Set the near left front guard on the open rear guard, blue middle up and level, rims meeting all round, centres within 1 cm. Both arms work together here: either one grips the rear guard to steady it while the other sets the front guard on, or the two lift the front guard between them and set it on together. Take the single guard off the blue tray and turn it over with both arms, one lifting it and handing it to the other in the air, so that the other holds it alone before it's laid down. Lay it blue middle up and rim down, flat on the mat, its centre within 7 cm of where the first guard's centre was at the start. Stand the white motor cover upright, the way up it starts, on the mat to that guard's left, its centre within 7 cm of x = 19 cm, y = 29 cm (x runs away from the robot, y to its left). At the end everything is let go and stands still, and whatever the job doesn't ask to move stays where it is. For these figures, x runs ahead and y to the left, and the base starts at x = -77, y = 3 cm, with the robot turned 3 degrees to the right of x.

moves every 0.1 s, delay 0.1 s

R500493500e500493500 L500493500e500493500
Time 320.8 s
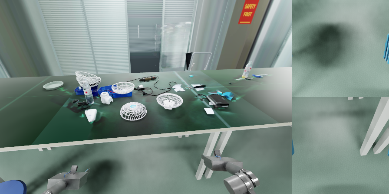C531 R591671366502567574600503495075e594629246 L401685355499568573600501501074e398632235 E500530

R498483502e499486501 L500487498e501486499
R498479502e499482501 L500483498e501482499
R499480501e500482500 L500483499e501482500
R499480501e500482500 L500483499e501482500
R499481501e499483500 L500483499e501483500
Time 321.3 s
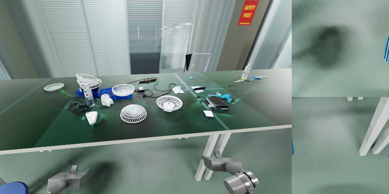C530 R597674367501568574600503496075e602633247 L408688355498568573600501502074e405636234 E500530

R499480501e499483501 L500483499e501483500
R499480501e500482501 L500484499e501482499
R499481501e500482501 L500484499e501482499
R499485501e500487501 L500487499e501487499
R499492502e500494501 L500495499e501494499
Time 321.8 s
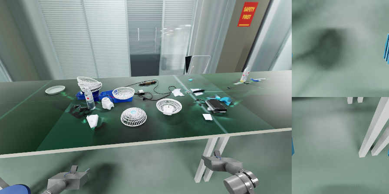C530 R596674367501568574600503497075e601634248 L406688354497568573600501503074e404637234 E500530

R499497502e499497501 Le501497499
R499497501e499497500 Le501497499
R499497501e499497500 Le501497499
R499498501e499497500 Le501497499
R500498501
R500498501
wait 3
R495498498500499500500 L502497498500502500500
R489496496500497500500 L504495496500504500500
R487495495500497500500e514497499 L504495495500504500500
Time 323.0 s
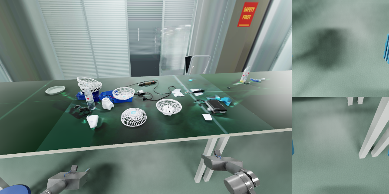C530 R594673367499567574600503498075e602634248 L407688353500568573600501500074e403636233 E500530

R488497494500497500500e519496499 L504494495500504500500
R489497495499496499500 L505494496500505500500
R489496495499497499500 L504495496500505500500
R487496495500497500500 L504495495500504500500
R491498497e517495502 L503496497499503500500
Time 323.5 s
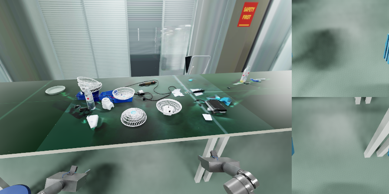C530 R587671364495568574600503504075e606633247 L410685351506568573600501492074e397636231 E500530

R491498496500498500500e520494503 L503496497499503500500
R489497495500496498500 L504495496500504500500
R489496495500497499500 L505494496500505500500
R488496495499497500500 L505495495500504501500
R488496495499496500500e508496503 L504495496500504501500
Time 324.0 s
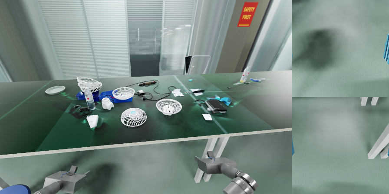C530 R582670362492568573600502509075e610632248 L412682349511569572599501485074e392634231 E500530

R487496495500497500500e510496503 L504495496500505500500
R488496495500497499500 L504494496500505500500
R492497497 L503496496
R492497497500498500500 L504496496500503500500
R488496496500497500500 L504495496500504500500
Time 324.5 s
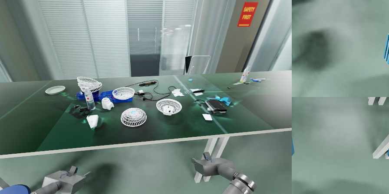C530 R575668360488568572599502514075e612631249 L414680347516569571597501477074e387633230 E500530

R487497495500497500500 L504495496500504500500
R488497495500497500500e506496504 L504495496500504500500
R488496495500496500500e507496505 L505495495500505500500
R488496495499496499500 L505495495499505500500
R488496496499497499500 L504494496499504500500
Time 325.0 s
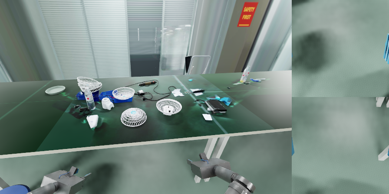C530 R569666357484569571598501521075e613630249 L417677344522569569595501469074e382631230 E500530

R491497497 L503496497500503500500
R491497496500498500500 L503496497500503500500
R488496495500497500500e504497503 L504495496500504500500
R487496495500497500500e504497505 L505495495500505500500
R488496496500497500500 L504495495500504500500
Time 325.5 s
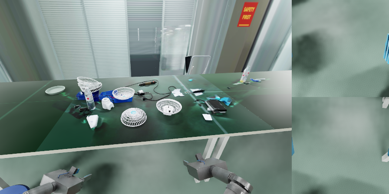C530 R562665354481569570597501526075e613630251 L419675342527569567593501462074e377629231 E500530

R488496495500497500500 L504494496500504500500
R487496495500496500500 L505494496500505501500e485491504
R487496495500496499500 L504495496500505501500e484491504
R491497497 L503496497500503500500
R491497497500498500500 L503495497500503500500
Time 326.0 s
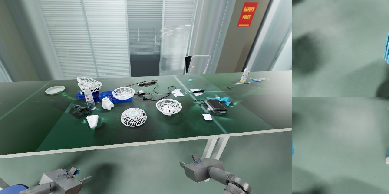C530 R556663352477569568595501531075e612629252 L421672340531569565590501456074e371625232 E500530

R489496495499497500500e503496506 L504495496500504500500
R488496495499497500500e503496507 L504495495500504500500
R488496495500497500500 L505494495500504500500
R487496495500497500500 L505494496500505500500
R487496496500497500500 L504495496500505500500e486489506
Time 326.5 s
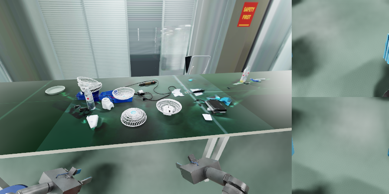C530 R550661350474570567593500536075e612629255 L423670338536570562586501448074e366622233 E500530

R487496495500497500500 L504495496500504500500
R491497496500497499500 L503496497
R491497497500497499500e502496507 L503496497500503500500
R489496496500497500500e501496508 L504494496500505500500e488489507
R488496495500497500500 L504494496500505500500
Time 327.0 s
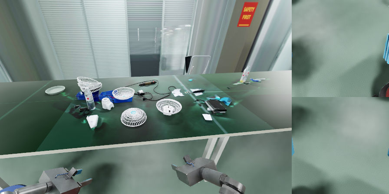C530 R543659347470570565591500542075e610628257 L425667336541570559582501442074e361618235 E500530

R488496496500497500500 L504494496500504500500
R487496495500497500500 L505494495500504500500
R487496495499497500500 L505495495500505501500
R488496495499497500500 L504495496500504501500
R491496497 L503495497500503500500e491489507
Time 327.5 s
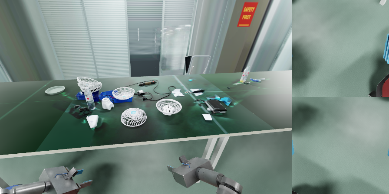C530 R537658345467571563589500546075e609628260 L428664333545570556577501436074e357613238 E500530

R491497497500498499500e501496507 L503496497499503500500e489487508
R488496495500497499500e501495509 L504495496500504500500
R487495495500496500500 L505494496500505500500
R488496495500496500500 L504494496500505500500
R487496495500497500500 L504494496500504500500
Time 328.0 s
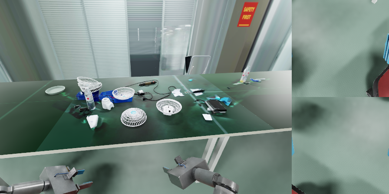C530 R531656343464571561586500551075e607627263 L430662331549570552572501430074e352607241 E500530

R487496495500497500500 L504495496500504500500
R487496495500497500500 L504495495500505500500
R490497497 L503495496500503500500e488479513
R491497497500497500500 L503495497500503501500e490480513
R489496495500496500500e499495509 L504495496500505501500
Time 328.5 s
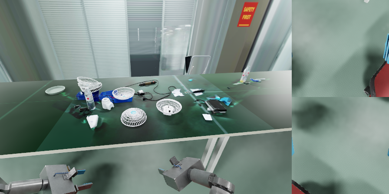C530 R525654340461571559583500556075e604626265 L432660329553570548567501425074e347598247 E500530

R487495495500497499500e497495510 L504494496500504500500
R488496496500497499500 L504494496500504500500
R488496496500497500500 L504495496500505500500
R487496495500497500500 L505494496500504500500
R487495495499497500500 L504494496500504500500
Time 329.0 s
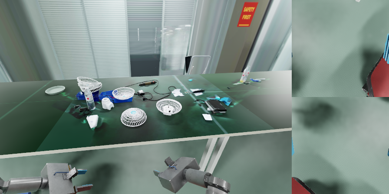C530 R518652338458571556580499560075e602625268 L435657327556570543560501420074e344590252 E500530

R491496496 L503496497500504500500
R491497496500498500500 L503496497500503500500
R488497495500497500500 L504494496500504500500
R487496495500496500500e497494510 L504494496500504500500
R487496496500496499500e497493511 L504494496500504500500
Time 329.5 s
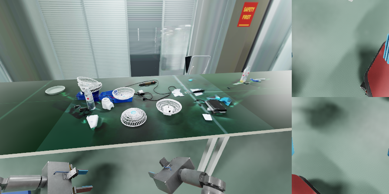C530 R512650335455572553576500565075e599624271 L436654325559570539554501416074e343584255 E500530

R488496496500497499500 L504494496500505500500
R488495495500497500500 L504494496500504500500
R487495495500497500500 L504494496500504500500
R491497497 L504496497500503500500
R491497496500497500500 L503496497500503500500
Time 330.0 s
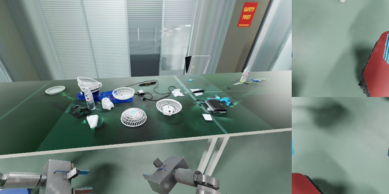C530 R506648333453572551573500568075e596622274 L439651323562570534548501412074e342580258 E500530

R488497495500496500500 L504495496499504500500
R487496495500497500500 L504494496499504500500
R487496495500497500500e494492510 L504494496500504500500
R487496495500497500500e495491511 L504494496500504500500
R488495496500497499500 L505494496500504500500
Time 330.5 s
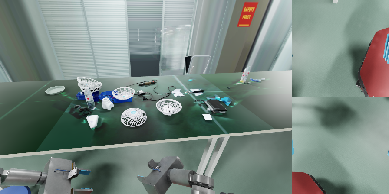C530 R500647330450572548568499573075e593620277 L441649320565570529540500408074e342578260 E500530

R489496496499497499500 L505494496500504500500
R491497496 L503496497500503500500
R491497496500498500500 L503496497500503500500e501503500
R491497497500497500500 L503496497500503500500e501504500
R492497497 L502496498500502500500
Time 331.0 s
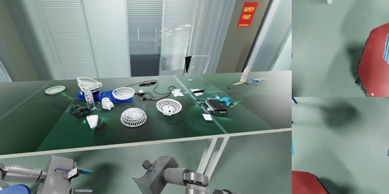C530 R495646328449573545565499576075e590618280 L443647318566571525535501406074e343577261 E500530

R493497497500498500500 L503496497500502500500
R493497497e499493507 L503497498500503500500
R494498498500499500500e500493507 L502497499e501504500
R495498498500498500500 L502497498500501500500e501505499
R495498498 L501498498500502500500
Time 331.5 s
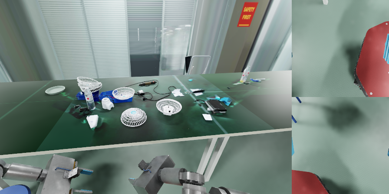C530 R491644327447573543563500578075e588616282 L444645317567571522531501405074e343577262 E500530

R495498498 L501497498
R496498498500499500500 L502497499499501500500
R497498499 L501498499
R497498499500499500500 L502498499500501500500
R496498499e499495507 L501498499e500505499
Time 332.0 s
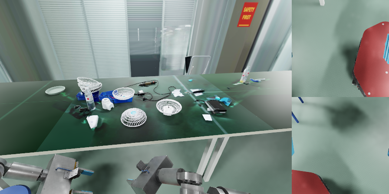C530 R489644326446573542562500579075e587615282 L445645316567571520528500404074e343578262 E500530

R496499499e500495507 L501498499500502500500e500505499
R497499499500499500500 L501498499
R497498498 L502498498
R497498499500499500500 L502498498500501500500
R496499499 L501498499
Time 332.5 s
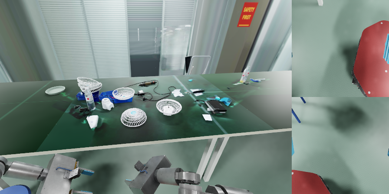C530 R487644325446573541560500580075e586614284 L445644316568571518526500404074e344579262 E500530

R497499499500499499500 L501498499500501500500
R497498498 L501498499
R498499499
hold
hold
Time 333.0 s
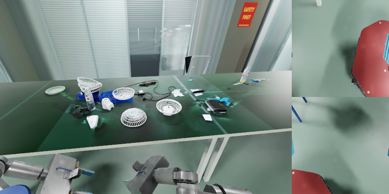C530 R486644325446573541559499580075e585613284 L446644316568571518525500403074e344578262 E500535

hold
E500625
E500625
E500579
E500521
hold
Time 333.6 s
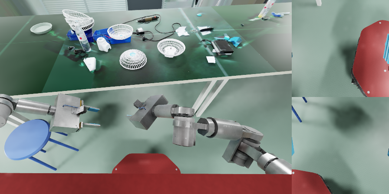C555 R480634321446573541559499580075e580603282 L440634312568571518525500403074e338569259 E500555

hold
B505500500
B510500500
B515499500
B518499500
B518499500
B518498500
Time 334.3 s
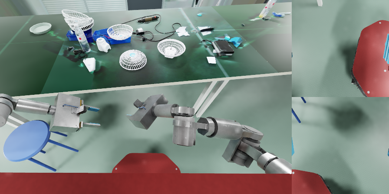C555 R485637329446573541559499580075e584606289 L444637320568571518525500403074e343571267 E500555

B518498500
B518498500
B518498500
B518498500
B518498500
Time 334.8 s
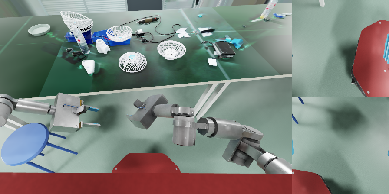C555 R485635325446573540559499581075e585605285 L445635315568571518526500403074e343570262 E500555

B517498500
B518498500
B518498500
B518498500
B518498500
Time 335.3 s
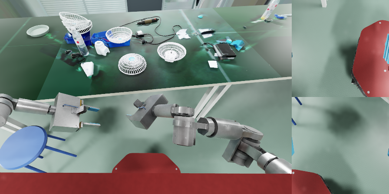C555 R482634325446573541560499580075e582603284 L442634316568571518525500403074e340569263 E500555

B518498500
B518498500
B518498500
B518498500
B518498500
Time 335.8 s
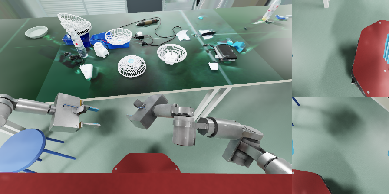C556 R486635325446573541559499581075e586604284 L446635315568571518526500403074e344570262 E500555

B517498500
B517498500
B517498500
B518499500
B518499500
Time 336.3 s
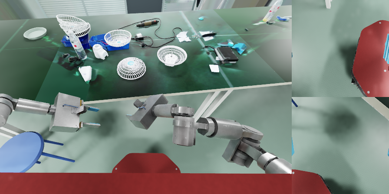C555 R483638324445573540558499581075e583607286 L443638315568571519527500404074e342573260 E500555

B518498500
B518498500
B518498500
B518498500
B518498500
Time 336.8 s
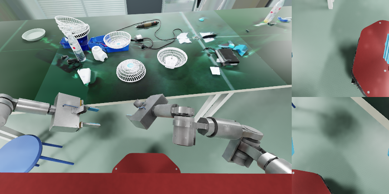C555 R486635324446573542561499579075e585605282 L446635316568571517524500403074e343570264 E500555

B518498500
B518498500
B518498500
B518498500
B518498500
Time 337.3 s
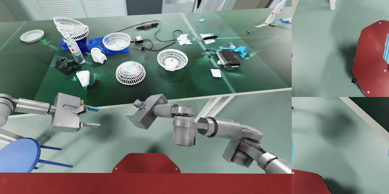C556 R490636324446573541560499580075e589606283 L449637315568571518525500403074e347571262 E500555

B518498500
B518498500
B518498500
B518498500
B518498500
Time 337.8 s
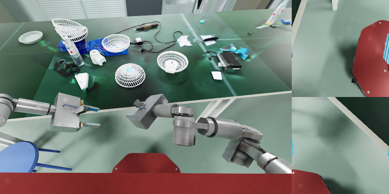C555 R483636325445573540558499581075e584605286 L443636315568571519527500404074e342571261 E500555

B518498500
B518498500
B517498500
B517498500
B517498500
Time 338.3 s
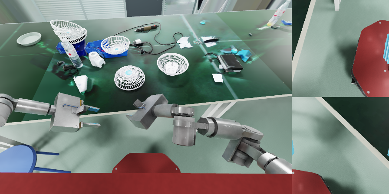C555 R486634326446573541560499580075e585604285 L446635317568571518525500403074e344569264 E500555

B518498500
B518498500
B518498500
B518498500
B518498500
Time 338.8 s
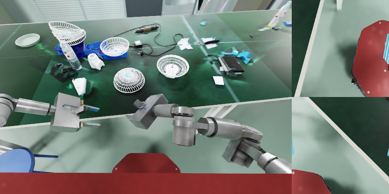C555 R485635323446573541560499580075e585604283 L445635314568571518525500403074e343570261 E500555

B518498500
B518498500
B518499500
B518499500
B518498500
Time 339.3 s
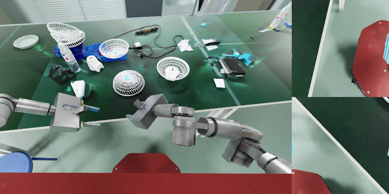C555 R485634326446573541560499580075e584604285 L445634317568571517525500403074e343569265 E500555

B518498500
B518498500
B518498500
B518498500
B518498500
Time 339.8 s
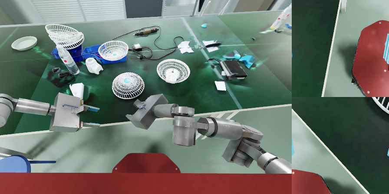C556 R488634323445573540559499581075e588603284 L448634313568571519526500404074e347569259 E500555

B518498500
B518498500
B518498500
B518498500
B518498500
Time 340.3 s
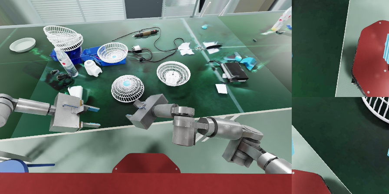C555 R487635326446573540559499581075e586605286 L446636316568571518526500403074e345570263 E500555

B517498500
B517498500
B517498500
B518498500
B518498500
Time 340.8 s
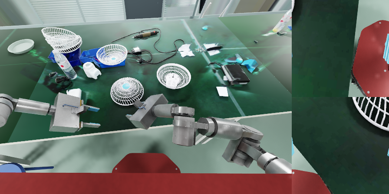C555 R486637331446573541560499580075e585606290 L445637321568571518525500403074e343571269 E500555

B518498500
B518498500
B518498500
B518498500
B518498500
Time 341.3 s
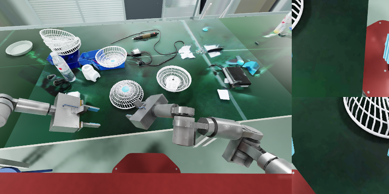C556 R487634323446573541560499580075e586603282 L447634314568571517525500403074e345569262 E500555

B518498500
B518498500
B518498500
B518498500
B518498500
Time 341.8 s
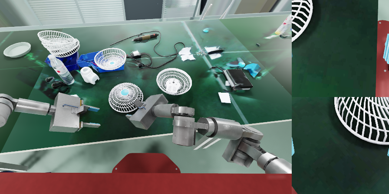C555 R486635324446573541560499580075e585605283 L446635315568571517524500403074e343570263 E500555

B518498500
B518499500
B518499500
B517498500
B517498500
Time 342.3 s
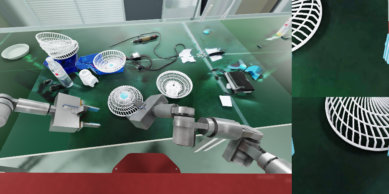C556 R485635324447573542562499579075e583604281 L445635315568571516523500403074e341570265 E500555

B517498500
B518498500
B518498500
B518498500
B518498500
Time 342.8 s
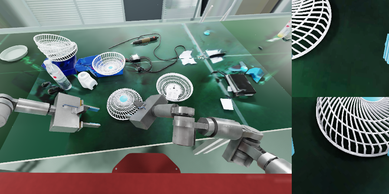C555 R486634324446573540559499581075e586603284 L446634314568571518526500403074e344568261 E500555

B518498500
B518498500
B518498500
B518498500
B518498500
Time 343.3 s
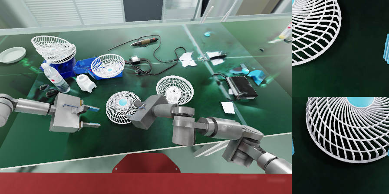C555 R484635327446573541560499580075e583605286 L443636318568571517525500403074e341570266 E500555

B518498500
B518498500
B518498500
B518498500
B518498500
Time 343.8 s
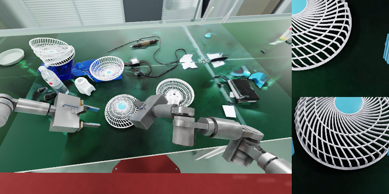C556 R485634325446573541560499580075e584603284 L445634316568571517525500403074e343569264 E500555

B518498500
B518498500
B518498500
B518498500
B517498500
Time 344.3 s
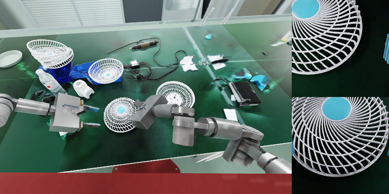C555 R487631328446573541559499580075e586600287 L446631318568571518525500403074e345566265 E500555

B517498500
B517498500
B518498500
B518499500
B518499500
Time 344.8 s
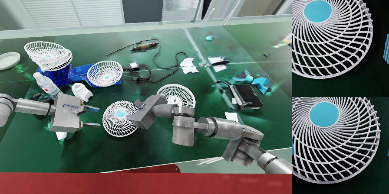C556 R486635323446573541560499580075e585605282 L446635314568571517525500403074e344570262 E500555

B518498500
B513498500
B508499500
hold
hold
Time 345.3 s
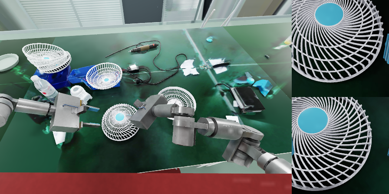C555 R486635323446573541559499580075e585604283 L446635314568571518526500403074e344570261 E500555

hold
hold
R503504500500502500477 L498505503500503500500
R506508499500504500477 L496510506500505500500
R507510498500505500492 L497510507500505499500
R507511499500505500500 L497509507500505499500
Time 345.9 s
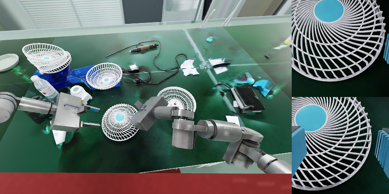C555 R487637323447573543563499578054e586606281 L445638316569571514519501402074e345572263 E500555

R506510499500504500500 L497509506499504500500e506514502
R506509499500504500477 L497509506500504500500e507515502
R507510499500505500477 L497510506500505500500
R507510499500505500492 L497510506499505500500
R507510499500505500500 L497510506500505500500
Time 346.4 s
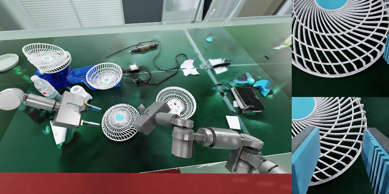C555 R490643322451573548569499572032e587610277 L442644319570571507510500400074e349577265 E500555

R506509499500505500500 L496509506500504500500
R506510499500504500480 L497509506500504499500
R506511499499504500480 L497510506500505499500
R507511499499505500493 L497510506500505500500
R506510499500505500500 L498510506500505500500
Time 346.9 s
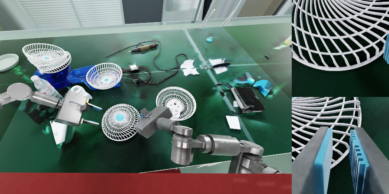C555 R494648322455573551576500566013e587613272 L440650322570571501501501400074e353582269 E500555

R505508499500504500500 L498508505500503500500
R504509499500503500494 L499508504500502500500
R503512499500503500494 L499511504500503500500
R503513499 L500512504500503500500
R503510499500502500500 L500510503500503500500
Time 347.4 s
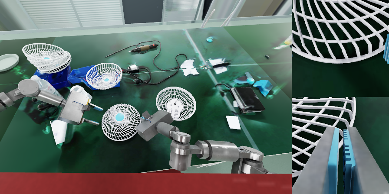C555 R496654321459573554579500561003e588616269 L439656325570571497495501400074e357586272 E500555

R502511500500502500496 L501510501
R500512500 L502511500
R499511499 L502511500
R499508499 L502509500
R499508500 L503507500e506508500
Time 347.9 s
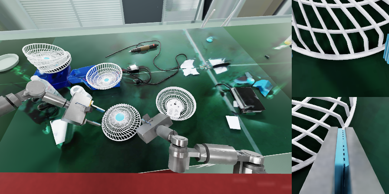C555 R496660321459573555580500560000e588617266 L440661325570571496493501400074e360589273 E500555

R499508501 L503507500
R499507500 L504507500
R499504500 L502505500
R499503500 L504503500
R498502500 L506501500
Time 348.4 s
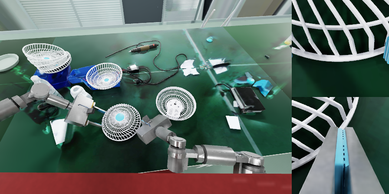C555 R496663321460573555580500560000e588617266 L442664325570571496493501400074e362592273 E500555

R498501500 L505501499
R498501500 L505501500
R498500500 L505501500
R498500500 L505500499
L504500499
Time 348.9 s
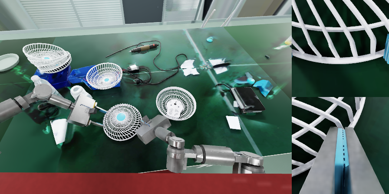C555 R495664321460574555580499559000e588617265 L444665326570571496494501400074e363592273 E500555

R497500500 L503501500
R496500500 L503500500
R496499500 L503500499
R497499500 L502500499
R495498499 L502499500
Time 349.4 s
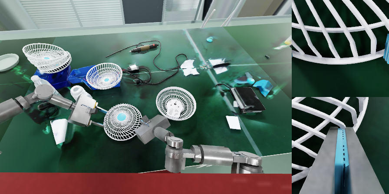C555 R495664322461574555581498559000e586617266 L444665326570572496493501400074e363592274 E500555

R494497499 L504497500
R495495500 L504496499
R495493499 L503494499
R496495499 L503496499
R496498499 L503498500
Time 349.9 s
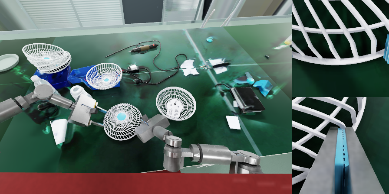C555 R495664323463574556582498557000e585617266 L444664325569573496493501400074e363592274 E500555

R496498499 L503499500
R496498498 L502499499
R496498498 L502498499
R497498499 L503498500
R497498499 L503498500
R496498499 L503499499
R497495499 L503496499
R498491499 L504492500
R501479500 L507480501
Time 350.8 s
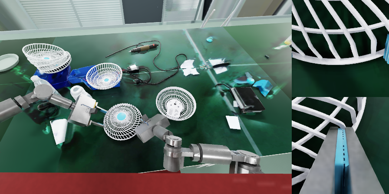C555 R495662323463574556582498557000e585616267 L444663325569573496493501400074e363591274 E500555

R504469501 L509468502
R506465502 L511464504
R508463502 L514464503
R514469504 L520469505
R519475505 L524474507
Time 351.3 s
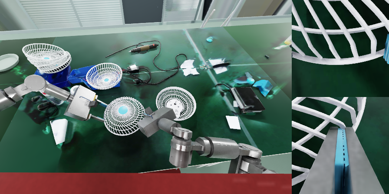C555 R501645325463574556582498557000e588614271 L450646327569573496494501400074e362586278 E500555

R516485504 L522484505
R511493503 L517492504e512507506
R510496503 L516494503e513509505
R510496503 L516495503
R510496502 L516495503
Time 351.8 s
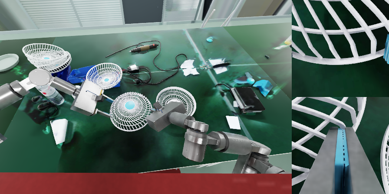C555 R510640327463574556582498557000e594612273 L459642330569573496494501400074e368587282 E500555

R508496502 L514495503
R508497502 L514497503
R509499502 L516498503
R510500503 L517498503
R510499503 L516498503
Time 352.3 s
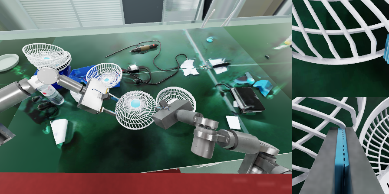C555 R517640329463574556582498557000e600612273 L466641332569573496494500400074e373588285 E500555

R510498503 L516498503e515508504
R510499502 L516498503e516509504
R509499502 L516498503
R509499502 L516498503
R510499502e507503493 L516498503
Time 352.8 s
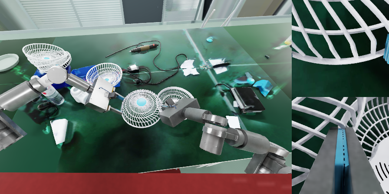C555 R524640331463574556582498557000e606612272 L473641334569573496494501400074e379590288 E500555

R510500503e507503493 L516498503
R510500503 L517498503
R510499502 L517497503
R510499502 L516497503e516506503
R509499502 L515498503e516507502
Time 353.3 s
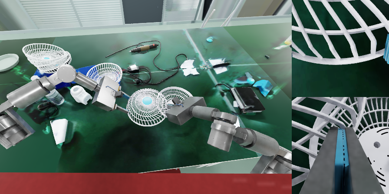C555 R531640333463574556582498557000e612612269 L480641336569573496493501400074e385591291 E500555

R509499502 L516498503
R510500503 L516498503
R510500503 L516498503
R510499502e506501494 L516497503
R510499503e506501494 L517497503
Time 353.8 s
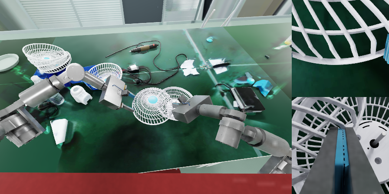C555 R538640335463574556582498557000e618611267 L487642338569573496494500400074e393592293 E500555

R510499502 L517498503
R509499502 L515498503
R509500502 L515497503e516503501
R510500503 L516497503e518503501
R510499503 L517498503
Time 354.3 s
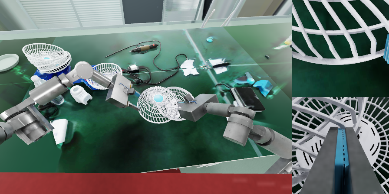C555 R545640337463574556582498557000e623610265 L494642340569573496493501400075e400592295 E500555

R510499502 L517498503
R510499503 L516497503
R510499503e515490500 L516497503
R509500502e516489501 L516497503
R510500503 L516497504
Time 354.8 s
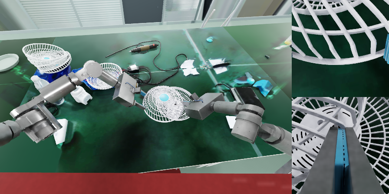C555 R552640339463574555582498557000e630607263 L501642341569573496493501400075e407591296 E500555

R510499503 L516498504
R510499503 L516498503
R511499503 L517498503
R510499502e515488499 L516497503
R509499502e515486501 L515497503
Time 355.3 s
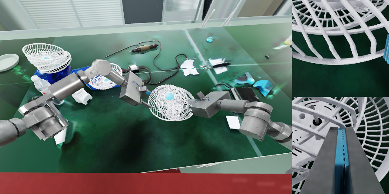C555 R559641340462574555582499557000e636603261 L508642343568573496493501400075e414588298 E500555

R509499503 L515497503
R504499502 L511497502
R503499501 L510497501
R505499501 L511497502
R505499501e510488501 L511497502
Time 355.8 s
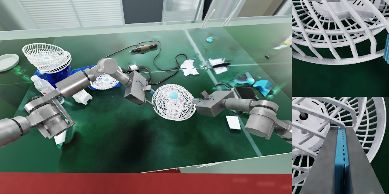C555 R564641342463574555582498558000e641599260 L513642345568573496493501400075e420586298 E500555

R504500501e511486502 L510497501
R504499501 L509498501
R503499501 L509498502
R502499501 L508497502
R502499501 L508497501
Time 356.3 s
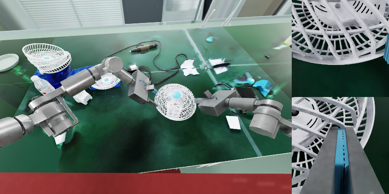C555 R567641343462574555582499558000e644595260 L516642346568573496493501400075e424584299 E500555

R502499500e506490502 L507497501
R501499500e507489503 L507497501e503492503
R501499501 L507498501e503491503
R500498501 L506498501
R500499500 L506497500
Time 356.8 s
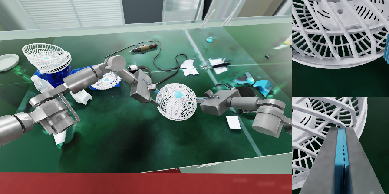C555 R569641343463574555582499558000e647592260 L519643346568573496493501400075e426581300 E500555

R500499500 L506497500
R501499500e505491502 L506498501
R501499500e505490502 L506498501
R501498501 L507497501
R501499500 L507497501
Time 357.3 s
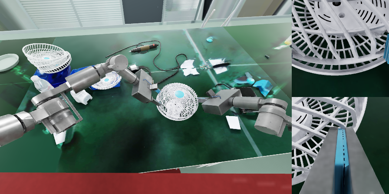C555 R571641344462574555582499558000e648589260 L520642347569573496493501400075e429579300 E500555

R501499500 L506497501
L505497500
R497499500 L503498500
R497499500e501495503 L503498500
R497499499e502495503 L503498500
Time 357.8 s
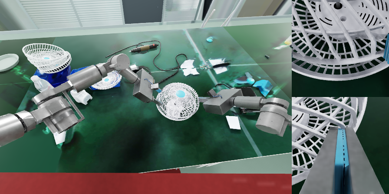C555 R572641344462574555582499558000e649588260 L521642347569573496493501400075e431578300 E500555

R497499499 L503498500
R497499499 L502497500
R497499500 L502497500
R497499500 L503498500
R497499499 L503498499
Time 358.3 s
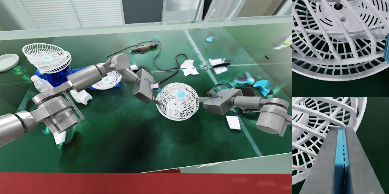C555 R572641344462574555582499557000e649587260 L521642347569573496493501400075e431578300 E500555

R497499499 L502498500
R497499499 L502498500
R497498499 L503498500
R497498500 L502499500
R497499500 L502498499
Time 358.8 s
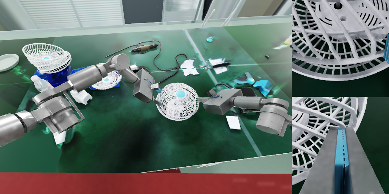C555 R572641344462574555582499558000e650587260 L521642347569573496493501400075e431578300 E500555

R497499499 L503498500
R497499499 L503498500e501495501
R497499499 L502498499
R497499499 L502498500
R497499500 L502498500
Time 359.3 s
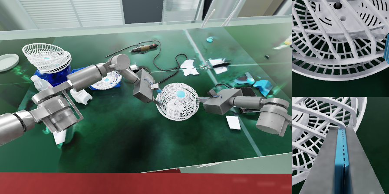C555 R572641344462574555582499558000e649587260 L521642347569573496493501400075e430578300 E500555

R497499500 L503498500
R497499499 L503498500
R497499499 L502497500
R497499500 L502498500
R497499499 L502498500
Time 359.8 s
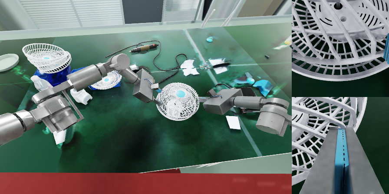C555 R572641344462574555582499558000e649588260 L521642347569573496493501400075e430578300 E500555

R497499499 L502498500
R496501500 L502502499
R495504500 L501505500
R494504499 L500505500
R495503499 L501504499
R495504499 L501504500
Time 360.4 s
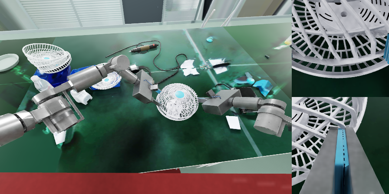C555 R571643344462574555582498558000e649588260 L521645347569573496493501400075e431578300 E500555

R495503499 L501504500
R496502499e501496503 L501502499
R496503500e501495503 L502502500
R497503500 L502502500
R497502500 L503501499
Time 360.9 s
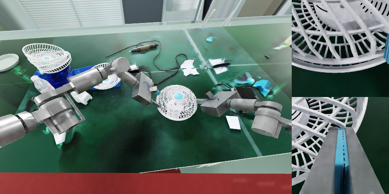C555 R571645344462574555582498558000e649588261 L520647347569573496493501400075e431579299 E500555

R497502499 L502502500
R497501499 L502500500
R496501500 L502500500
R495501500 L501501500
R496500499
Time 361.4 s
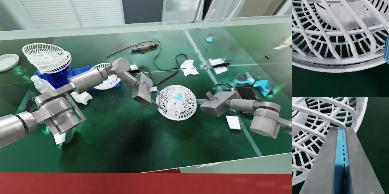C555 R571646345463574556582498558000e649588261 L520649348569572496493501400075e432579299 E500555

R497501499
R496502499 L501499500
R496503499 L501500500
R496502499 L502500499
R497502499 L502499499
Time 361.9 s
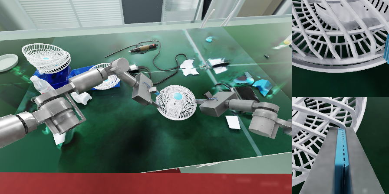C555 R570647345462574556582498557000e648589261 L520649348569572496494500400075e431579299 E500555

R497503498 L502499500e503494501
R497503498e501497502 L503499500e504494501
R497502499e501496503 L503499500
R497501499 L502499500
R497501498 L502499500
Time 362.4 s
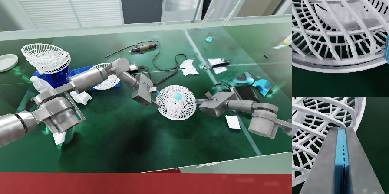C555 R570647345462573557582498557000e649588261 L520649347569572496495499400075e431578300 E500555

R497501498 L502499500
R497501498 L502499500
R496501498 L502499500
R496500498 L502499500
R497500498 L502499500
R497501498 L502499500
R497499498 L502498500
R496498498 L502498500
R496498498 L502498500
R496498498 L501498500
R495499498 L500499500
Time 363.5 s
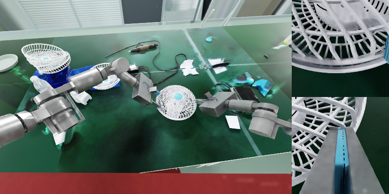C555 R570647345463574556582498558000e649588261 L520648348569572496494500400075e431578300 E500555

R494500499 L499499500
R495501499
R496502498 L501500500
R497502499 L502500499
R497503499 L502499499
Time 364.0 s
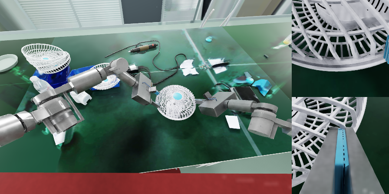C555 R570647345462574556582498557000e648588261 L519649348569572496494501400075e430579300 E500555

R496502498 L502499500
R496501498 L502499500
R497501498 L502499499
R496500498 L502499499
R496500498
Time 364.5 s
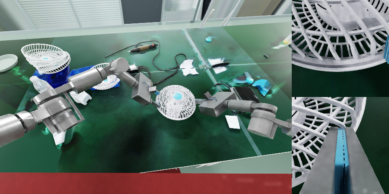C555 R570647346462573557582498557000e648588261 L519649348569572496494500400075e430579300 E500555

R497501498
R497501498
R496501498
R496499498 L501499499
R496497497 L501498499
R496497498 L502497500
R497498498 L502498500
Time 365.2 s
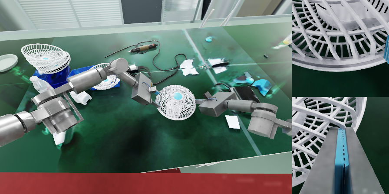C555 R570647345462574556582498557000e648588261 L519648348569572496494501400075e429579300 E500555

R496499497 L501499498
R495500496 L500499496
R495501497 L500500497
R496503498
R497502499 L502499500
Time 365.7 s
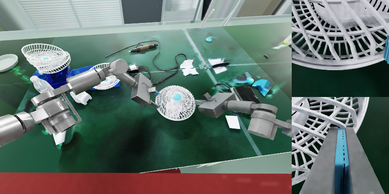C555 R569648344462574556582498558000e648588261 L519649347569572496493501400075e428580300 E500555

R497502499 L502500500
R497501499 L502499499
R497500499 L502499499
R497500499
R496499499 L502499500
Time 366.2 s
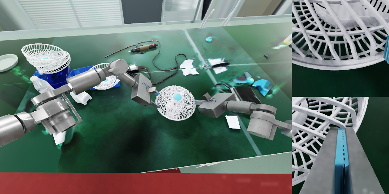C555 R569648344462574556582498557000e648589261 L519649347569572496494501400075e428580300 E500555

R496499499 L502499500
R497500499 L502498500
R497500499 L502498500
R496499499 L502499499
R500498498 L497499500
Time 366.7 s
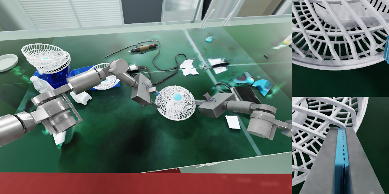C555 R569648344463574556582498557000e648588261 L519649347569572496494500400075e427580300 E500555

R506498498 L493498501
R507490498499501502500 L488491500498498499500
R508482499498504503500 L484486501498496499500
R507472500498506506500 L479480502497494500500
R506464500497507508500 L476475503496492500500e470509498
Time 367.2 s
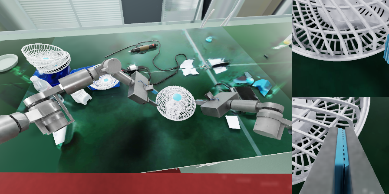C555 R570641342459573555583505555000e650586260 L513642347571570497499497400075e418583300 E500555

R501465502496509510514 L476479503495490500500e473512495
R497468504495511512506 L477483504494489500500
R490472507494513515500e493510505 L477491505494487500500
R484476510493515517500e487517508 L479496505493485500500
R480478510492516518509 L479499504492485500500e484515490
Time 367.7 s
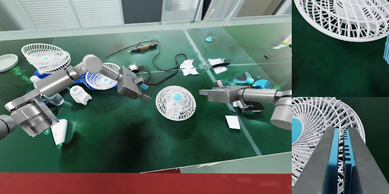C555 R567624346454567558589533532003e650586261 L501633349571570506522485404075e403587298 E500555

R479480509491516518509 L480498504493485499500e486517488
R479479510492516519508 L481498504493484499500
R478479511493516519506 L480499505492484500500
R479479511492517518507e475519515 L480499505492484500500
R479480511492517518506e472519515 L480499504493485499500
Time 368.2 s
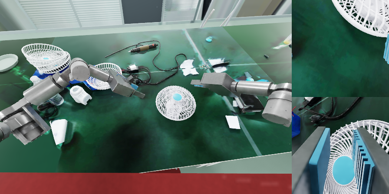C555 R556613352451560564576565496021e640593268 L491632351569571517550471418075e395592293 E500555

R478480511493516519507 L479499504493485499500
R479480510492516518506 L479499505492484500500
R479479510492516518507 L480499505492484500500e494507493
R478478511493516519506 L480498504492485500500e495507493
R479479511492516518507 L480498504492485499500
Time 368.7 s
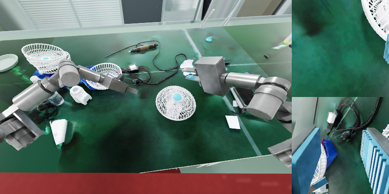C555 R544602358453553571541584465033e623600277 L480632353563573525571459442075e389595290 E500555

R478479510492516518505 L480498505492484499500
R479478511493517519507e454508514 L480499504492484500500
R479479511492517519506e451506512 L480499504493485500500
R478479510492516519507 L480499504493484500500
R478479510492516518506 L480499504492484499500
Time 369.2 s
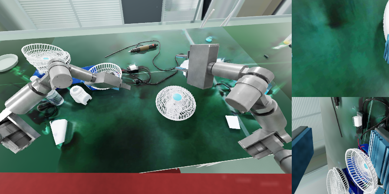C555 R534591364459549577495583445047e602602284 L469631355555577533583452473075e386596288 E500555

R478478510492517518507 L480499505492485499500
R478478510493516518505 L479499505492485500500
R487488506496509510500 L479499504492484500500
R497497501 L479499504492484500500
L478500504492485499493
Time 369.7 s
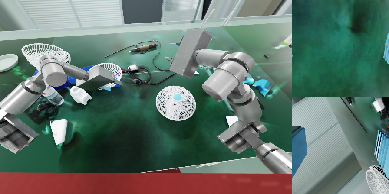C555 R525583368465548581464573442054e586598289 L458631357546582535586449508075e385596287 E500555

L478500505493485499493
L478500504492484500493
L477500504492484500495
L477501504493484500494
L477501504492484499494e503500501
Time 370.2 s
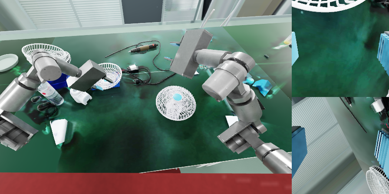C555 R525583368465548581464573442054e586598289 L446631359536586535578451540061e384594288 E500555

L477501504492485499493
L477501504492484499495
L478501504492484500493
L478501504492485500494
L487500502496492499500
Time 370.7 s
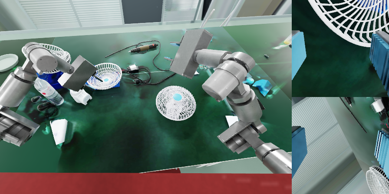C555 R525583368465548581464573442054e586598289 L433632362526591531560460569050e385593289 E500555

L497499501
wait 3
B502504500
B504509500
B505513500
B506516500
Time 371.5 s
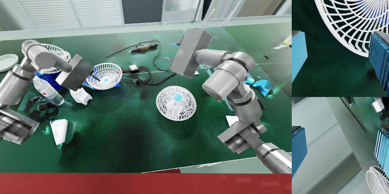C555 R525583368465548581464573442054e584598289 L431631362526591531559460570050e384592290 E500555

B506517500
B506517500
B506517500
B506517500
B506517500
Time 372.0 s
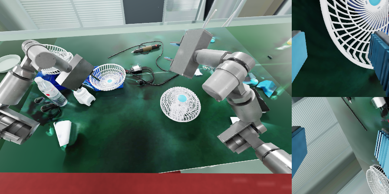C555 R526583368466548581464573442054e586599289 L433632363527591531559460570050e385592291 E500555

B506517500
B507517500
B507517500
B505513500
B503508500
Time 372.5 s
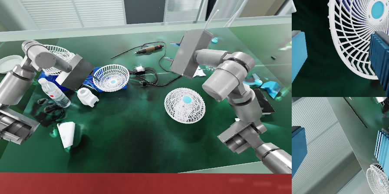C556 R524583366466548581464573442054e584599287 L430632362527591530559460570050e384592289 E500555

hold
hold
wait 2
L501505502500500501495
L502511505500500501495
L503512506
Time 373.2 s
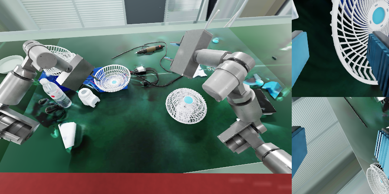C555 R525583369465548581465573442054e585598290 L431633364526592531559460570046e385592290 E500555

L502511506
L501507504
L502506503500499500494
L502508504500499500494
L502508504
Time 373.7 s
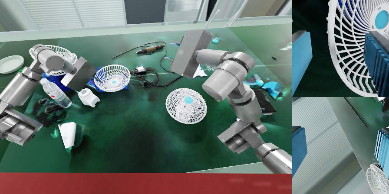C555 R525583369465548581465573442054e585598290 L432638366525592531558460571040e386593290 E500555

L502507504
L502507503
L501505502
L501504502500500501492
L501504502500500501492
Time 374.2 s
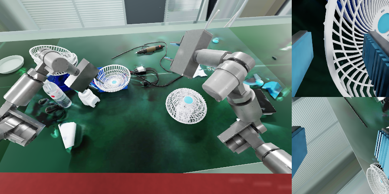C555 R525583369465548581465573442054e585598290 L433641368525592531558460571035e388594290 E500555

L501505502
L501505501
L501504501
L501503501
L501503501
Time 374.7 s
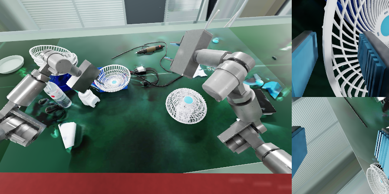C555 R525583369465548581464573442054e585598290 L433643369525592531559460571032e389594291 E500555

L501503501500500500491
L501503501500500500491
L501503501
L501503501
L501503501
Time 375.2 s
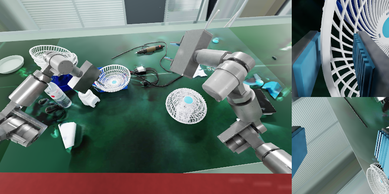C555 R525583369465548581464573442054e585598290 L434645369525592531558460571024e389594291 E500555

L501503502
L501504501
L501503501
L501501501500500500476
L500500500500500500476
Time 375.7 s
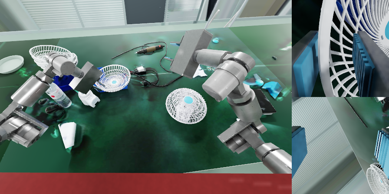C555 R525583369465548581464573442054e585598290 L434647370524592531558460571006e390595291 E500555

L500500500500501500495
L500500500500500500495
L500500500500500500495
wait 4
L500491500
L501481500
L504480500502501501495
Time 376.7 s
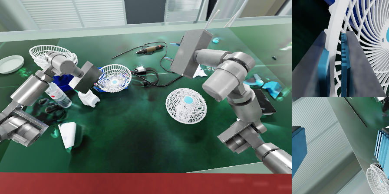C555 R525583369465548581464573442054e585598290 L434644369524592530559461571006e390594291 E500555

L507481501505502502495
L513483502509504505495
L518485502512505507495
L516490502511504506495
L512494501508504505495
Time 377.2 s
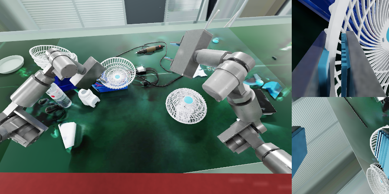C555 R525583369465548581464573442054e585598290 L441635371519588544568456559006e391594291 E500555

L512493501507503505495
L511494501507503504495
L511494502508503504495
L511494501508503504495
L512493501508503504495
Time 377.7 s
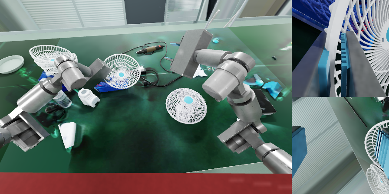C555 R525583369465548581464573442054e585598290 L447632371515582555576455547006e394597291 E500555

L510494501506503503495
L510494501506503503495
L511492502508503504495e511509496
L513492502509504505495e514511494
L510495501506503503495
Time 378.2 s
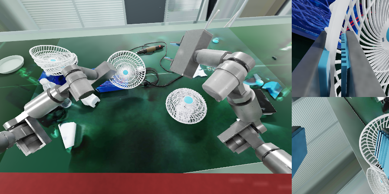C555 R525583369465548581464573442054e585598290 L453628372512575565582456535006e398600289 E500555

L509495501506502503495
L511493502508503504495
L513492503509504505495e514512491
L509495502507503504495e516514490
L509495501506502503495
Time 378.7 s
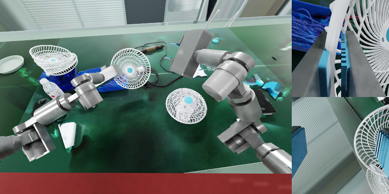C555 R525583369465548581464573442054e585598290 L459625373512567574588458524006e403604286 E500555

L511494502508503504495
L513493502509504504495e512512489
L508496501506502503495e515514487
L508496501506502502495
L511494502508503504495
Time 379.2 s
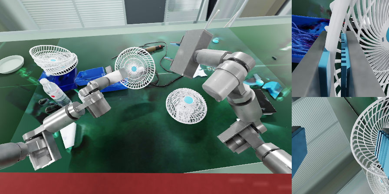C555 R525583369465548581464573442054e585598290 L465622374512556582592462513006e408609282 E500555

L513493502509504505495e512510488
L508495501506503503495e514512485
L508497501505502502495
L511494502508503504495
L512493502509504504495e509509488
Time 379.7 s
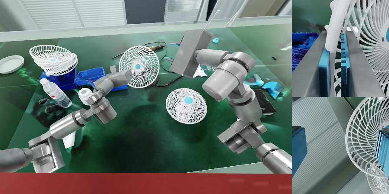C555 R525583369465548581464573442054e585598290 L470619375513545588595469501006e412613277 E500555

L508495501506503503495e512510486
L508496501505502502495
L510494502507503503495
L510494502508503504495
L509495502507503504495e509507488
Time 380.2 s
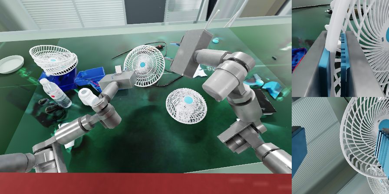C555 R525583369465548581464573442054e585598290 L476616376516534593597477492006e414616273 E500555

L508495501506503503495e511508487
L507497500505502502495
L507496501505502502495
L506496501504502502495
L506497501504502502495e506503493
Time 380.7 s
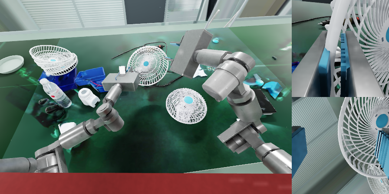C555 R525583369465548581464573442054e585598290 L480614376519526595598484485006e417618270 E500555

L505497501504501501495e507504491
L503498500502500500495
L504498501502501501495
L504498501503502501495
L503497500503501501495
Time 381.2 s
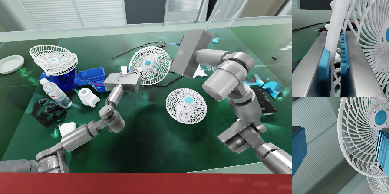C555 R525583369465548581464573442054e585598290 L482612377521521596598488481006e418619268 E500555

L503498500502501501495e505502494
L504498501502501501495e506503494
L503498501502501501495
L503498501503501501495
L503498501
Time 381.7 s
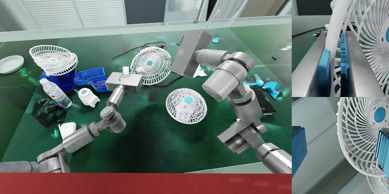C555 R525583369465548581464573442054e585598290 L484612377522517596597492479006e419619267 E500555

L503498500502501501495
L503498500503501501495
L503497501502501500495
L503497501502501501495
L502499500e503502496
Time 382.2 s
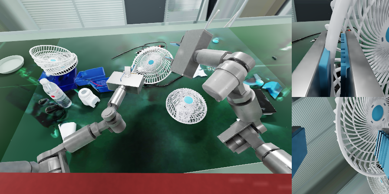C555 R525583369465548581464573442054e585598290 L486610377523513596597495477006e418619267 E500555

Le503502495
hold
hold
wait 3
R499504504500500501500
R497508509501500502500
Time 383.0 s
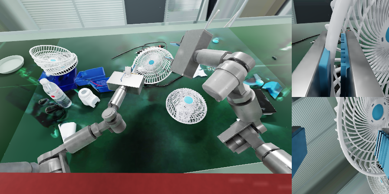C555 R524583369465547581464573442054e585598290 L486611377523513596597496477005e419620266 E500555

R497509510
R499507507501500501500
R499506507501499501490
R498507509501499501490
R498507509
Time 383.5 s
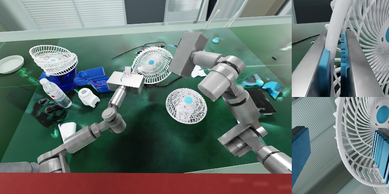C555 R523587374463544582462573443046e586601288 L486611377523513596597496477005e419620266 E500555

R498506507500500501500
R498505506500500501492
R498504506500500501492
R498503506
R498504506
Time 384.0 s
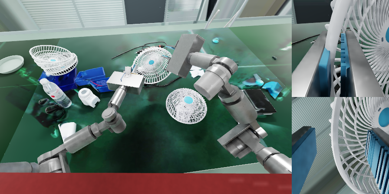C555 R522590378462544582461573443038e587602287 L486611377523513596597496477005e419620266 E500555

R498503504
R499502503501500501492
R499502504501500501492e505498501
R498502504e504496503
R499502504
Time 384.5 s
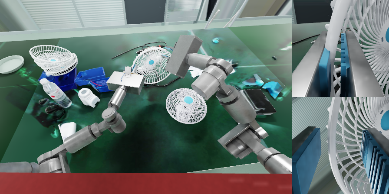C555 R522591380462543582461573444031e587602287 L486611377523513596597496477005e419620266 E500555

R499502503
R498501503
R499500502
R499501502500500500491
R499502503500500500491
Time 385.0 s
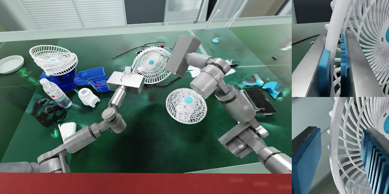C555 R522592382463543582461573444025e588601288 L486611377523513596597496477005e419620266 E500555

R498501503
R498501503
R499501503
R499501503
R498501503
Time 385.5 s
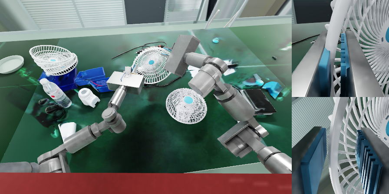C555 R521593384463543582461573444023e587601288 L486611377523513596597496477005e419620266 E500555

R499501502500500500477
R500500501500500500477
R500500500500501500495
R499500500499501501495
R499500500499500501495
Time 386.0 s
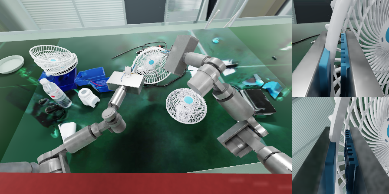C555 R521593384463543582463575445006e587601288 L486611377523513596597495477005e419620266 E500555

hold
hold
hold
hold
L500500500500500500515
L500499500500500500515
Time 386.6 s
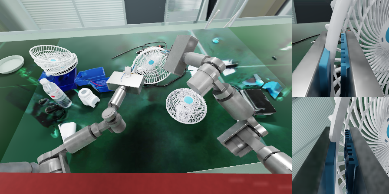C555 R521594384463544582462573444005e587600288 L485611377523513596597496477014e419620266 E500555

L500500500500500500506
hold
hold
hold
L499499495500500500514
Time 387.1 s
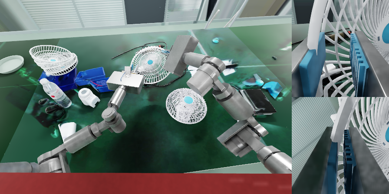C555 R521594384463544582461573444004e587600288 L486611377523513596597495477020e419620265 E500555

L497498490500500500514
L495498482500500500510
L494498475500500500506
L490499474497498499506
L486499475495496498505e509509473
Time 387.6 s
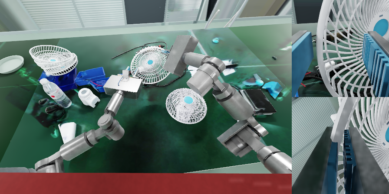C555 R521594384463544582462573444004e587600288 L483609367522514596597494478043e419622260 E500555

L480501480491491496507e521506476
L474503484486487494506
L472502487484486493507
L471503488483485492506
R491504487506497500497 L470504488482484492507
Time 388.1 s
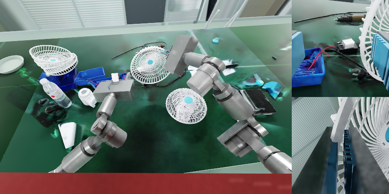C555 R521594384463544582462573444004e587603286 L469610358503536593598482504055e430622255 E500555

R481508474511493499497 L470503488482484492506e523485521
R478513470511492499497 L470502489483484492507e509483535
R479513471512493499497 L471502489483485493505
R480513470512493498497 L471505491483485493506
R479513470512492498497 L471509493483484493505e495479536
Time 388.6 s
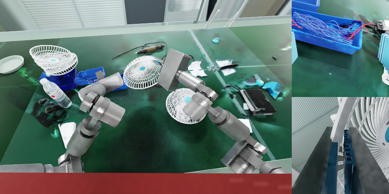C555 R508598369451525584470585457004e589613273 L452612352485566574588476540069e439613267 E500555

R479512470512492499497 L471514495483484494500e493481531
R479512470512493499497 L472516497483485494500
R478511470512493499497 L473523499483484493500
R479512471511492498497 L473526501483484492500
R480513472511492498497 L473530503483484493500e485485521
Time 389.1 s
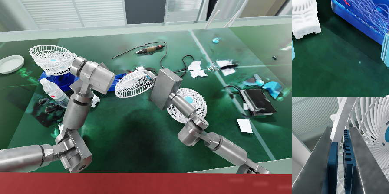C555 R497604353439507579478594474004e589622255 L437624351477588542568484571070e436603281 E500555

R480513472512493499497e484511458 L475531505483484493500e480484523
R480513472511493499497e474509452 L474532505483485493500
R479512472510493499497 L475532505483484493500
R481513473510493499497 L486517503490491496500
R480513473510493499497 L497501501e483498507
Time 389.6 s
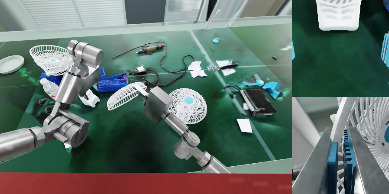C555 R486610338429493570483598492004e578625234 L424639353481598509545500589070e429596291 E500555

R481513474510493500497 Le482502504
R481512474510493500497
R482514475510494500497
R481512474510494500497
R490506486505496500497e504501502 Le489500502
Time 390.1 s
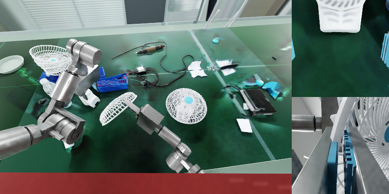C555 R475618323420482557485598510004e566622224 L425639353481598509546500589070e425595292 E500555

R498502497e507502503 Le489500502
hold
hold
hold
hold
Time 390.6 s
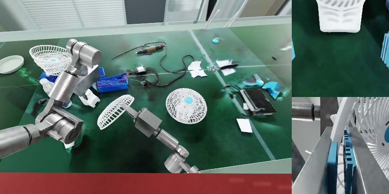C555 R474619322419481556484598510004e567622224 L425639353481598509546500589070e423595293 E500555

hold
hold
hold
hold
R501503500
R501507499
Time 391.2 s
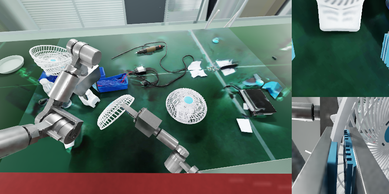C555 R474619322419480556484598511004e567622224 L425639353481598509546500589070e423595293 E500555

R501509499500500499507
R502509499
R502508499e509503504
R501508499e510503505
R501504499500500500514
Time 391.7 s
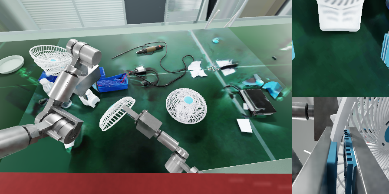C555 R475624322419481556485598511005e568623224 L425639353481598509546500589070e423595293 E500555

R501498500500500500512
R501495500500500500517
R501493499500500500513
R503492498497500497522e518504501
R504494497495500493518e528506503
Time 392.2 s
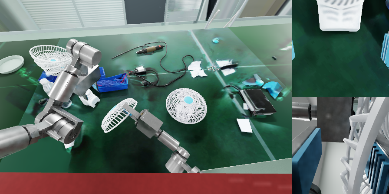C555 R476620321419483556486599510044e574624227 L425639353481598509546500589070e423595293 E500555

R505498497494500490517
R504501497492500488513
R505504497492500487511
R505507497493500487507
R506511498492500487506
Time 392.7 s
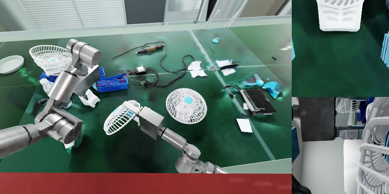C555 R478621320418509557507600495068e592625240 L425639353481598509546500589070e423595293 E500555

R507512497492500487500
R507513497493500489500
R506512496494500491500
R506511497495500492500
R506510497496500494500
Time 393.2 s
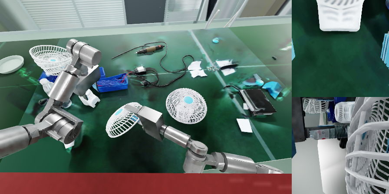C555 R482627318422531555526595482072e601620258 L425639353481598509546500589070e423595293 E500555

R507512496497500496500e502501497
R507511495498500497500e503502494
R507511495497500497500
R507511496498500497500
R506512496499500498500
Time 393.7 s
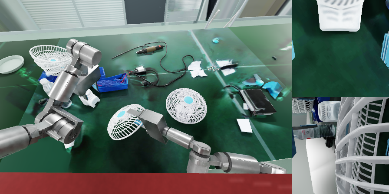C555 R485633316425539553532592478072e604620259 L425639353481598509546500589070e423595293 E500555

R506511496499500498500
R507512495
R505508497499500499500
R504508498
R504511497
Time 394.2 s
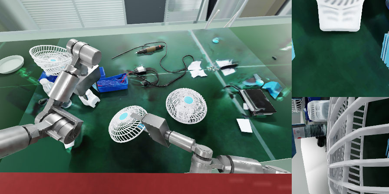C555 R488638313425542552534591477072e606620256 L425639353481598509546500589070e423595293 E500555

R505512496
R505512496499500499500
R504508498
R503508498e500503488
R504512497e500505484
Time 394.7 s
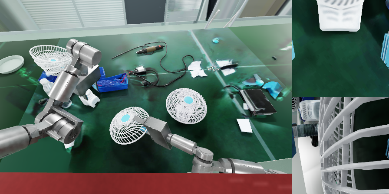C555 R491645312426543551536590476072e608621252 L425639353481598509546500589070e423595293 E500555

R503513496
R504513498
R503509499
R503508498501501501500
R503511497
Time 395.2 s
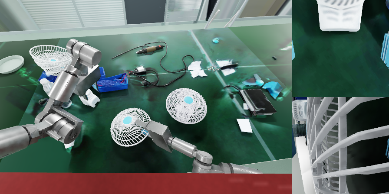C555 R492650310426542552535591477072e609622246 L425639353481598509546500589070e423595293 E500555

R503513497
R503511498
R506507496
R508505494
R506504496
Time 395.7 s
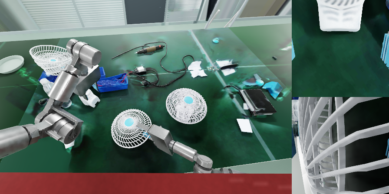C555 R495656308426542552535591477072e610623240 L425639353481598509546500589070e423595293 E500555

R506501496
R507500495
R507501495
R506500496
R505500497
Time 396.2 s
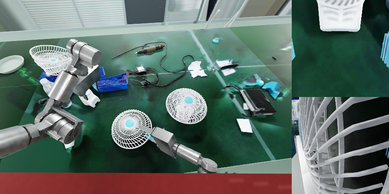C555 R498656306426542552535591476072e613622237 L425639353481598509546500589070e423595293 E500555

R505500497
R505500496
R505500496
R504500497
R504500498
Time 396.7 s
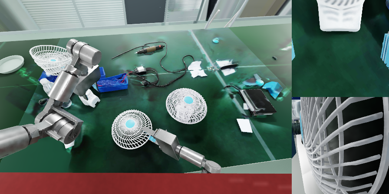C555 R501656304426542552535591476072e615622235 L425639353481598509546500589070e423595293 E500555

R503500498
R503500498
R503500498
R503500498
R503500498
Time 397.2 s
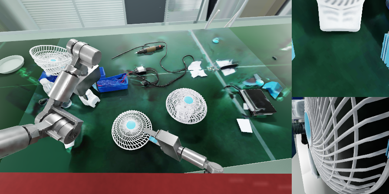C555 R502656303426542552535591476072e616621233 L425639353481598509546500589070e423595293 E500555

R503500498
R503500498
R503500498
R504500498
R504500498
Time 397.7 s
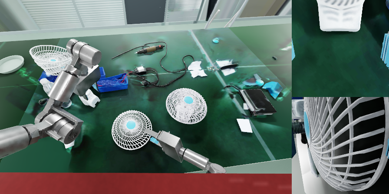C555 R504656302426542552535591477072e618621232 L425639353481598509546500589070e423595293 E500555

R502500499
hold
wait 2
R501495499 L499506501
R503489498 L499512501
R504489497 L500514501
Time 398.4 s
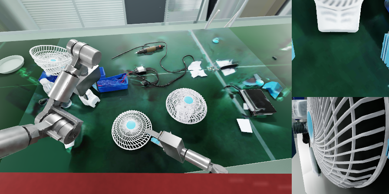C555 R505654301426541552534591476072e619620231 L425641353482598510546500589070e422595292 E500555

R504489498 L500514501501501500500e488506498
R502492499 L500509501e486504500
R503492499 L498508500
R504488497 L498511501
R504488498 L498513501
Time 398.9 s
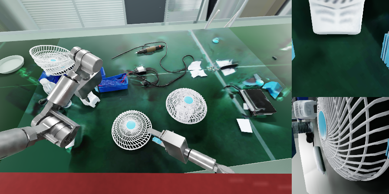C555 R507648300426541553534591476072e622619233 L424647354482598511547499588070e418598291 E500555

R503487498 L498512501
R503490498 L498510501e490501500
R503490498 L498508501e489500501
R504488498 L498508501
R504488498 L499508501
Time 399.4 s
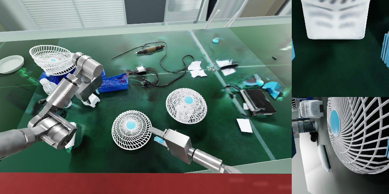C555 R509641299426541553534591476072e625618235 L423653355481598511547499588070e415599291 E500555

R504487497 L499509501
R504487498 L498509501
R503489498 L498508501
R503489498e501500496 L499506500
R504488498e501500496 L499506500e492499501
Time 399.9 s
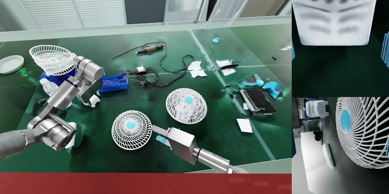C555 R511635298426542552535591477072e627616236 L423657355482598511547499588070e414600290 E500555

R504487497 L499506501e492499502
R503487498 L498505501
R503489498 L499505501
R503490498 L499505500
R503491498 L499503500
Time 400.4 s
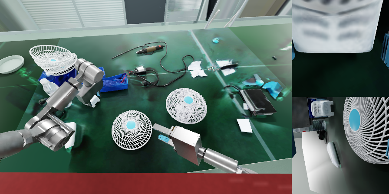C555 R512628296426541553534591476072e627616235 L422660355482598511547499588070e413600290 E500555

R502492499 L499503501
R502493499e489507478 L499503501
R502493499e490502476 L500502500
R501494498e489501477 L500502500
R502494499 L499501500
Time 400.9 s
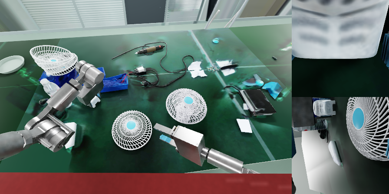C555 R514625296426542553535591478072e624618229 L422662355482598511547499588070e412600290 E500555

R502494499 L499501500e494493501
R501494499 L500501500e494494501
R501495499 L499501500
R501496499
R501496499 L500500501
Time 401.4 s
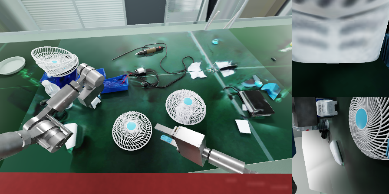C555 R512632293427542554534591476072e617625219 L420672355482598511548499588070e409607289 E500555

R501496499
R501495499 L500500500
R500495499e495496492
R501495499e497496494 L500500500
R501496499
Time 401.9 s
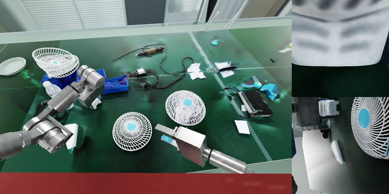C555 R512632293426542553534591476072e615625215 L420675355482598511548499588070e409607289 E500555

R501496499 L500500500
R501497499 L500501500
R501495499 L500501500
R501497500e504495503
Re504498504 L500499500500500500495
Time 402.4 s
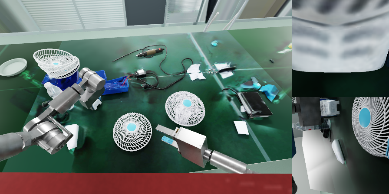C555 R516627296426542553534591476072e618621217 L422673357481598511547499588070e412603291 E500555

L500499500500500500495
L500499500500500500490
L500500500500500500490
L500500500500500500490
L500499501500500500495
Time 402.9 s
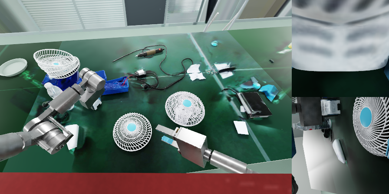C555 R516628296426542553534591476072e619621218 L422673357481598511547499588061e412603291 E500555

L500499500500500500495
L500500500500500500495
L500500500500500500505
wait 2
L500493500
L500487500
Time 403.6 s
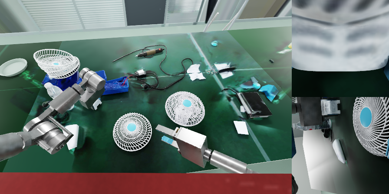C555 R516628296426542553534591476072e619621218 L422673357481598510547500588061e412603291 E500555

L503483494
L506481488
L506486488
L505493488
L506495488
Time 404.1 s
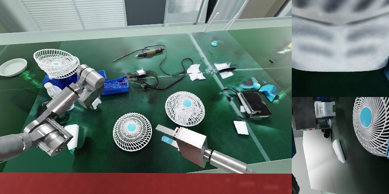C555 R516628296426542553534591476072e619621218 L425665352482598511547499588061e412605289 E500555

L506494488
L505494489
L504496493
L504499492
L505501489
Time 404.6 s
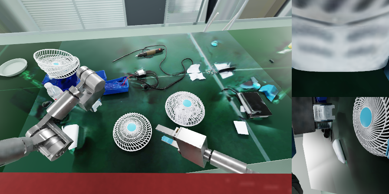C555 R516628296426542553534591476072e619621218 L428663347481598511547499588061e413608286 E500555

L506501487
L506501488
L507501488
L507501487
L504501492e496501498
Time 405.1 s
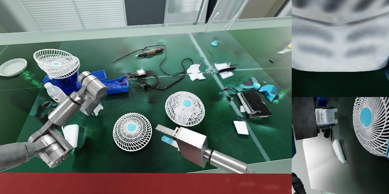C555 R516628296426542553534591476072e619621218 L431663341481598511547499588061e413611283 E500555

L504501492e495501499
L505502489
L505503488
L505502489
L506502490
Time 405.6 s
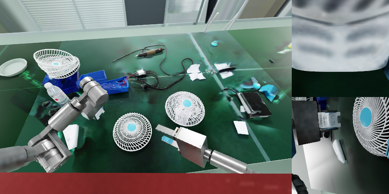C555 R516628296426542553534591476072e619621218 L434665335481598511547499588061e413613280 E500555

L505502491
L503501494
L502503495
L502505495
L502505496
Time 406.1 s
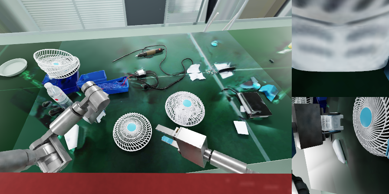C555 R516628296426542553534591476072e619621218 L435666332481598510547500588061e414615278 E500555

L502505497
L502505496
L502504496e495500500
L502503497e494499501
L501502499
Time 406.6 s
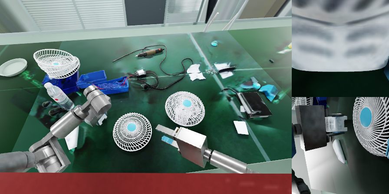C555 R516628296426542553534591476072e619621218 L437669330481598510547500588061e413616276 E500555

L500502499
L500503499
L500503499
L500502499
L500503499
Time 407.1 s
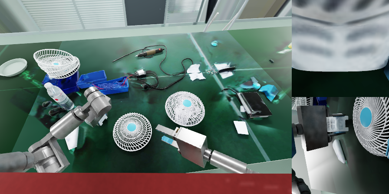C555 R516628296426542553534591476072e619621218 L437670330482598511547499588061e412617276 E500555

L501503499
L501503499
hold
L500502500
L500503500
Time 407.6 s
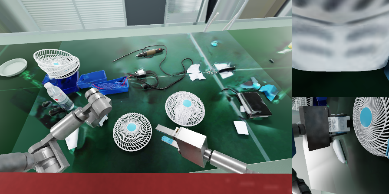C555 R516628296426542553534591476072e619621218 L438672329482598511547499588061e412617276 E500555

L500503500
L500503500
hold
hold
hold
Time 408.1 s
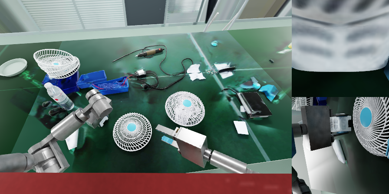C555 R516628296426542553534591476072e619621218 L438673329482598511547499588061e412617275 E500555

hold
L499500500500500500514
L499500500500500500513
L500499500500500500505
hold
hold
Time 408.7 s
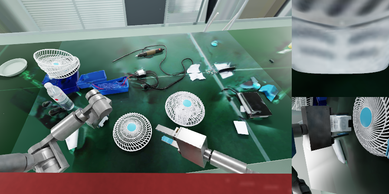C555 R516628296426542553534591476072e619621218 L437673329482598511547499588074e412617276 E500555

hold
L502492499
L503484498
L504479498
L504476498
L505471497
L506467497
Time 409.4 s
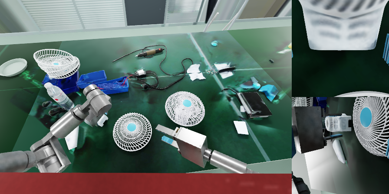C555 R516628296426542553534591476072e619621218 L439662328481598510547500588074e415615278 E500555

L505465498
L504464499
L503464499
L502464500e504482518
L501480500e498488513
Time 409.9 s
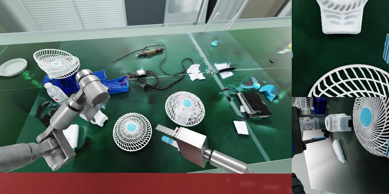C555 R516628296426542553534591476072e619621218 L441643327482598510547500588074e420610284 E500555

L500494501
hold
hold
hold
hold
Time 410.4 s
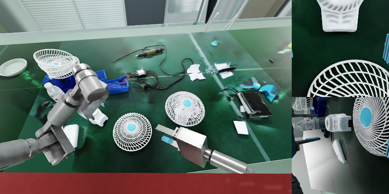C555 R516628296426542553534591476072e619621218 L441641327482598511547499588074e420607287 E500555

hold
hold
hold
hold
hold
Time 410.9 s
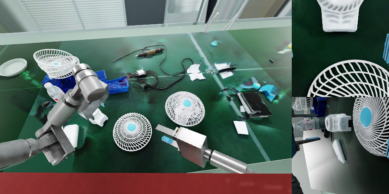C555 R516628296426542553534591476072e619621218 L441641327482598511547499588074e420607287 E500555

hold
hold
hold
hold
hold
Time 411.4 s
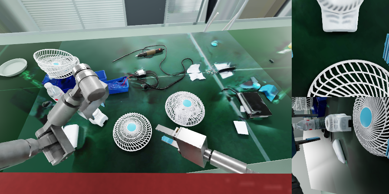C555 R516628296426542553534591476072e619621218 L441641327482598511547499588074e420607287 E500555

done
